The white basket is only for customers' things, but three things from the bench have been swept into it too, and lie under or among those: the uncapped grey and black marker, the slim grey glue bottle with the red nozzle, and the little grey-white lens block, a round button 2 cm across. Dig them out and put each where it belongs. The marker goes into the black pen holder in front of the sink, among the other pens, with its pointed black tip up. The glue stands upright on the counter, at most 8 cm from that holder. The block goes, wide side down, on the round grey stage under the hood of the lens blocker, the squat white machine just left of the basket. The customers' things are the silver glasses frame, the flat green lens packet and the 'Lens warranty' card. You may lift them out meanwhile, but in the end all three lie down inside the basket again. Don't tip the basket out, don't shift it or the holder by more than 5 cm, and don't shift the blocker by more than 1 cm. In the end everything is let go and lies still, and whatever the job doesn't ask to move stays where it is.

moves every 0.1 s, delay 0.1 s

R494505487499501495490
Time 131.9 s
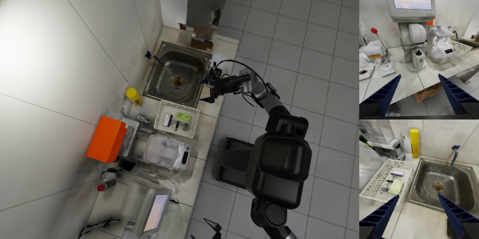C579 R530752343420560504503498600104e626750341 L522751154426527561563499577104e628693122

R488510474498502489490
R485510469499501488494e470471516
R485510470500502488489e469467515
R486512470500502487490
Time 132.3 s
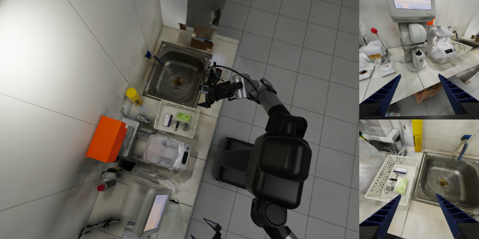C579 R525757332432573505508500600090e616743344 L522751154426527561563499577104e628693122

R486511470499501487494
R485511469498502488489e459477496
R484511469498502488489e460474494
R486511472499502487494
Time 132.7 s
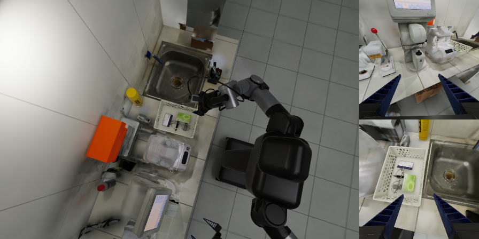C579 R519761320446584505511501599075e599735342 L522751154426527561563499577104e628693122

R486512470499502487490
R485512469499502487490
R486512471498503488494e467478480
R486515474498503488493e471477481
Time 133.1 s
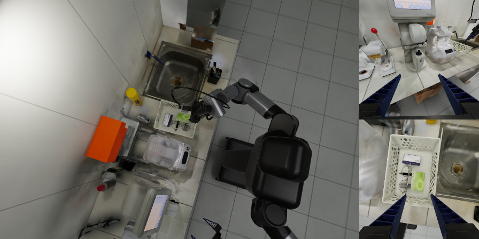C579 R513767306463593503514502599065e583729333 L522751154426527561563499577104e628693122

R487518479499503487494
R488519478499503488500
R493511488499502493500
R495510493499501494500e491485493
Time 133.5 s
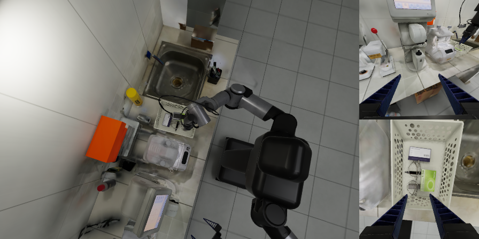C579 R509773299477597503518501598059e574723325 L522751154426527561563499577104e628693122

R495513493499501494500e491483492
R494513498501502494500
R496511496500501495500
R497509495499501497500
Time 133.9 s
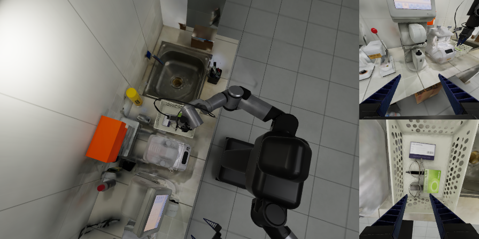C579 R507778296486599503519500598059e570719321 L522751154426527561563499577104e628693122

R497507496500501497500e495489495
R498506497e495486495
R497503502501501498500
R498504501
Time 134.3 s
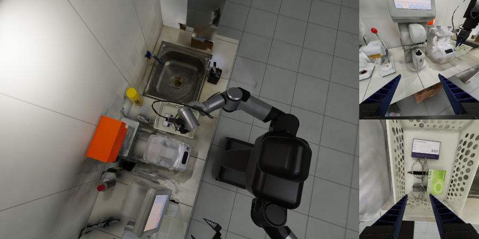C579 R506781295489599502520500598059e568717318 L522751154426527561563499577104e628693122

R498504497499501498500
R498505497
R499503498e497492497
Re498491499
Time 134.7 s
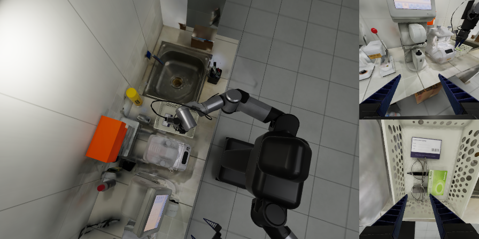C579 R506783293491600501521501598059e567716316 L522751154426527561563499577104e628693122

R499499504
hold
hold
hold
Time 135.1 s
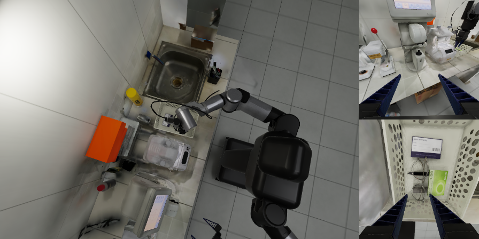C579 R506782294491600502521500598059e567715316 L522751154426527561563499577104e628693122

R498509501499502500500
R496517501498503500500
R498517500
R499513499499501499494
R498512498499501500494
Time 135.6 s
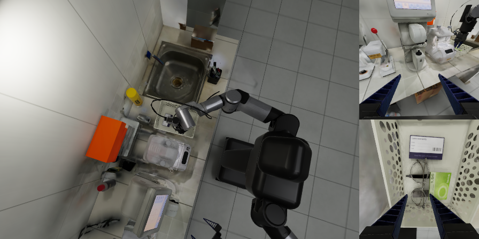C579 R504788294491600500524502597057e567717316 L522751154426527561563499577104e628693122

R499509499
R500508498
R500507498
R500507498
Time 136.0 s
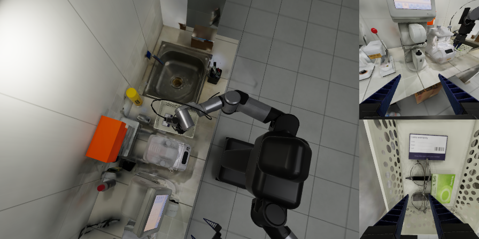C579 R504791294491600499524503597054e567718315 L522751154426527561563499577104e628693122

R499506499e499497498
R500506499e499497498
R500505502
R499505501
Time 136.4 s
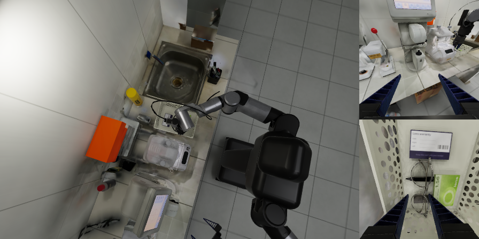C579 R503793293491600499524503597054e567718314 L522751154426527561563499577104e628693122

R500504501
R501502499500500500494
R501502499500500500494
R500501500501500500488
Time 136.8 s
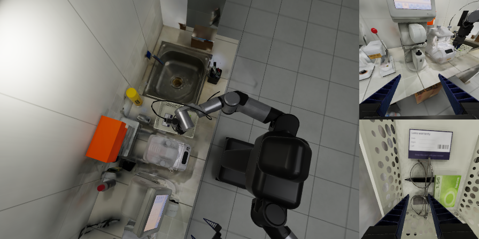C579 R503794293491600499524503597049e567719314 L522751154426527561563499577104e628693122

R500501501501500500488
R500500500500500500488
R500500499500500500488
R500500499500500500494
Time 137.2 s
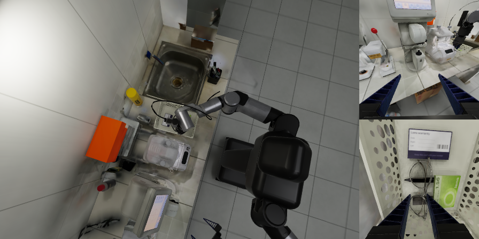C579 R503794294491600500525502597043e567719314 L522751154426527561563499577104e628693122

R500500499500500500494
R500500499500500500494
R500500499500500500504
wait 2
R503483500500502500500
R506466500500504500500
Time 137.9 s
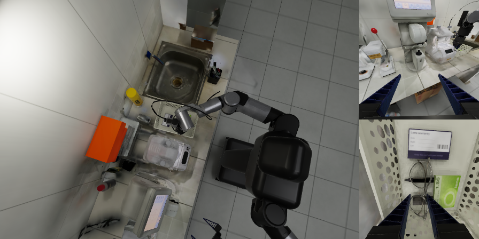C579 R504792294492600500526502597043e567717315 L522751154426527561563499577104e628693122

R508457503500510501500
R513459503500517500500
R518469503500519500500
R520478502501518501500
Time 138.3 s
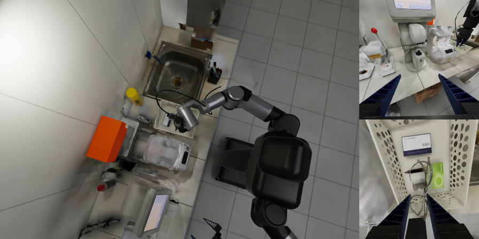C579 R509776295491600502547502588043e569711321 L522751154426527561563499577104e628693122

R524488502502518501500
R526492501502518501500e514486520
R527496501502517501500e514484519
R526497503503518501500
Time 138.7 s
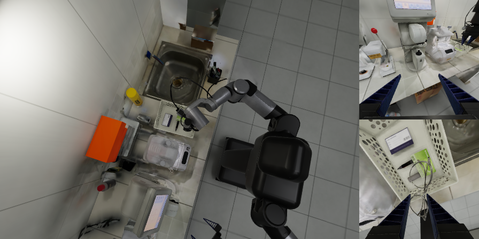C579 R520772295491599507570501571043e574708328 L522751154426527561563499577104e628693122

R528499500503518501500
R529500501503518501500
R529500501502517500500e512487512
R528500501502518500500e511484510
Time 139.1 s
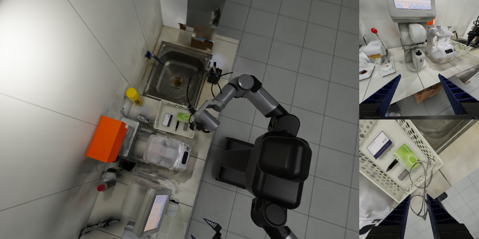C579 R531772295493599513588500548043e579704334 L522751154426527561563499577104e628693122

R525501503503518501500
R525503501503518501500
R523506501502518501500
R521509501502518500500e505492503
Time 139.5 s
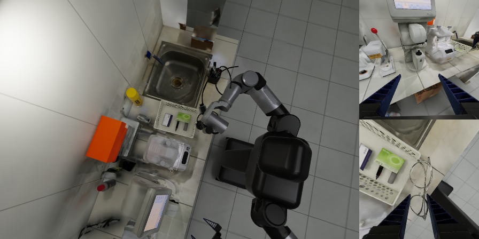C579 R541773295496598518598500521043e582701336 L522751154426527561563499577104e628693122

R516514501503519500500e502493501
R512516501503518501500
R508524500502518501500
R506529500502518500500
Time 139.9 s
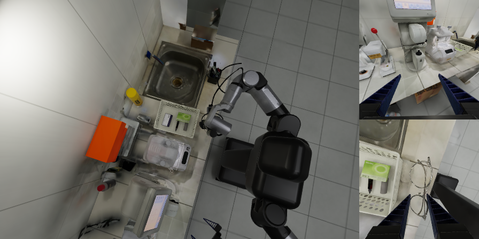C579 R546780295500598522600502493043e582701336 L522751154426527561563499577104e628693122

R505530500501512499500
R502526500501506499500
R502521501501503499500
R501517500500502500500e498504498
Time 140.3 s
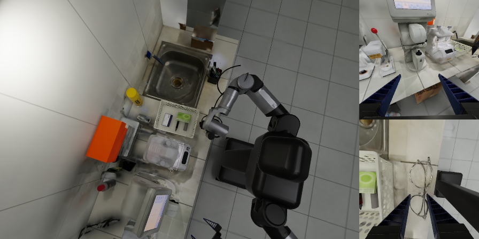C579 R547790295503597524598502481043e580706335 L522751154426527561563499577104e628693122

R501514501
R500510501500502500500
R501509500
R501508500
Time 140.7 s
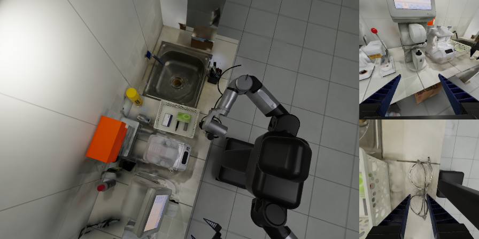C579 R547795295503597523598502479043e580708335 L522751154426527561563499577104e628693122

R501507501
R500506501
R500506500
R501507500
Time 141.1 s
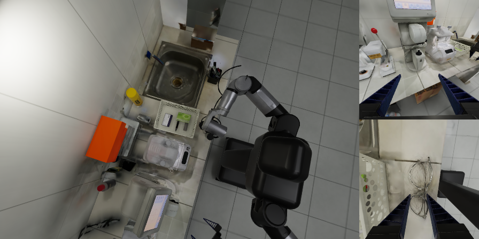C579 R547797295503597523598502478043e580709335 L522751154426527561563499577104e628693122

R501506500
R501503501500500500522
R500501501500500500522
R501501501500500499513
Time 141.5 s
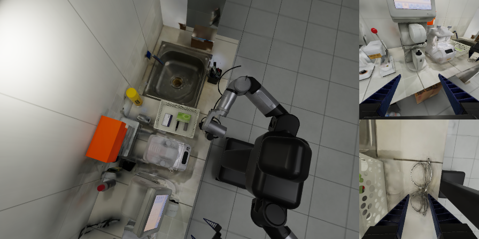C579 R547798295503597523598502479063e579710334 L522751154426527561563499577104e628693122

hold
hold
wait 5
R498479496501498501500
R496458492501495501500
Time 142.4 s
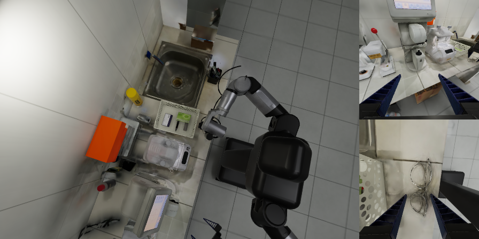C579 R548796295505597524598501479064e579708334 L522751154426527561563499577104e628693122

R490455494502489503500
R489465500503484503500
R488473502503482502500
R484475503503483503500
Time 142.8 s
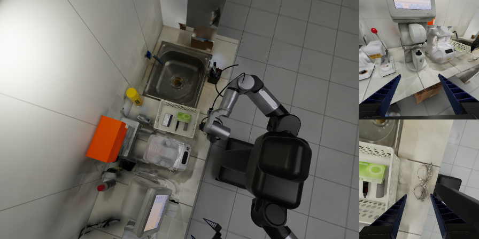C579 R544781293496596527600503501064e578701333 L522751154426527561563499577104e628693122

R480481504503483503500
R476486504503483503500
R473491504503484502500e497489494
R471495503503484502500e496490493
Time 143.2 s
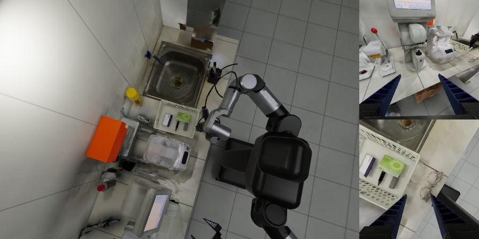C579 R535775295486595529596505527064e578697331 L522751154426527561563499577104e628693122

R469497505504483503500
R468499505503483503500
R468499504503483502494
R468499505503484502494
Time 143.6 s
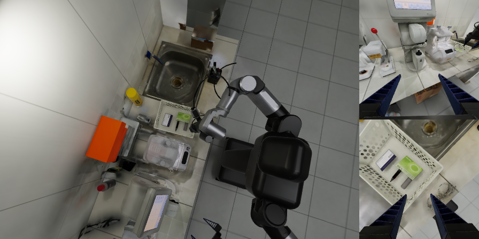C579 R522774297476593529585506552062e576696329 L522751154426527561563499577104e628693122

R469500505503484502495
R469500505503483502500
R470503505503483502500
R471505505503484502500
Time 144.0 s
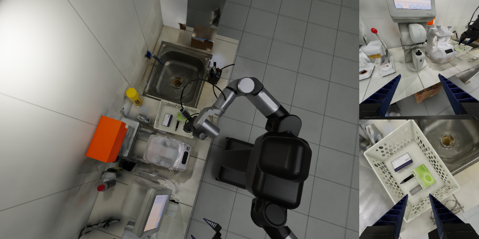C579 R509775299466591526568505573057e575698328 L522751154426527561563499577104e628693122

R473510506503484502500e498514500
R474512506503484502500e499516502
R479515505502485502500
R483514504502487502500
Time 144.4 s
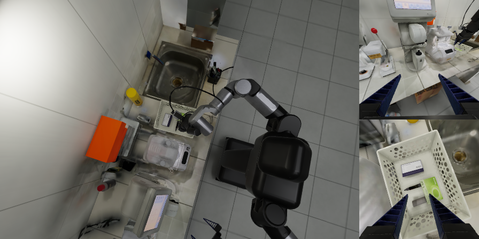C579 R498779301458588520548503588057e574702328 L522751154426527561563499577104e628693122

R488513505502490501500
R493507503501495501500
R494505502501496501500
R492506502501494501500
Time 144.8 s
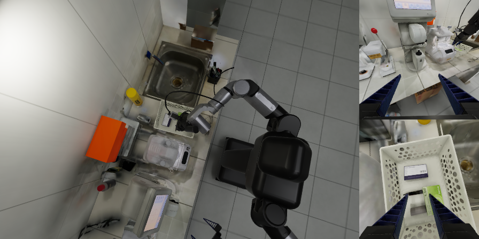C579 R495783302455587517538501592057e574705328 L522751154426527561563499577104e628693122

R493507502501495501500
R495506502501496500500
R496504501500497500500
R496503502500498501500
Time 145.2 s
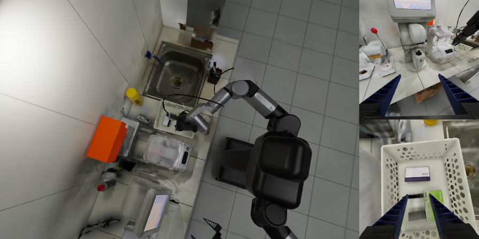C579 R492786303453587515532501595057e574706328 L522751154426527561563499577104e628693122

R496504501501497501500
R496504502501497500500
R496503501500497500500
R497501501
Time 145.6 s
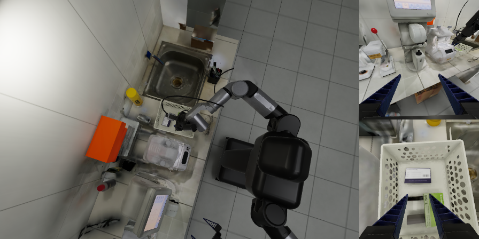C579 R491787303452587514528500596057e574707328 L522751154426527561563499577104e628693122

hold
hold
hold
R493512502
R487522503
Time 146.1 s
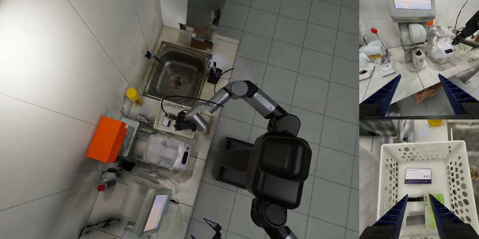C579 R489789303452587513527500596057e573708327 L522751154426527561563499577104e628693122

R490521503
R491514504
R491512504
R495508502
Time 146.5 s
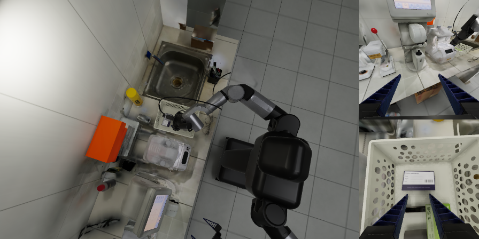C579 R485796304452587513527500596057e571713324 L522751154426527561563499577104e628693122

R494503502
R491501502
R493500501
R494499501
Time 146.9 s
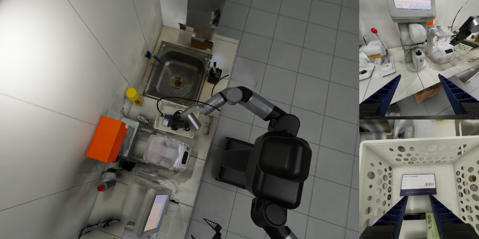C579 R483797305452587514528500596057e570714322 L522751154426527561563499577104e628693122

R493499501
R492498501
R495498500
R495498500
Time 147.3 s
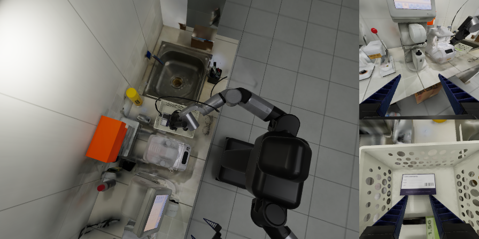C579 R481797306453587514528500596057e569715320 L522751154426527561563499577104e628693122

R494499500
R493498501
R494498501
R496498500
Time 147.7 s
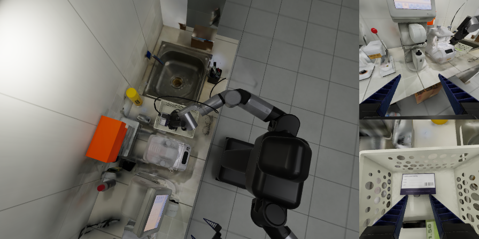C579 R479797307453587514528500596057e568715319 L522751154426527561563499577104e628693122

R498499499
R498499499
R499499499
R499499498
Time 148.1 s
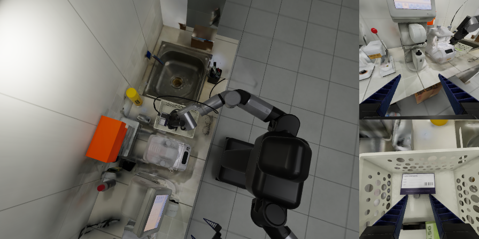C579 R479797307453587514528500596057e568715318 L522751154426527561563499577104e628693122

R499499498
R499499499
hold
R499498499
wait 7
R501501498500500500495
R501501496500500500495
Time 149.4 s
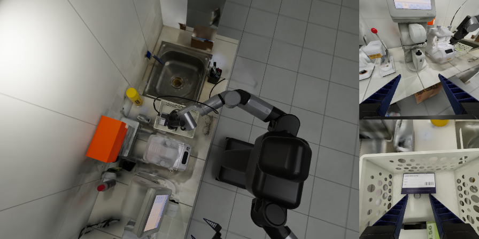C579 R478797306452587514528500596055e568715318 L522751154426527561563499577104e628693122

R501501497501500500490
R501501499501500500490
R501502499500500500490
R500501501500500500490
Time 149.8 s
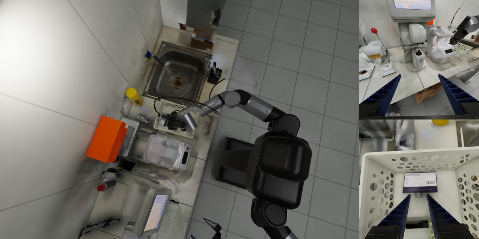C579 R479797305452587514528500596042e568715318 L522751154426527561563499577104e628693122

R500501501500500500490
R500501501500500500490
R500501501500500500490
R500501501500500500490
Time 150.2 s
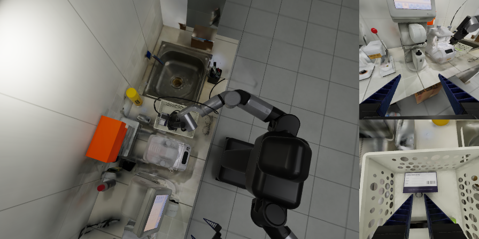C579 R479797305452587514528500596027e568715318 L522751154426527561563499577104e628693122

R500501501500500500490
R500501501500500500490
R500501501500500500491
R500501501500500500491
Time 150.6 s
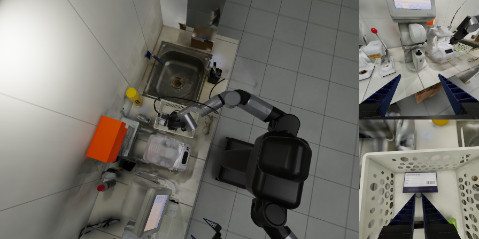C579 R478797305452587514528500596015e568715318 L522751154426527561563499577104e628693122

R501502501500500500493
R501502501500500500495
R502502501
R502502501
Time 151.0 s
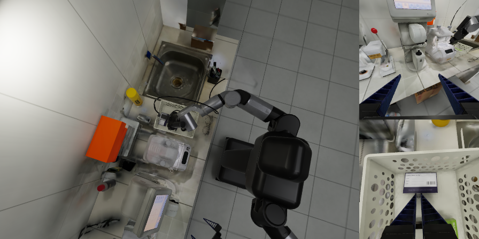C579 R478797305451586513528501596013e568715318 L522751154426527561563499577104e628693122

R502502501501500499505
R502502501
R502502501
R502502501
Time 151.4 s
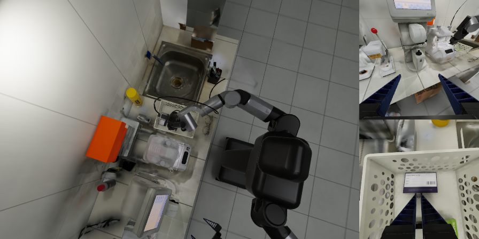C579 R478797305452586514528500596013e568715318 L522751154426527561563499577104e628693122

R502502501
R502502501
R501502501
R501502500
R501502500
R501502500
R501502500
R501502500
R501502500
R507495498
R513489496
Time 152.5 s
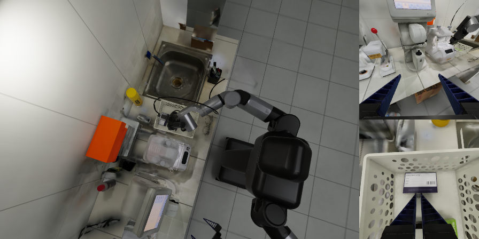C579 R480797305453587514528500596013e568714319 L522751154426527561563499577104e628693122

R514473493
R512459491500498502500
R518453483500497505500
R527455477500496506500
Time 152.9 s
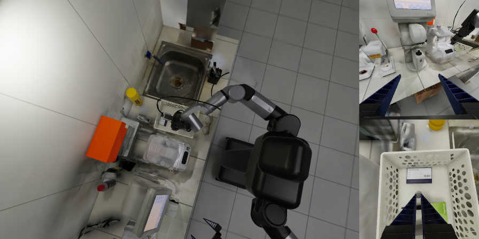C579 R487784303451586515528499596013e572707325 L522751154426527561563499577104e628693122

R530458469500494506500
R530459466500494506500e512486513
R523469465501494506500e505493505
R516478467500495505500
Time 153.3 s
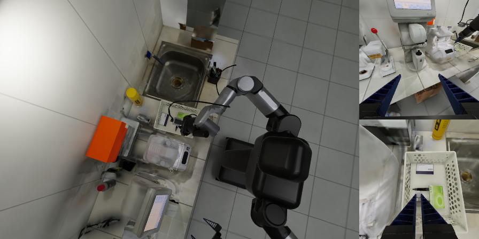C579 R499769290444582513522500598013e576699330 L522751154426527561563499577104e628693122

R515482468500496504500
R509486477500497503500
R507489475500497503500
R508488471500497504500
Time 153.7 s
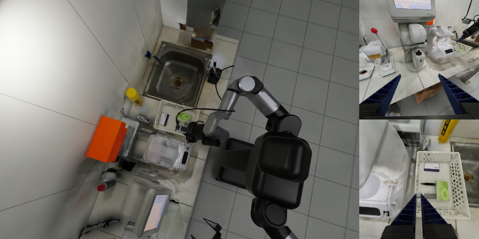C579 R504765281441580512519500598013e575697328 L522751154426527561563499577104e628693122

R511486463500495505500
R507489476500497504500
R501492473500497503500
R497492467500497504500
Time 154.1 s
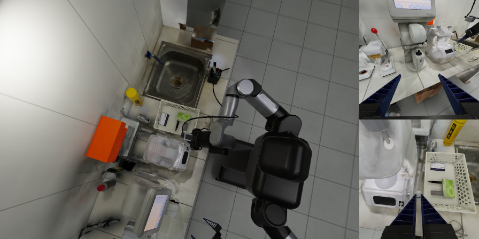C579 R507761270437577510515500599013e571697322 L522751154426527561563499577104e628693122

R496492463500496505500e485507476
R490495468501497505500e486510476
R485499466500497504500
R485499472500497504500
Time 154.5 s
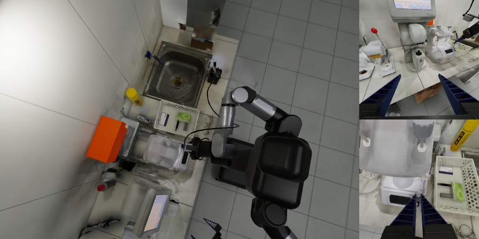C579 R504760256432573507510499599013e566699313 L522751154426527561563499577104e628693122

R482500479500498504500
R480501483499498503500
R482501486
R488500491
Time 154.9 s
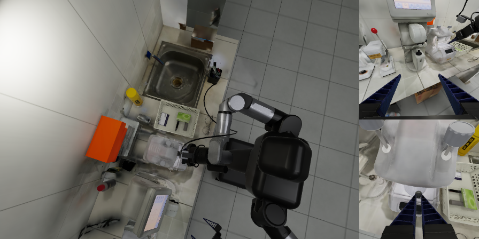C579 R497761249429570505508500600013e563700306 L522751154426527561563499577104e628693122

R490501495
R489502497
R490502498
R492502498
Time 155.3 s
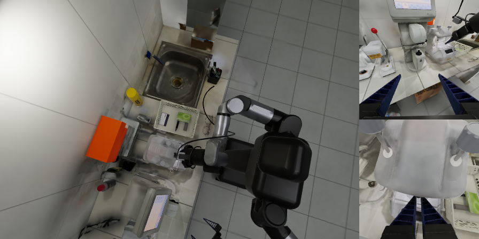C579 R493763248429570506508500600013e562702304 L522751154426527561563499577104e628693122

R493501498
R495501498
R496502498e499507499
R497503498
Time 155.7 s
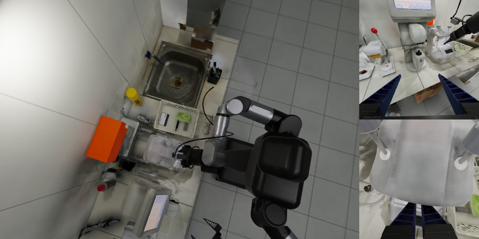C579 R491764248429570506507500600013e562703303 L522751154426527561563499577104e628693122

R498503498
R497501498
R498500498500499501520
R499499498500499501520
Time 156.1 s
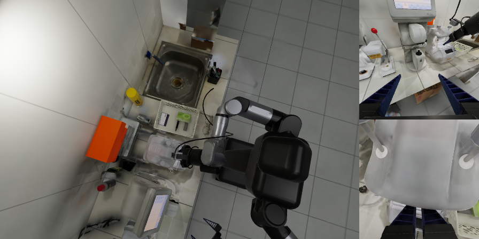C579 R491765248429570506508500600020e562705303 L522751154426527561563499577104e628693122

R500499497500500500512
R500499497
R499498498
R499497499
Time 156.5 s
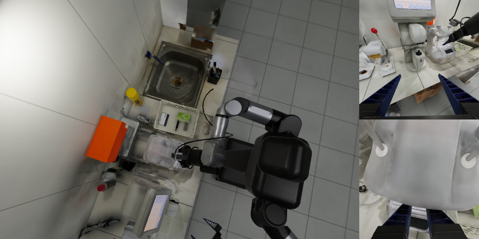C579 R491766247429570506508499600032e562705302 L522751154426527561563499577104e628693122

R499497498
R499497498
R499498498
R499498498
R499498498
R499498498
R499498498
R499498498
R499498499
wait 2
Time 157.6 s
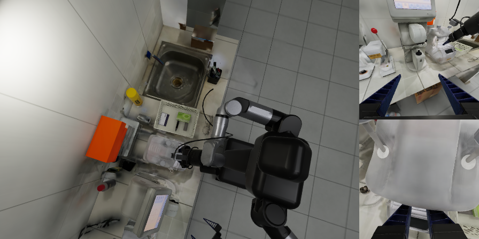C579 R491765247429570506508500600032e562704303 L522751154426527561563499577104e628693122

hold
R511492500
R522484499
R529484505
R530488513500500498500
R524493514
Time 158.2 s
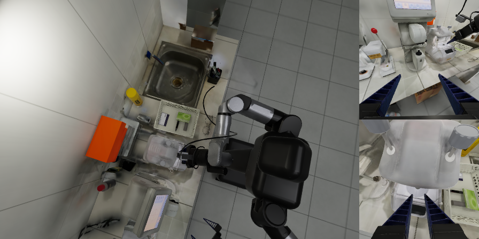C579 R501760250430571506508499600032e564701307 L522751154426527561563499577104e628693122

R516496520499501497500
R514500530499502495500
R513502535500503494500
R512505533500503494507
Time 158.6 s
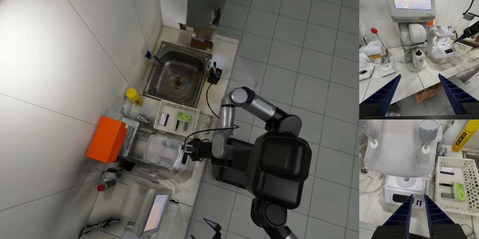C579 R507759260434575507511499599032e568699317 L522751154426527561563499577104e628693122

R509506535500503494507
R508507536500503494500
R506509535499503494512e515508524
R505511534499503494511e515511522
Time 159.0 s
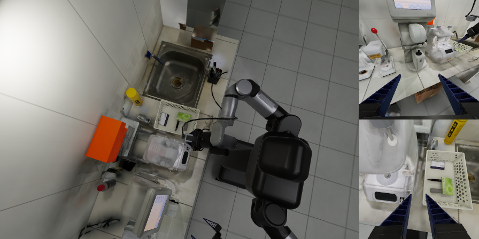C579 R510762275441580510514498599043e573699326 L522751154426527561563499577104e628693122

R504512535499504494506
R502507521500502496500
R501508522500502496513
R502511529500503495512
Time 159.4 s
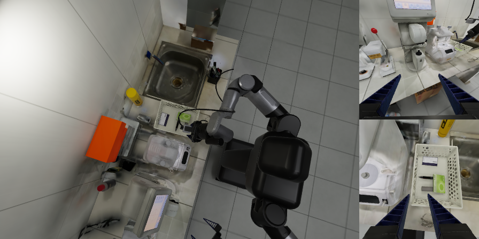C579 R511765284447584510516498599055e578702333 L522751154426527561563499577104e628693122

R502513538500505494507
R502508521499502496500
R501510521499502496511
R501515527500502495510
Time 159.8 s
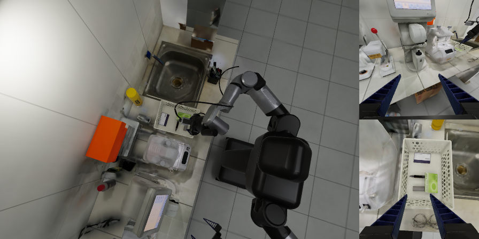C579 R511769295453588511519497598066e582703337 L522751154426527561563499577104e628693122

R501517533500504494506
R501512520500503496500e504509504
R499513513500503497500e500511501
R498516508500502497500
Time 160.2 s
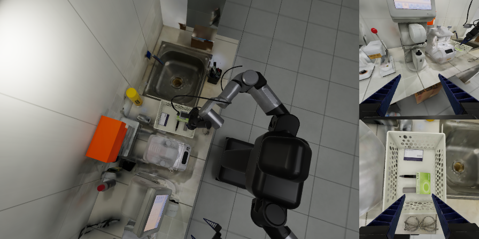C579 R511775304459590513523496597071e584706339 L522751154426527561563499577104e628693122

R498516508500502497500
R499513506500501497500
R499510505
R500509504499501498500
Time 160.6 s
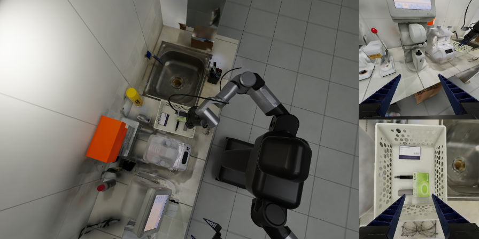C579 R510779307462591514524495597071e583708338 L522751154426527561563499577104e628693122

R500508504
R500507503500501498500
R500507502
R501506502
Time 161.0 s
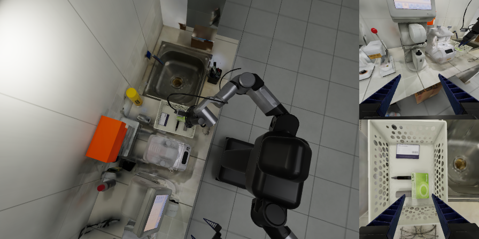C579 R510782308464592514525495597071e583709338 L522751154426527561563499577104e628693122

R501506503500500498500
R500505502
R501503501
R501502500
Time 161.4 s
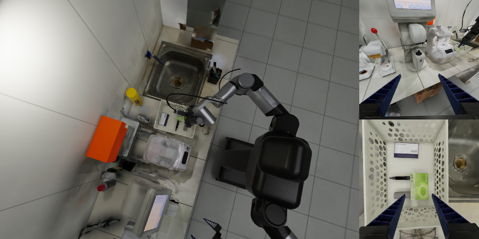C579 R509783309465593514525495597071e582710337 L522751154426527561563499577104e628693122

R501501500
R502501500
R502501500
R501501500
R501501500
R501501500
R502501500
R502501500
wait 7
R496510503
R494517504
R494519504
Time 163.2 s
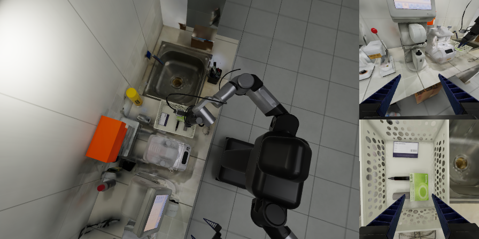C579 R509787310465593514525495597071e582711337 L522751154426527561563499577104e628693122

R494514502
R495512502
R497508501
R497506500
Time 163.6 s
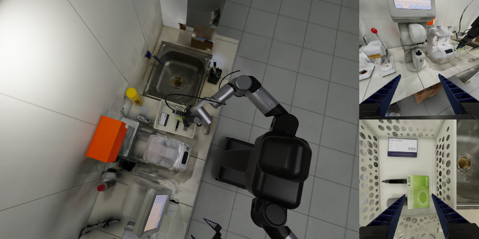C579 R507792311466593514525495597071e581714336 L522751154426527561563499577104e628693122

R496506500
R497506500
R498505500
R497505499
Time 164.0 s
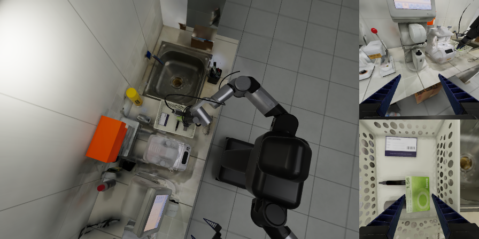C579 R506794311466593514525495597071e581715335 L522751154426527561563499577104e628693122

R497505500
R498504500
R498502500
R498501499500500501494
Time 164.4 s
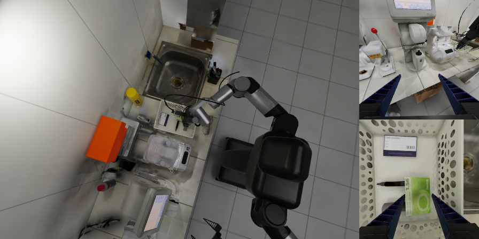C579 R506795312466593514525495597071e581716335 L522751154426527561563499577104e628693122

R499500499500500501494
R500500498500500500488
R499500500500500500488
R499500500500500500488
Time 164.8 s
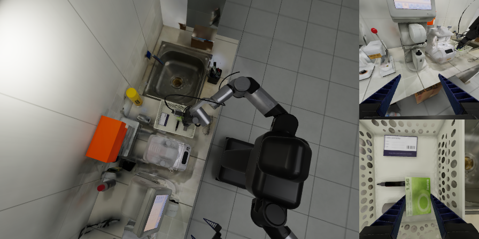C579 R506795312465593514526495596062e581716335 L522751154426527561563499577104e628693122

R499500499500499500489
R499500499500499500494
R498500499500500500494
R498500499500500500494
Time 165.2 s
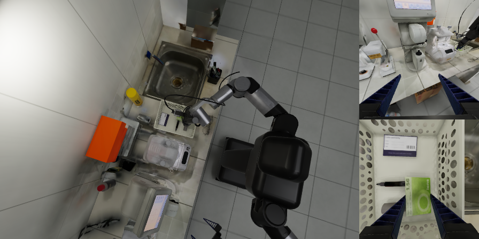C579 R506795312465593514525494597061e581716335 L522751154426527561563499577104e628693122

R499500498500500500504
hold
hold
hold
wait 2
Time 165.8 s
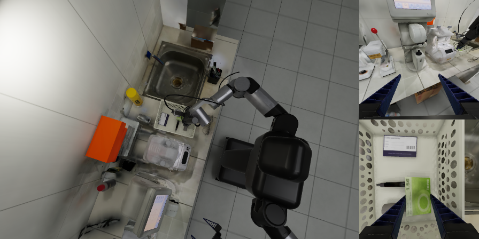C579 R506795311466593514526494597061e580716335 L522751154426527561563499577104e628693122

hold
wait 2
R495490500
R491481500
R477484502499500502500
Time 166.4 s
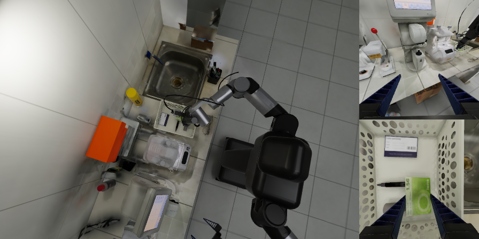C579 R504792311466593515525494597061e579715333 L522751154426527561563499577104e628693122

R467494504498500503500
R474499505498501502500
R474499505498501502500
R471500504
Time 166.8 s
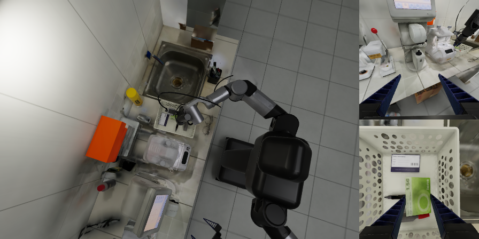C579 R493791312463592512525497597061e575715328 L522751154426527561563499577104e628693122

R473499504499502502500
R484498504
R488502503
R488505502499500501500
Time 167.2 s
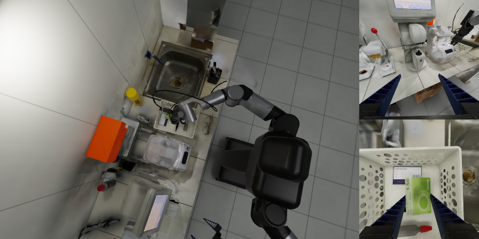C579 R485792314462592512526498597061e570716322 L522751154426527561563499577104e628693122

R488505502
R490503503
R493502501
R496502501
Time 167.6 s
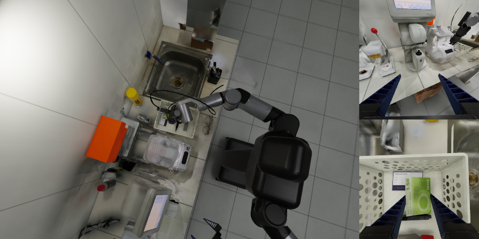C579 R481794314461592511526499597061e568718318 L522751154426527561563499577104e628693122

R498504501
R498505500
R499506501
R499505501
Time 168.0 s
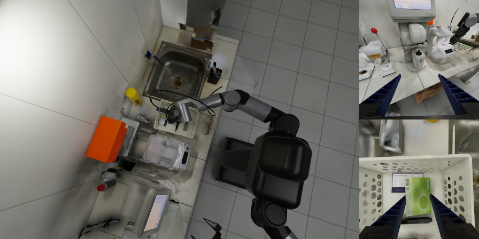C579 R480795314461591511526499597061e568718316 L522751154426527561563499577104e628693122

R499505501
R499503501499500500514
R500501501499500500514
R500500501500500501509
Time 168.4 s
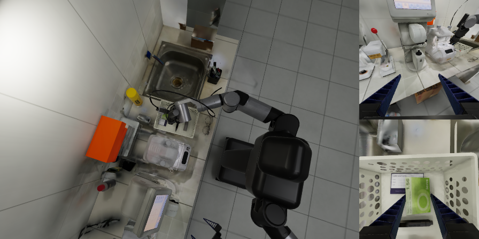C579 R480797314461592511526500597073e567719316 L522751154426527561563499577104e628693122

hold
hold
R500500502
R500500502
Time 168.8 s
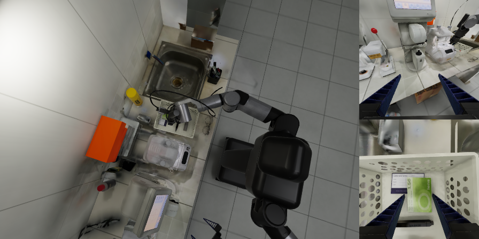C579 R480797314461591511526500597074e568718317 L522751154426527561563499577104e628693122

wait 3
R508484499499504499500
R516468496499508499500
R513470493499512499494
R510483491498515499494
R509489492498517499488
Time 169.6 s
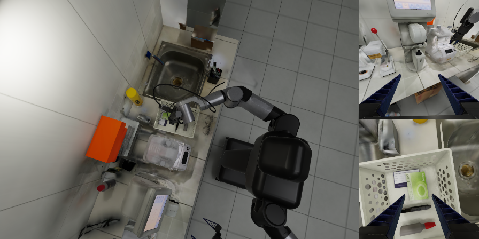C579 R486787313465592516544501590069e569714320 L522751154426527561563499577104e628693122

R509489493498517498490
R509489492498516498489
R509489493498517499494
R510491492498517498493
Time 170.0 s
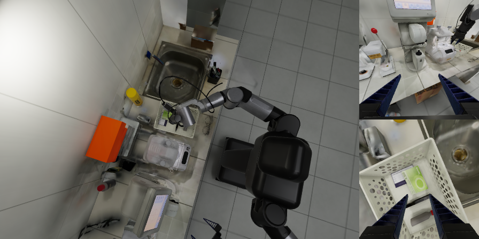C579 R490783312472594522567502574055e568712318 L522751154426527561563499577104e628693122

R510493491497517498495
R510494492497517498493
R510495493498517498500
R510497491498517499500
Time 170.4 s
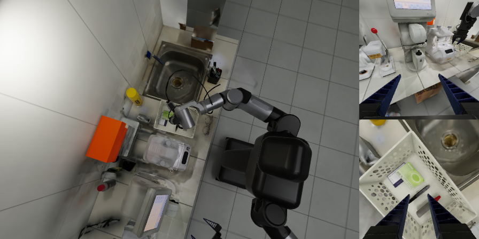C579 R495781309481595525584502555046e566710316 L522751154426527561563499577104e628693122

R511498492498517499500
R512499491498517498500
R512500490497517498500
R512501491497517498500
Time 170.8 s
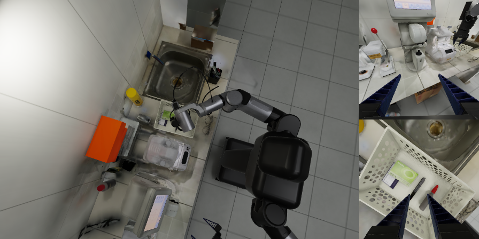C579 R500781306490596526595502530046e565710314 L522751154426527561563499577104e628693122

R512503492498518498500
R513505491498517498500
R513505491497517498500
R512504491497516498500
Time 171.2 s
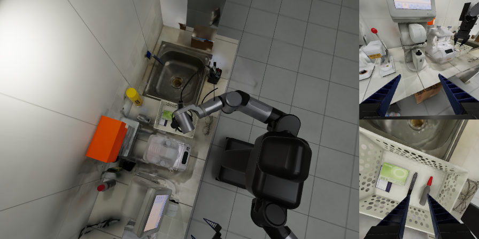C579 R505782303499597524600500504046e565711312 L522751154426527561563499577104e628693122

R510503492498513498500
R508503493498510498500
R505502495499505499500
R504502496499505499500e500493500
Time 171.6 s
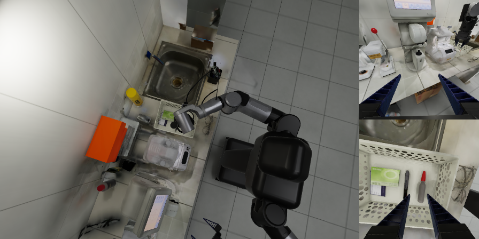C579 R508783301504597522599498489046e565711312 L522751154426527561563499577104e628693122

R504501496499506499500e500491501
R503500501500506500500
R504501499499506500500
R505501497499506499500
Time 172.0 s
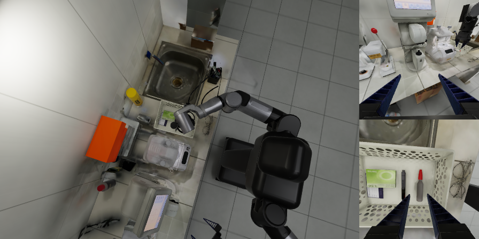C579 R510784300507598520598497480046e565710313 L522751154426527561563499577104e628693122

R504501497499505499500
R502500498
Re500495499
Re500495499
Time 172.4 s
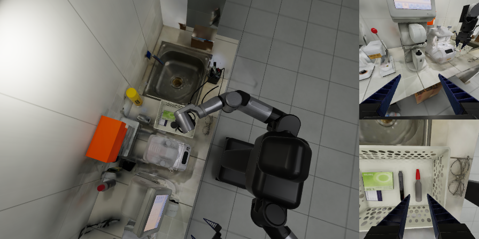C579 R511784299509598518597496475046e565710313 L522751154426527561563499577104e628693122

hold
hold
hold
R500510501
R500519503501499501500
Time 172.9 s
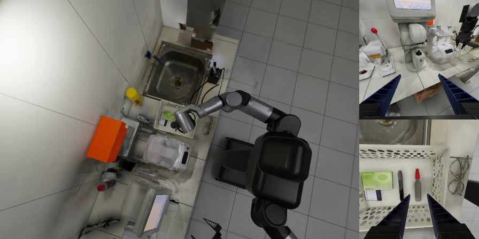C579 R511785299508598519597497475046e565710313 L522751154426527561563499577104e628693122

R502522503
R502517501
R502513500
R501509499
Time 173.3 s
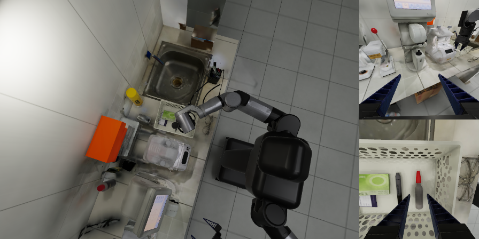C579 R511792301507598520597497476046e566713314 L522751154426527561563499577104e628693122

R501507499
R501507500e501499502
R501507501
R500505502500500501500
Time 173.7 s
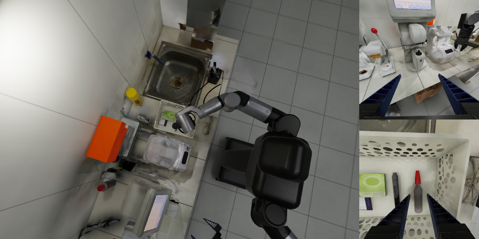C579 R512795301508598520597497476046e566714314 L522751154426527561563499577104e628693122

R500505502
R501506501
R501504501
R500503500
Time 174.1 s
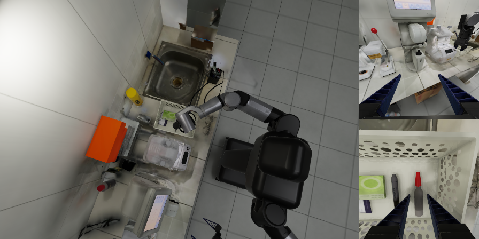C579 R512797301507598519597498476046e566714315 L522751154426527561563499577104e628693122

R500502500
R500502500500500500492
R501502499500499500492
R501501499500499500484
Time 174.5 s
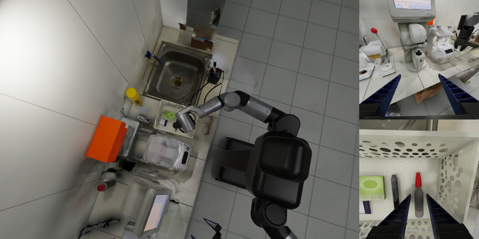C579 R511797301507598520597498476039e566714315 L522751154426527561563499577104e628693122

R500500500500500500484
R500500501500501500484
R500500500500500500484
R500500500500500500486
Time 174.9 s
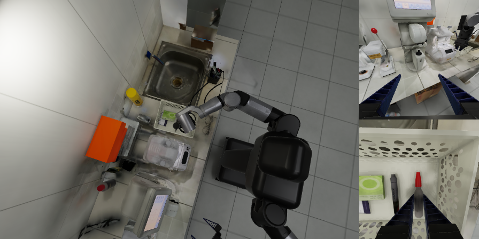C579 R512797301506598520597498476024e566714315 L522751154426527561563499577104e628693122

R500500500500500500492
R500500500500500500492
R500500500500500500492
hold
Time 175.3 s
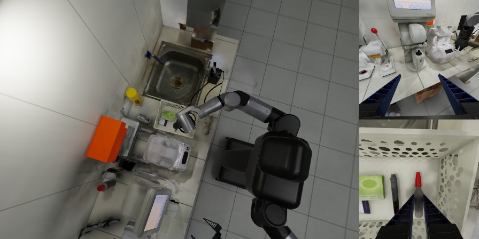C579 R512797301506598520597498476023e566713315 L522751154426527561563499577104e628693122

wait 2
R500485501501499500490
R500469501502498500490
R496461503506492500490
R496463506511487500490
R496466506513485501490
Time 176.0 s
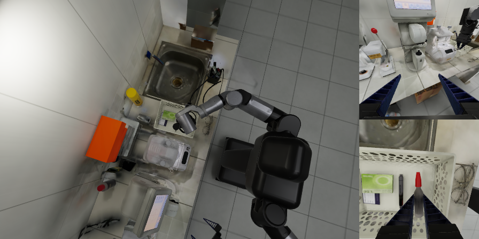C579 R511784304504596529599500486023e566707314 L522751154426527561563499577104e628693122

R497468505512485500490
R498470510512485501490
R498473512513486502490
R500478514513486503490e506475505
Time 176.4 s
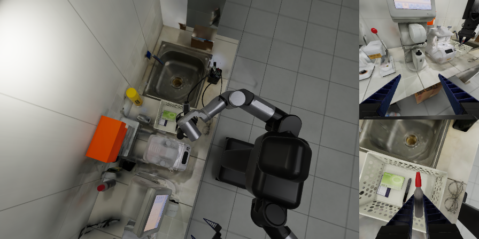C579 R510771308495589546600502507023e566699314 L522751154426527561563499577104e628693122

R501481515513485503490e509474508
R503485521513486504490
R504490520513486505490
R505494523512487506490
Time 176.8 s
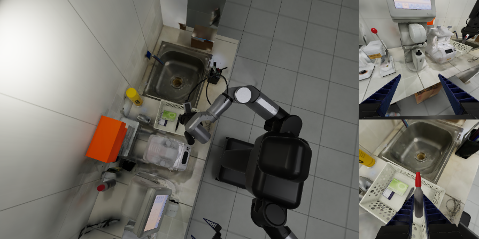C579 R510765316478577560596505528023e570692319 L522751154426527561563499577104e628693122

R506497523512486507490
R507499525512487507490e517489519
R508502524512487506490e516491518
R508500526512487506490
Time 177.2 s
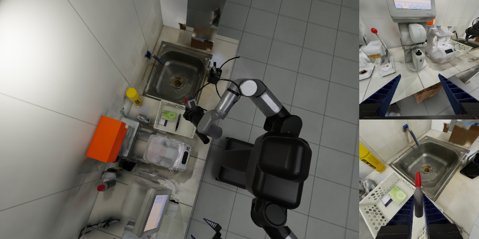C579 R512763326458562566588510547023e577689327 L522751154426527561563499577104e628693122

R509501525512487506490
R509502525512487506490
R510504525511487506490e523518528
R511504526511488506490e528524531
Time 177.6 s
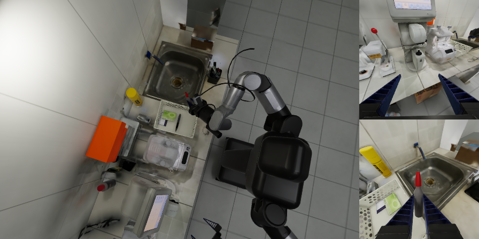C579 R513762337439544565575509565023e585691336 L522751154426527561563499577104e628693122

R513505526511489506490
R515505526512489507490
R519506528513489507490e537521525
R526508526511492506490e540525523
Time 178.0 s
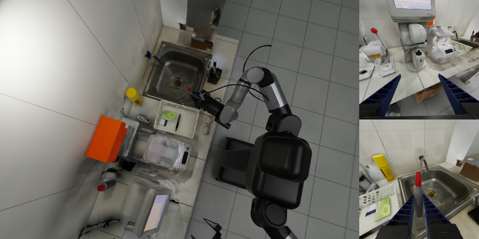C579 R518762348423523559561504579023e597698346 L522751154426527561563499577104e628693122

R532510525509496506490
R527508519508496505490
R530510516506499504490e526517509
R534508514505502505490e526521508
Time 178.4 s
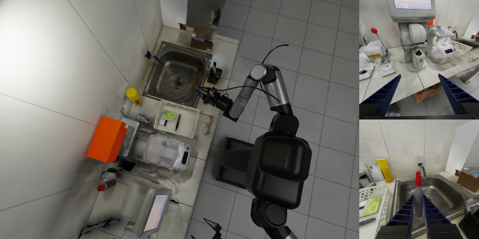C579 R529764355418509556556501583023e609706352 L522751154426527561563499577104e628693122

R537510514505503504490
R523506509503502503490
R524507509503502502490
R529505509504502505490e523517503
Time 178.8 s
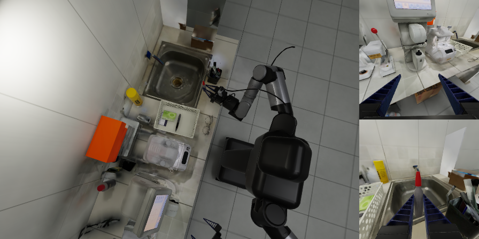C579 R540765359419500559559500581023e617712354 L522751154426527561563499577104e628693122

R536510511504502504490e527521502
R525507510503503503490
R524508509503502503490
R528510507503502505490e517518498
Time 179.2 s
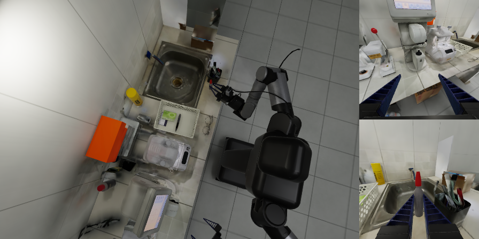C579 R551768362421492560560501580023e624718354 L522751154426527561563499577104e628693122

R533514510504503503490e522521497
R523509507503502503490
R517509506503502503490
R515511504502501503490
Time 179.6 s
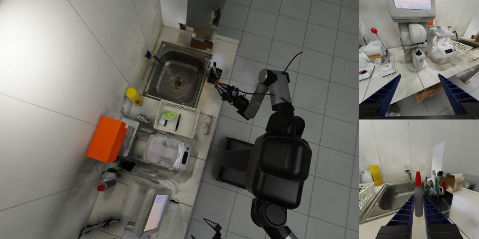C579 R562772365423485562562500578023e630725353 L522751154426527561563499577104e628693122

R515512504502501502490
R512509504502501502490
R509507503
R508505502501501501490
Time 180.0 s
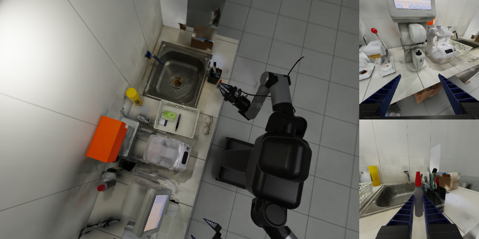C579 R567776367424482562563500577023e635730352 L522751154426527561563499577104e628693122

R506504501e514509495
R505504502501501501490e514508495
R505504503
R505504501501501501490
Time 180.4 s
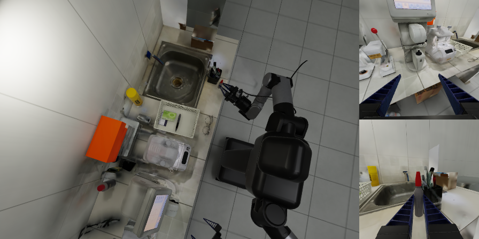C579 R569777367425480563564500577023e639732350 L522751154426527561563499577104e628693122

R504504501
R503504501e514506495
R502502500e513504496
R503501501
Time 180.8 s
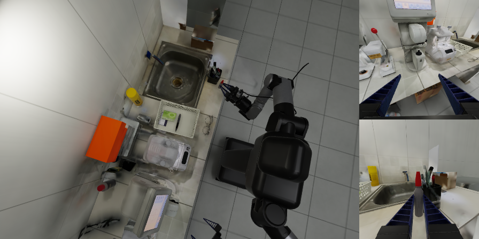C579 R570778367425479563564500577023e641734349 L522751154426527561563499577104e628693122

hold
hold
R498507505
R497512508
R496511508
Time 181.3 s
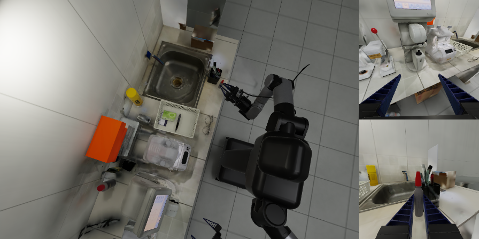C579 R570780369425479563564500577023e643735348 L522751154426527561563499577104e628693122

R497508505e510509494
R498507504e513509493
R501507504
R500506503
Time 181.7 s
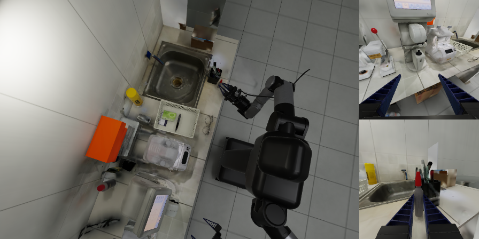C579 R569783371425479563564500577023e645738347 L522751154426527561563499577104e628693122

R500506502
R499504501e508506494
R499504500e510507493
R502505501
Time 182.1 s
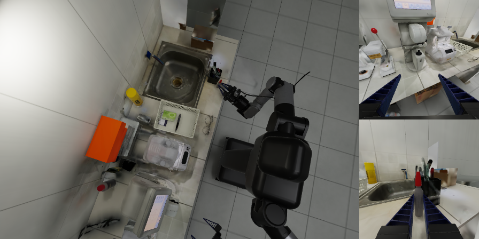C579 R569785371425479563564500577023e646740345 L522751154426527561563499577104e628693122

R501505501
R500504500500500500514
R500502500500500500514
R499501500500500500510
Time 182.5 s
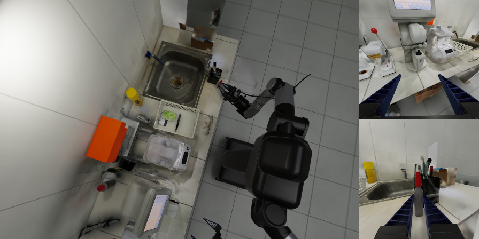C579 R569786371425479563564500577035e648741344 L522751154426527561563499577104e628693122

hold
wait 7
R511497489
R521494479
R522496478499499499500
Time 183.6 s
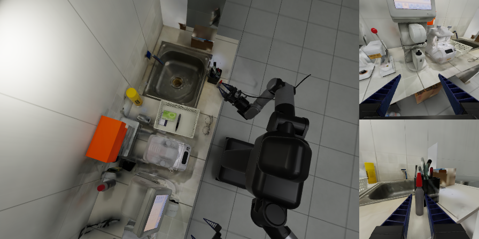C579 R573785367425478563564500577036e649739345 L522751154426527561563499577104e628693122

R501483474498493496500e517482503
R484470466497488493500e514467510
R472465465496486493500
R466468467496485493500
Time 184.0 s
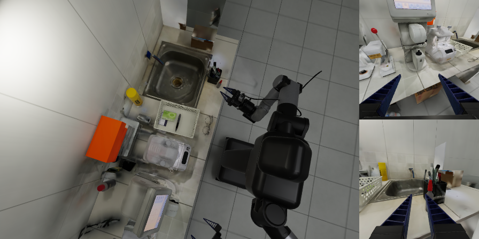C579 R568776354415487552553497585036e653730347 L522751154426527561563499577104e628693122

R465475478497488494500
R466483487497490495500
R466487490498490496500
R478490494499494498500
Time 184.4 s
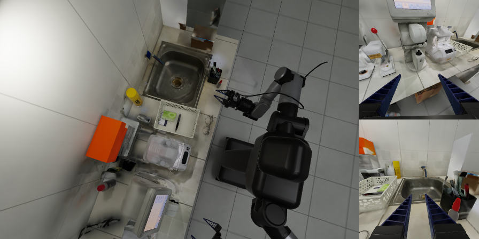C579 R554769348407497538538497593036e648719352 L522751154426527561563499577104e628693122

R478491495499494498500
R470493494498492496500
R464488494499491496500
R477491495499494498500
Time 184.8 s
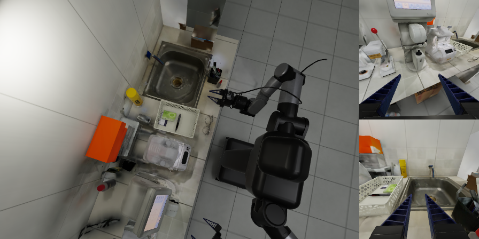C579 R542767345404503528528498596036e644712354 L522751154426527561563499577104e628693122

R477491495499494498500
R471493493499492495500
R465487494499491496500
R477491497500494497500
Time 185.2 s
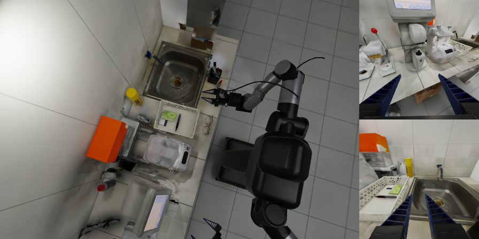C579 R531764342402510517517499599036e641707354 L522751154426527561563499577104e628693122

R478493494501492496500
R472497488500489492500
R476493492501491494500
R479494489502490493500
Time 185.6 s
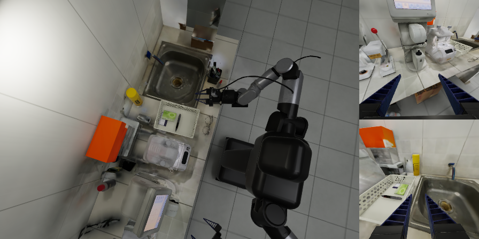C579 R521762338402518504504498600036e638704355 L522751154426527561563499577104e628693122

R477499484502487489500
R476495482503486489500
R479496482503486489500
R482500480503486489495
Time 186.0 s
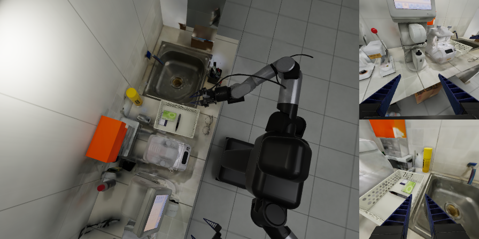C579 R513763331408535486484496599036e632700355 L522751154426527561563499577104e628693122

R485502483502489491495
R490499489502492494500
R490501488503490492500
R487503483504487489500
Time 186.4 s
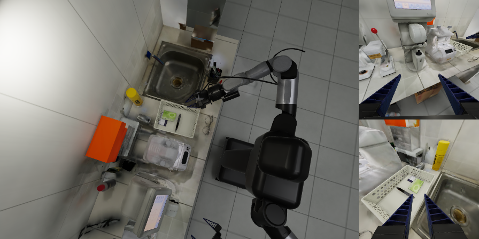C579 R508764324415546474469497595032e622693353 L522751154426527561563499577104e628693122

R485506481507485487500e457473485
R485506484509484487500e460483485
R487513482511482485495e458491485
R487515483512482486495e457497484
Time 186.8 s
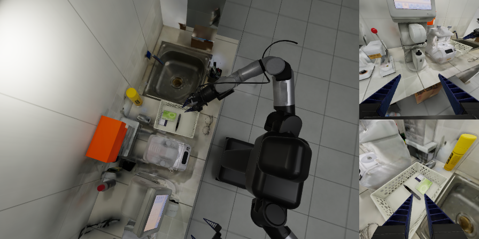C579 R504767314432562460448497585030e609687349 L522751154426527561563499577104e628693122

R488512487510485491500
R491514487509486493500
R493516486510485494500
R493516486510485494500
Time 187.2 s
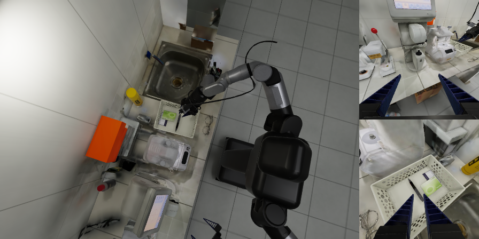C579 R500773308450575457429493570027e593688342 L522751154426527561563499577104e628693122

R494517487510485494500e474517487
R494518487510485495500e476520487
R495516487508488496500
R496514489508489497500
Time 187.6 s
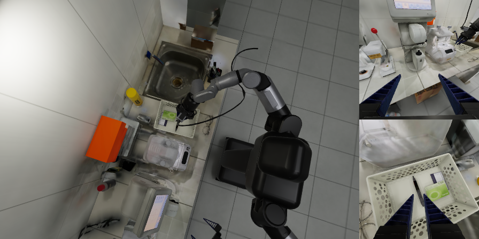C579 R498780302465584459415490552027e583693336 L522751154426527561563499577104e628693122

R497511493507491497500
R498506497503495498500e493512495
R498505499503496499500e495513498
R498507497503496499500
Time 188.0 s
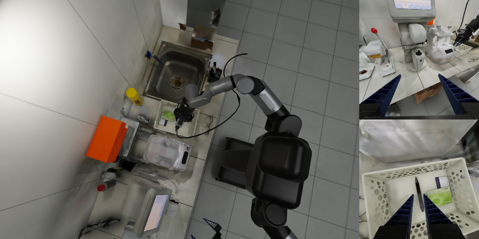C579 R497783300472588462410489542027e577697331 L522751154426527561563499577104e628693122

R498506494503496498500
R499505497502497498500
R499504498502497499500
R499505498502497499500
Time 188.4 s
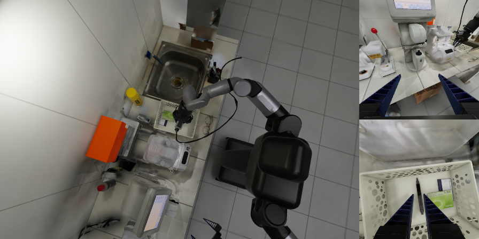C579 R496785298476590464408490537027e575699328 L522751154426527561563499577104e628693122

R499505498503496499500
R499504499503497499500
R500503500e499506499
Re501505502
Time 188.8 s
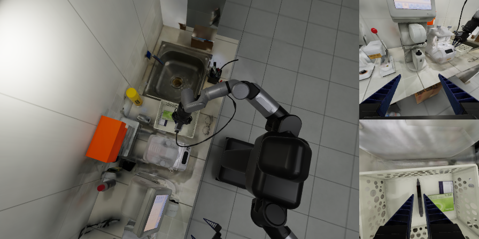C579 R496787297479592466406490532027e573700326 L522751154426527561563499577104e628693122

hold
hold
hold
hold
hold
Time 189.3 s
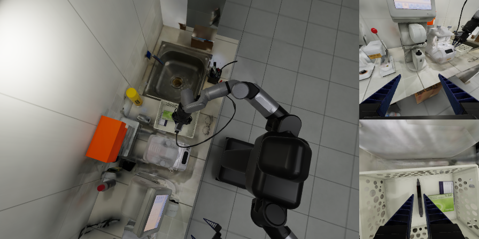C579 R496787297479591466406490533027e573701326 L522751154426527561563499577104e628693122

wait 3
R498508497499498500495
R497515495499497499495
R498517493500497498500
R497512494
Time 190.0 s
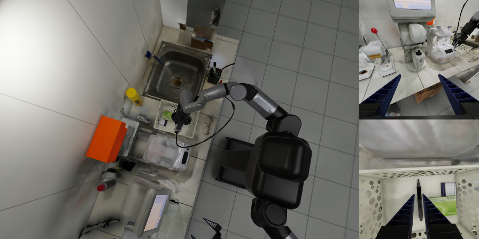C579 R495791296481592465405491530023e571704324 L522751154426527561563499577104e628693122

R497510495500498500500
R497508497
R498506497
R499505497499499499500
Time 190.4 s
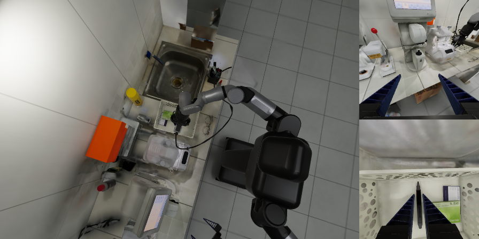C579 R494795295481592465404491528023e570708322 L522751154426527561563499577104e628693122

R499505496
R499506497
R499505496
R499504497
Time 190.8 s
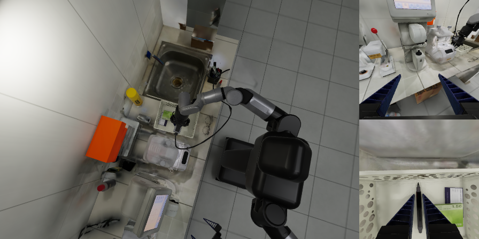C579 R494797294482591464404493528023e569709320 L522751154426527561563499577104e628693122

R499502498
R499501498500499501477
R499501498500499501477
R501501499500500500488
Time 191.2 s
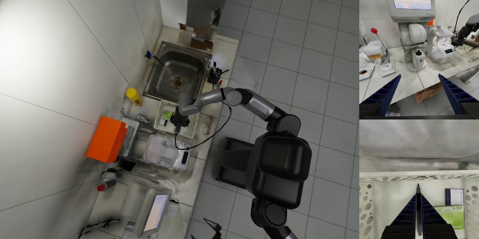C579 R494797293482591463404492527013e569710320 L522751154426527561563499577104e628693122

R501501500500500500488
R501501500500500500488
hold
hold
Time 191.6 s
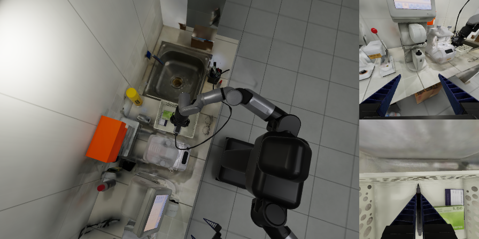C579 R494797293481591463404492528013e569709321 L522751154426527561563499577104e628693122

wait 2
R503486506
R506471512
R504461514498504502490
R505462510494508503490
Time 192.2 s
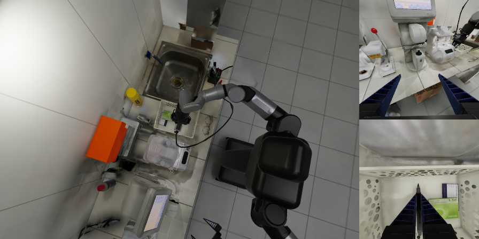C579 R496788298480591463405492531013e573704326 L522751154426527561563499577104e628693122

R504468508492512504490
R502473506491514505490
R503475505491514505490
R503475506491515505490
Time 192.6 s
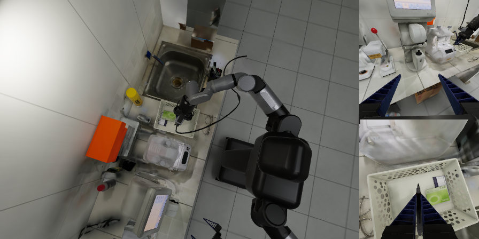C579 R497777302466584458414491551013e583697336 L522751154426527561563499577104e628693122

R502475505490515506490
R503476506490514506490
R504477507491514505490
R504477508491515505490
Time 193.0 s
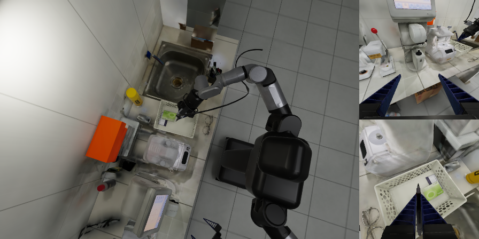C579 R498767305450575456429494570013e595692344 L522751154426527561563499577104e628693122

R505478510491514507490
R506480512492514508490
R508483515493514508490
R509484516493513509490
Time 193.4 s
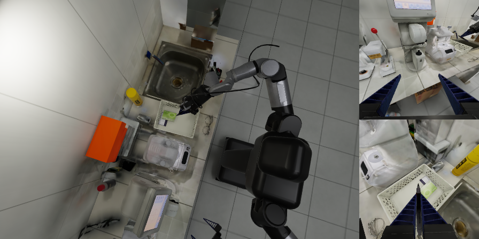C579 R500758311433563461447497585013e608689349 L522751154426527561563499577104e628693122

R511488521494513511490
R512491524495513512490
R514493526495512512490
R515494526496511513490e527498503
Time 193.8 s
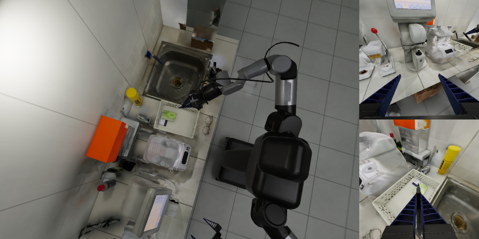C579 R504753322416546471465496594013e620687352 L522751154426527561563499577104e628693122

R515495528497512513490
R515495528497513513490
R517495530496513513490
R519496529496512513490
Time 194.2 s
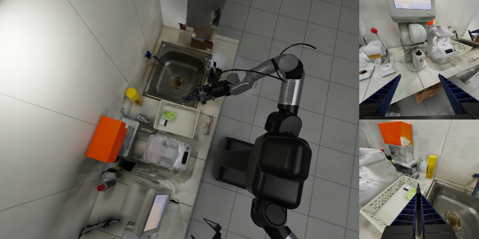C579 R510750334405527485484496599013e630688353 L522751154426527561563499577104e628693122

R522496527496511513490
R525496525497510512490
R519498519498507508490
R522498516498505507490
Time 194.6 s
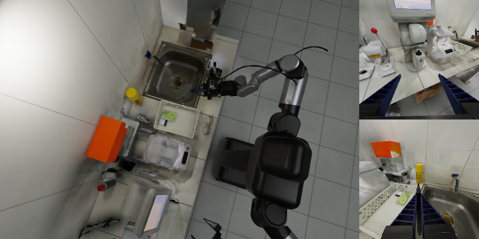C579 R519748344401510498498499600013e636690353 L522751154426527561563499577104e628693122

R527495517499505509490
R531496519499505509490
R519498510499503505490
R520498511500503505490
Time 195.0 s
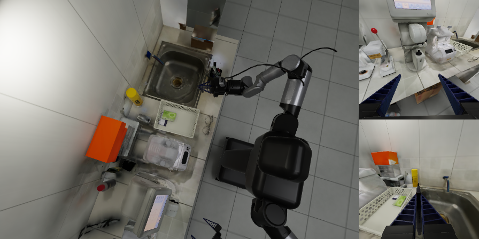C579 R529747350400499504504501600013e640691352 L522751154426527561563499577104e628693122

R528494512500502508490
R534497516500503507490
R521499511500502504490
R521498510500502504490
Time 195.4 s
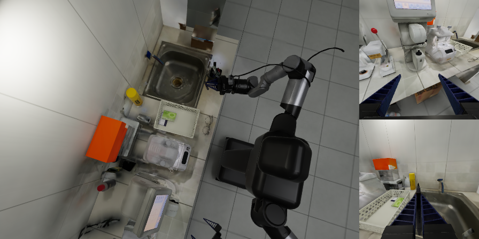C579 R540745355401489507507502600013e643691352 L522751154426527561563499577104e628693122

R528495512500502507490
R533496516500503508490
R521499510500502505490
R520500511500502504490
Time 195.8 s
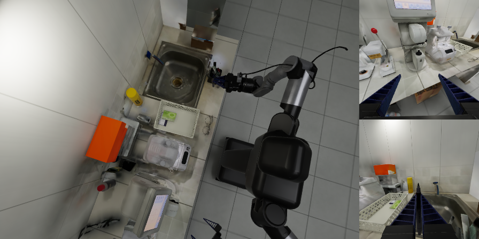C579 R551742359403479510510503599013e643692352 L522751154426527561563499577104e628693122

R525497515500502507490
R530498519501503508490
R519500512501502505490
R514501516500502505490
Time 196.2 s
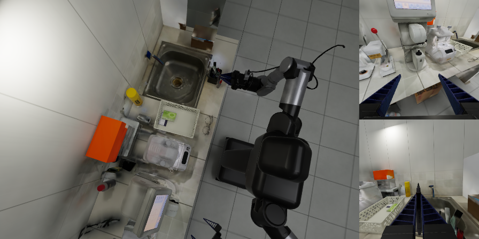C579 R561741365406470514513504599013e643696353 L522751154426527561563499577104e628693122

R517499524499502507490e502517502
R520500530500502508490e505520502
R514500521501502506490
R510503522501502505490
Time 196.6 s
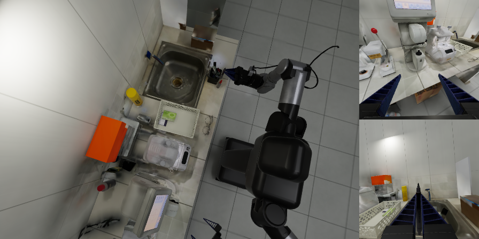C579 R568741375409461516515507599013e642702354 L522751154426527561563499577104e628693122

R509502526500502506490
R509502526501502505490
R507501521501502505490
R503501511501501503490
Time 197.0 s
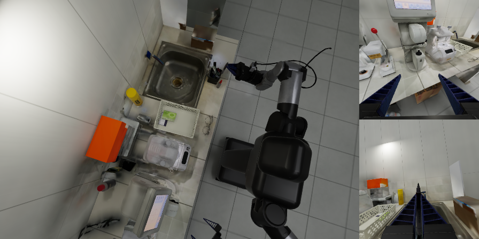C579 R572742385413454519517508598013e642708354 L522751154426527561563499577104e628693122

R500505508e505510499
R498506509e506512499
R499506509
R499505507
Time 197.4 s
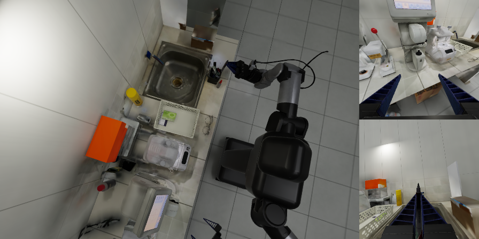C579 R571744388413454519517508598013e643712354 L522751154426527561563499577104e628693122

R499505506
R498504505
R498504505
R498503505
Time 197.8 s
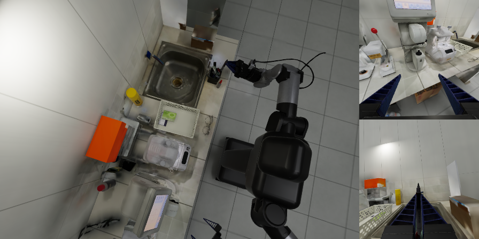C579 R571746390413454519517508598013e643715354 L522751154426527561563499577104e628693122

R498503505e505508498
R499502503e507507498
R501500502
hold
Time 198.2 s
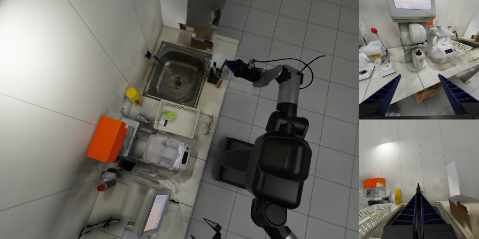C579 R571746391413454519517508598013e644717353 L522751154426527561563499577104e628693122

hold
hold
R498509500
R497518499
R497523499
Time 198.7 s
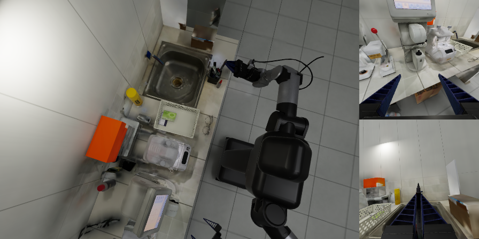C579 R571750391413454519517508598013e644720353 L522751154426527561563499577104e628693122

R497523499
R497526498
R497526499e502532489
R498518499e504524490
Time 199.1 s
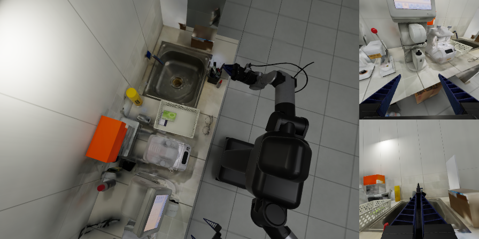C579 R569761389413454518516509598013e643731350 L522751154426527561563499577104e628693122

R501512503
R499513501
R498513499
R499510500
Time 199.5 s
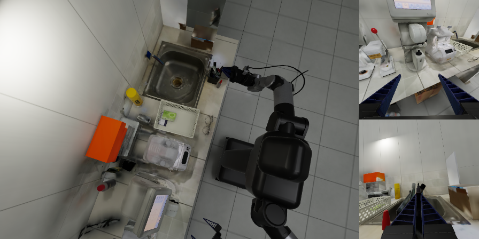C579 R569766390413454519517508598013e643738347 L522751154426527561563499577104e628693122

R499508500
R499505499
R499504499e503509494
R499505499e503511493
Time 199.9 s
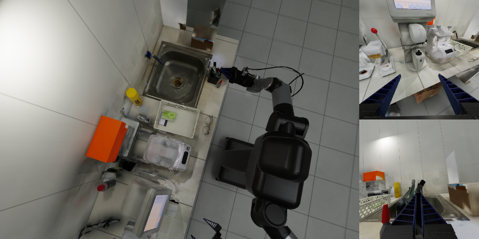C579 R568769389413454518516508598013e642742345 L522751154426527561563499577104e628693122

R501504502
R500504501
R499504500
R499502500500501501521
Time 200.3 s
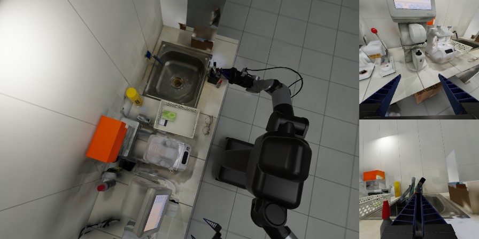C579 R569771390413454519517508598013e642745343 L522751154426527561563499577104e628693122

R499500500500500501521
R499499500501500501515
hold
hold
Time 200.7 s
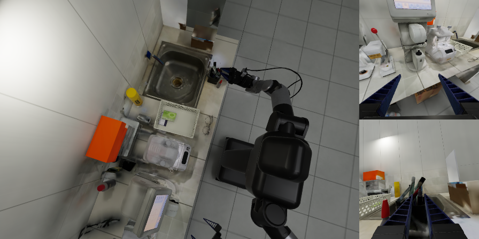C579 R569771389414453519517508598032e642746343 L522751154426527561563499577104e628693122

hold
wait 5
R514495496499501499500
R527490491499501498500
R528491491498501497500
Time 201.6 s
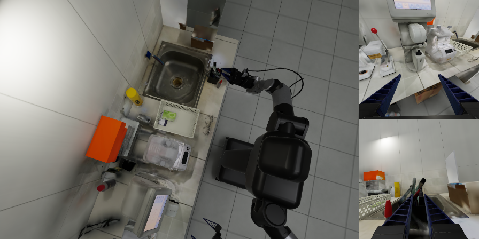C579 R574769388413454519518507598032e645739345 L522751154426527561563499577104e628693122

R512478483496505492500
R501462475495509487500
R487467468493508487500e510420515
R477481464493507487500e501441508
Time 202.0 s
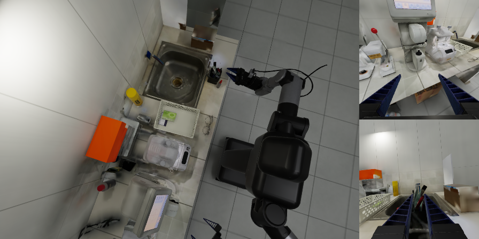C579 R575759381411466529529507596032e652720350 L522751154426527561563499577104e628693122

R472489466493506489500
R483495481495503494500
R482497484496503495500
R475499484497506491500
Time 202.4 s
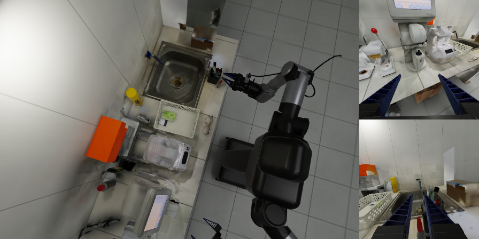C579 R567757372410479538538508592032e650706352 L522751154426527561563499577104e628693122

R468496478496505492500
R478497484497502495500
R476500491497503495500
R469505496497505492500
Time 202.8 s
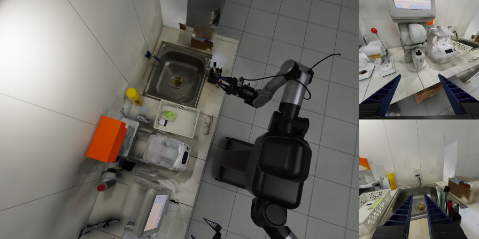C579 R557757367411491546545506589032e647704353 L522751154426527561563499577104e628693122

R462502491495505492500
R475500493497503495500
R474500494497502496500
R470507498497505492500
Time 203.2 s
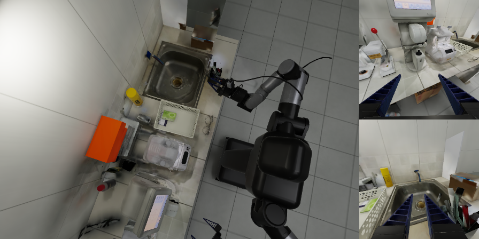C579 R545760366415503552552504585032e644708354 L522751154426527561563499577104e628693122

R462502495496505493500
R474501496497503496500
R477501493495505494500
R474509491491510489500
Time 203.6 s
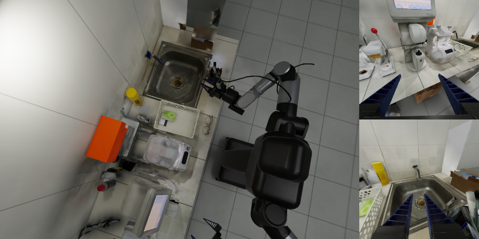C579 R534763365421516559560502580032e637717354 L522751154426527561563499577104e628693122

R474502481489510491500e464536496
R483502480489510492500e463531493
R491503479488510492500
R496503479487511492500
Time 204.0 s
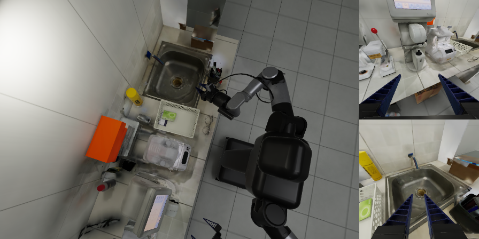C579 R527766358435538566572504569032e623729352 L522751154426527561563499577104e628693122

R500503478487511492500
R502503478487511492500
R504503478487511492500
R504503477487511493500
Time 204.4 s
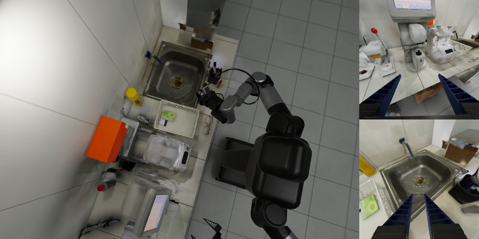C579 R529769347452559565583507555032e607729348 L522751154426527561563499577104e628693122

R505500481489511492500
R506501481489511492500e472457494
R506502481489512493500
R507503480488512493500
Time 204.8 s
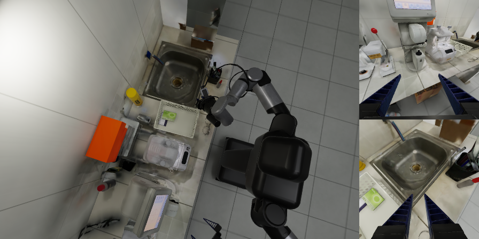C579 R532770338471575559592506539032e595715346 L522751154426527561563499577104e628693122

R509505476487512493505
R510504476487512494505
R512506475486512495507
R513506475486512497505
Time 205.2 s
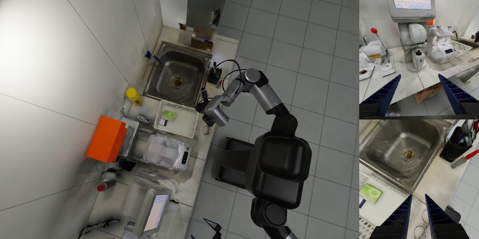C579 R537773328488588546598503521038e590711343 L522751154426527561563499577104e628693122

R515507473486513498510e503491502
R517508472485513499508e506488505
R518507476486513500512
R519508475487512500509
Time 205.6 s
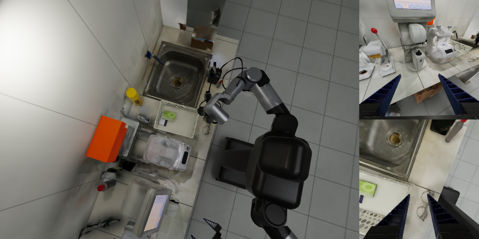C579 R543776316496596527600504501051e591709344 L522751154426527561563499577104e628693122

R512505485492507500505
R509507488492507500506e509490505
R510510485490509500506e511489506
R510510489492508499500
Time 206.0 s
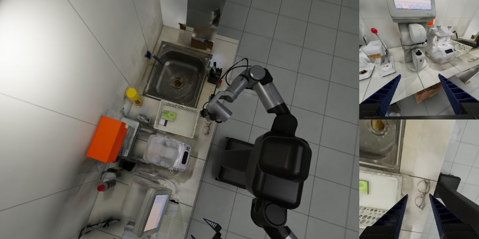C579 R548779309499599514599503488060e595708347 L522751154426527561563499577104e628693122

R506511492494506499500
R503511495495505500500
R502510497495505500500
R502508498496504500500
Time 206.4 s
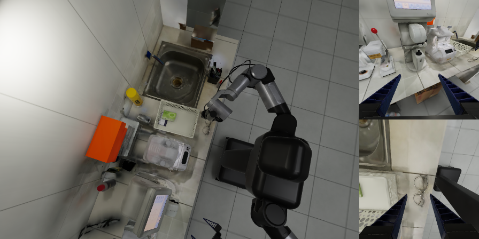C579 R549783306500600506598501481061e598709348 L522751154426527561563499577104e628693122

R502506499497503500500
R501505499498503500500
R501506498498503500500
R501506498497502500500
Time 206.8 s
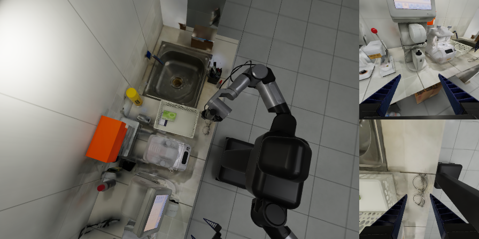C579 R549785305500600502597501477061e600710349 L522751154426527561563499577104e628693122

R502506499497502499500
R501503501
hold
hold
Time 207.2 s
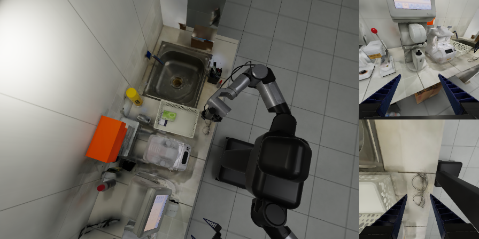C579 R549787305500600500597500475061e600711349 L522751154426527561563499577104e628693122

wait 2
R500510499
R500518499
R502520499500501500500
R501516499
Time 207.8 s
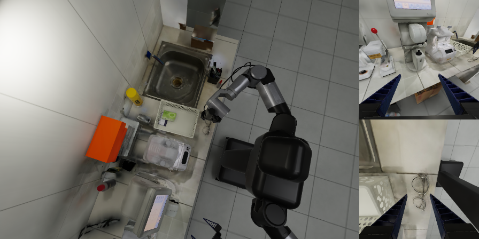C579 R549792305500600500597500474061e600713349 L522751154426527561563499577104e628693122

R501513499
R501509499
R501507499
R501507499
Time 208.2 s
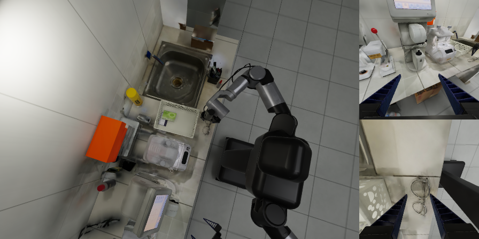C579 R549796305500600500597500474061e601715349 L522751154426527561563499577104e628693122

R501507499
R500506500
R500506499
R501506499
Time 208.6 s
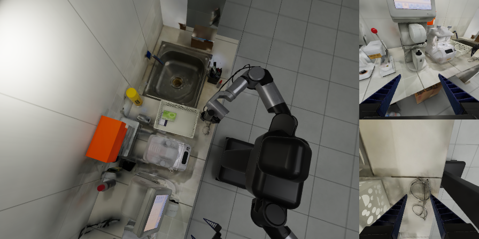C579 R549798305500600500597500474061e600716349 L522751154426527561563499577104e628693122

R501504499
R500503499
R500502499500500500495
R501501500500500499495
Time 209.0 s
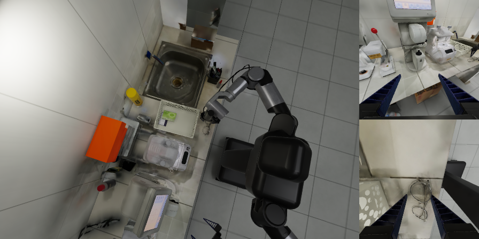C579 R549799304500600500597500474059e600717349 L522751154426527561563499577104e628693122

R501501500500500499493
R501501499500500500493
R501501499500500500493
R501501499500500500493
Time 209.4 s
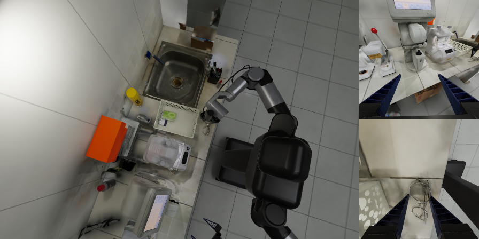C579 R549799304500600500597500474050e600717348 L522751154426527561563499577104e628693122

R501501500500500500493
R501501500500500500493
R501501500500500500495
R501501500500500499493
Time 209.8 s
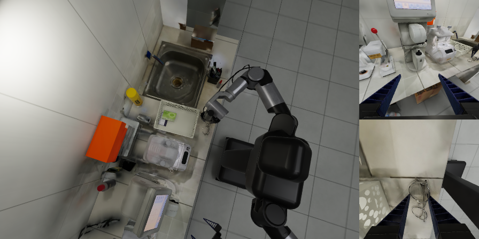C579 R549799304500600500597500474046e600717348 L522751154426527561563499577104e628693122

R501501500500500499495
R501501500501500500495
R501502500501500500506
R502502500
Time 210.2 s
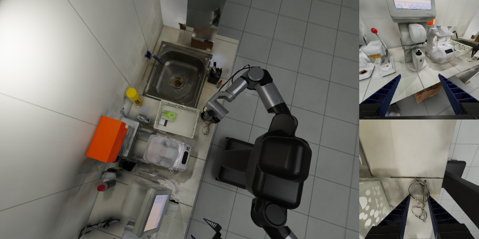C579 R549799304500600500596500474044e600717348 L522751154426527561563499577104e628693122

R502502500
R502502500
R502502500
R502502500
R502501500
R502501500
R502502500
R502502500
R502501500
R502501500
R502502500
R502487500
R501472500
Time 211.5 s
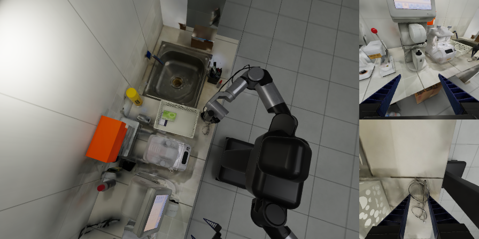C579 R550798304501600500596499474042e600715349 L522751154426527561563499577104e628693122

R495456501500500501506
R493449502
R481450503500500501506
R500500500
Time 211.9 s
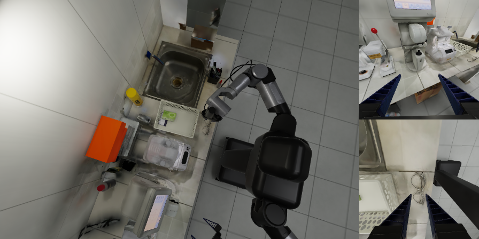C579 R547779305501600500597499474038e599709349 L522751154426527561563499577104e628693122

R500500500500500500506
R505495501500499497500
R491489501500500502506
hold
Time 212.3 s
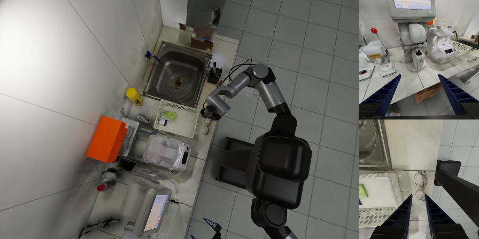C579 R547779305501600500597499474033e599708348 L522751154426527561563499577104e628693122

R500499499500500500506
hold
R500500499500500500506
hold
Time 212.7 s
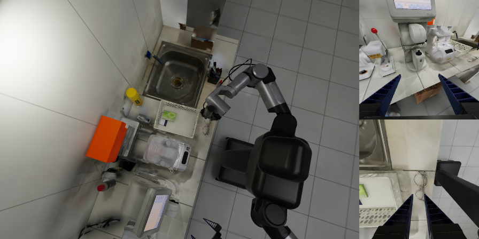C579 R547779305501600500597499474029e599708348 L522751154426527561563499577103e628693122

R500500499500500500506
hold
R500499499500500500506
hold
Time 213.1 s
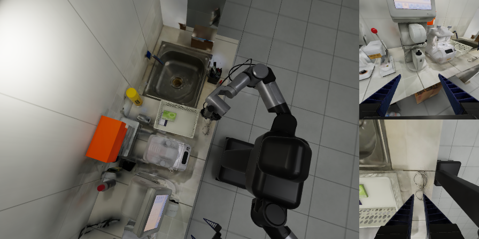C579 R547779305501600500596499474025e598708348 L522751154426527561563499577103e628693122

R500499499500500500506
R500500499
hold
hold
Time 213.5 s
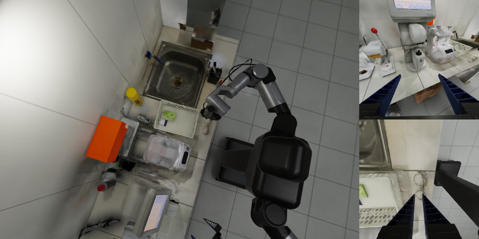C579 R547779305501600500596499474021e598708348 L522751154426527561563499577103e628693122

hold
R499506492500499500539
R499513485500498499539
R500517482499498499525
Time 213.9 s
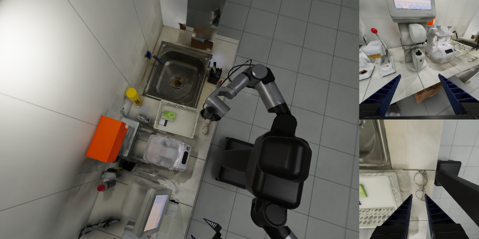C579 R547782302502600500597498475054e597710347 L522751154426527561563499577103e628693122

R500517483499499500506
R501520484
R501521486500498499500
R501518490
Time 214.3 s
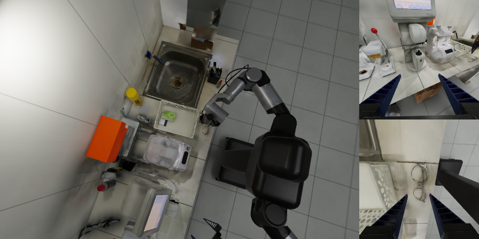C579 R547790296502600500597498477059e593714345 L522751154426527561563499577103e628693122

R500510495
R500509499
R500511500
R501511500
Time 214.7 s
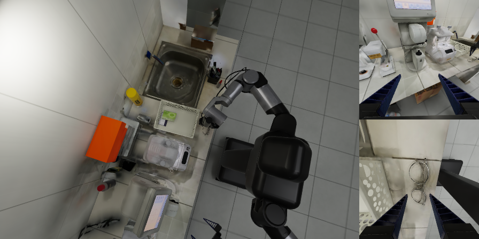C579 R547794295502600500597498477059e592717344 L522751154426527561563499577103e628693122

R500508500
R500507500
R500506500
R500506500
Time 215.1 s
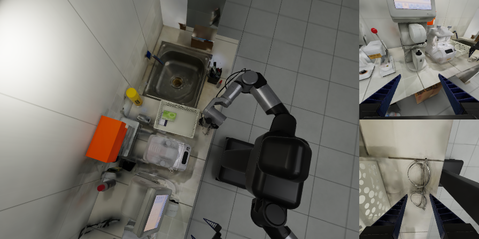C579 R547797295503600500597498477059e592718344 L522751154426527561563499577103e628693122

R500505500
R500505500
R500504500
R500502500500500500495
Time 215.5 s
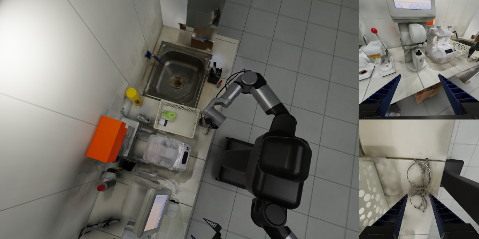C579 R547799295503600500597498477059e592719344 L522751154426527561563499577103e628693122

R500501500500500500495
R500500500500500500490
R500500500499500500490
R500500500499500500490
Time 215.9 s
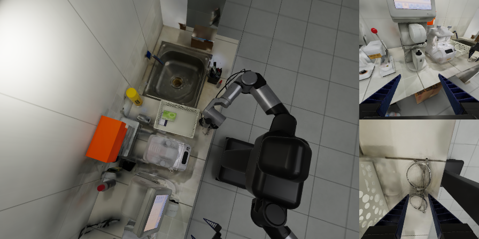C579 R547799294502600499597498477047e592719344 L522751154426527561563499577103e628693122

R500500501500500500490
R500500501500500500490
R500500501500500500495
R500500501500500500495
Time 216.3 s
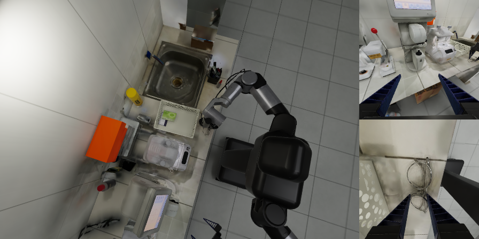C579 R547799294502600499597497477044e592719344 L522751154426527561563499577103e628693122

R500500501500500500495
R500500501500500500505
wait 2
R500497501
R500494501
R499488500
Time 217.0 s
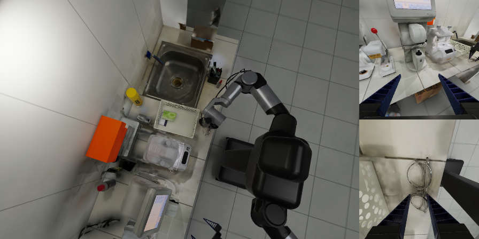C579 R547798295503600499597497477044e592719344 L522751154426527561563499577103e628693122

R499483499
R499488499
R499495499
hold
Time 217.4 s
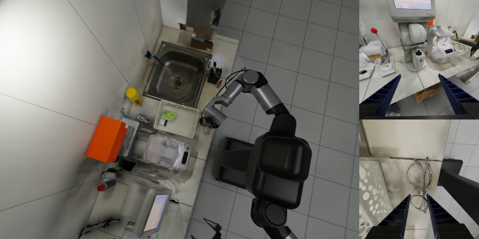C579 R547794295503600499597497477044e592716344 L522751154426527561563499577103e628693122

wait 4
R498479501
R496458501
R485449503
R479453503501501501500
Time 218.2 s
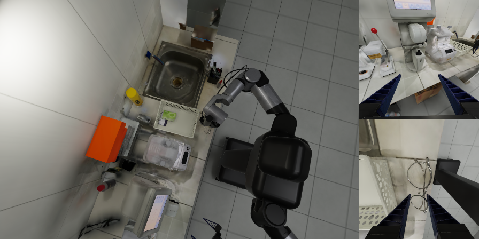C579 R545781295503600499597497478044e590712343 L522751154426527561563499577103e628693122

R470470504
R465485503500501501500
R466493504
R465496504500502501500e482491484
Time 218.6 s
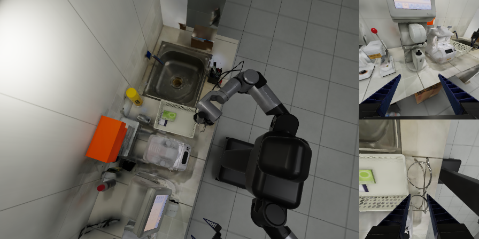C579 R533772296502600500597498476044e583707338 L522751154426527561563499577103e628693122

R464500504e482491482
R463500505501502501500
R464505504
R465509504500502500500
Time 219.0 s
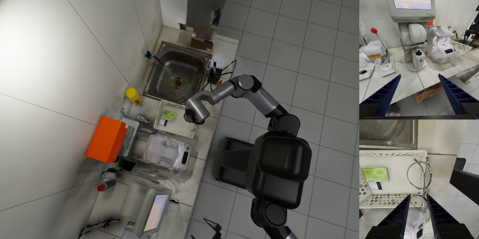C579 R518772298501600500597500475044e576706330 L522751154426527561563499577103e628693122

R468511504
R477520504
R485530503500502501500
R492531502
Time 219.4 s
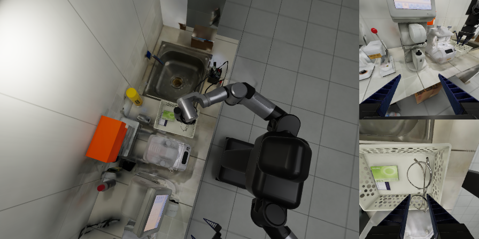C579 R507779299500600500596500473044e570708322 L522751154426527561563499577103e628693122

R497527501
R499524501
R501522501
R501518500
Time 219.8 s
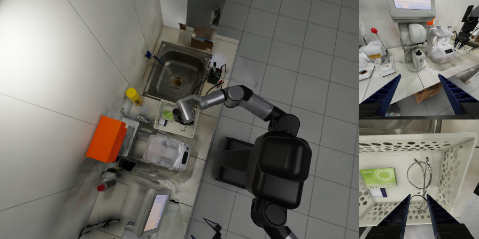C579 R507789299500600499596500473044e569713321 L522751154426527561563499577103e628693122

R501515500
R501511501
R500509501
R500508500
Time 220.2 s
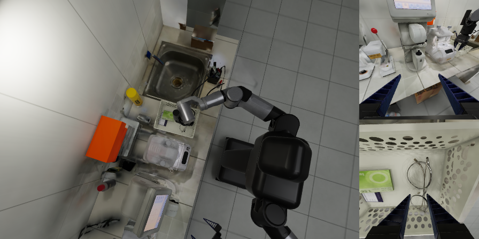C579 R507793299500600499596500473044e569716320 L522751154426527561563499577103e628693122

R500508500
R500508501
R501508501
R501508500
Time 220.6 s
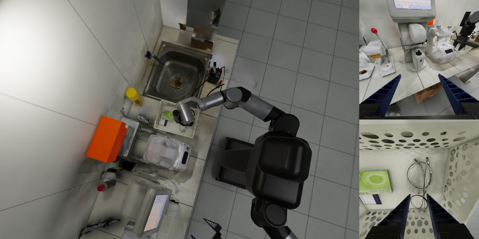C579 R507796299500600499596500473044e569717320 L522751154426527561563499577103e628693122

R500506500
R500503500500500500517
R500502501501500500517
R500502500501500500510
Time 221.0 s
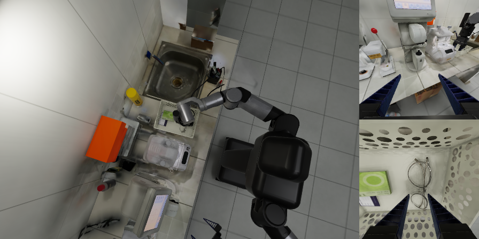C579 R507797299500600500596500473059e569717320 L522751154426527561563499577103e628693122

hold
hold
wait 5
R500484500
R500468500
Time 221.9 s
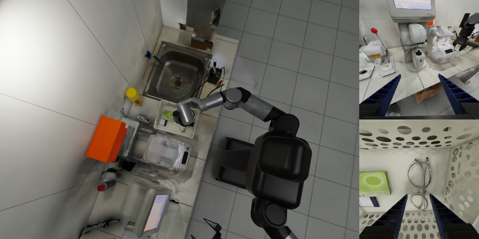C579 R507795299501600500596500473060e569715320 L522751154426527561563499577103e628693122

R498453501
R499447501
R499442501
R499441501
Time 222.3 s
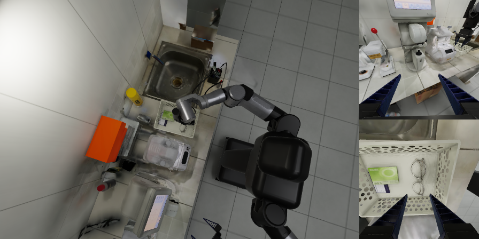C579 R507775299501600501596500473060e569707320 L522751154426527561563499577103e628693122

R499465502
R498489502
R501500502
hold
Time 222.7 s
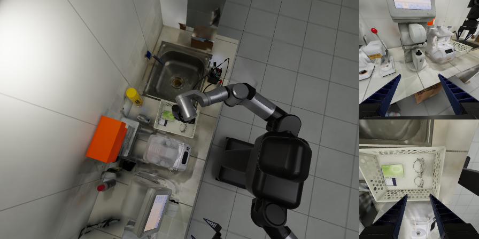C579 R506766299500600500596501473060e569702320 L522751154426527561563499577103e628693122

hold
hold
hold
hold
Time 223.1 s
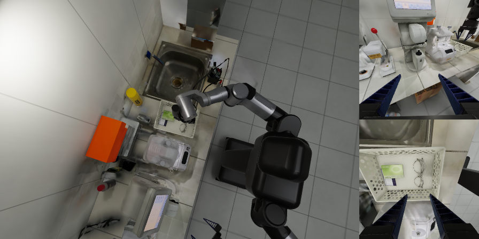C579 R507766299500600500596500473060e569702320 L522751154426527561563499577103e628693122

hold
hold
hold
hold
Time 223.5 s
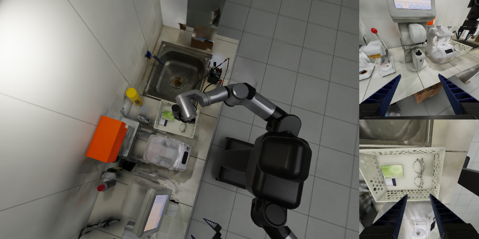C579 R507766299500600500596500473060e569702320 L522751154426527561563499577103e628693122

hold
hold
hold
hold
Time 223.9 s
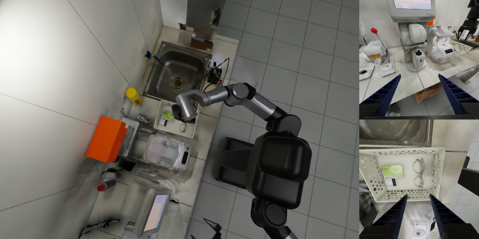C579 R507766299500600500596500473060e569702320 L522751154426527561563499577103e628693122

done
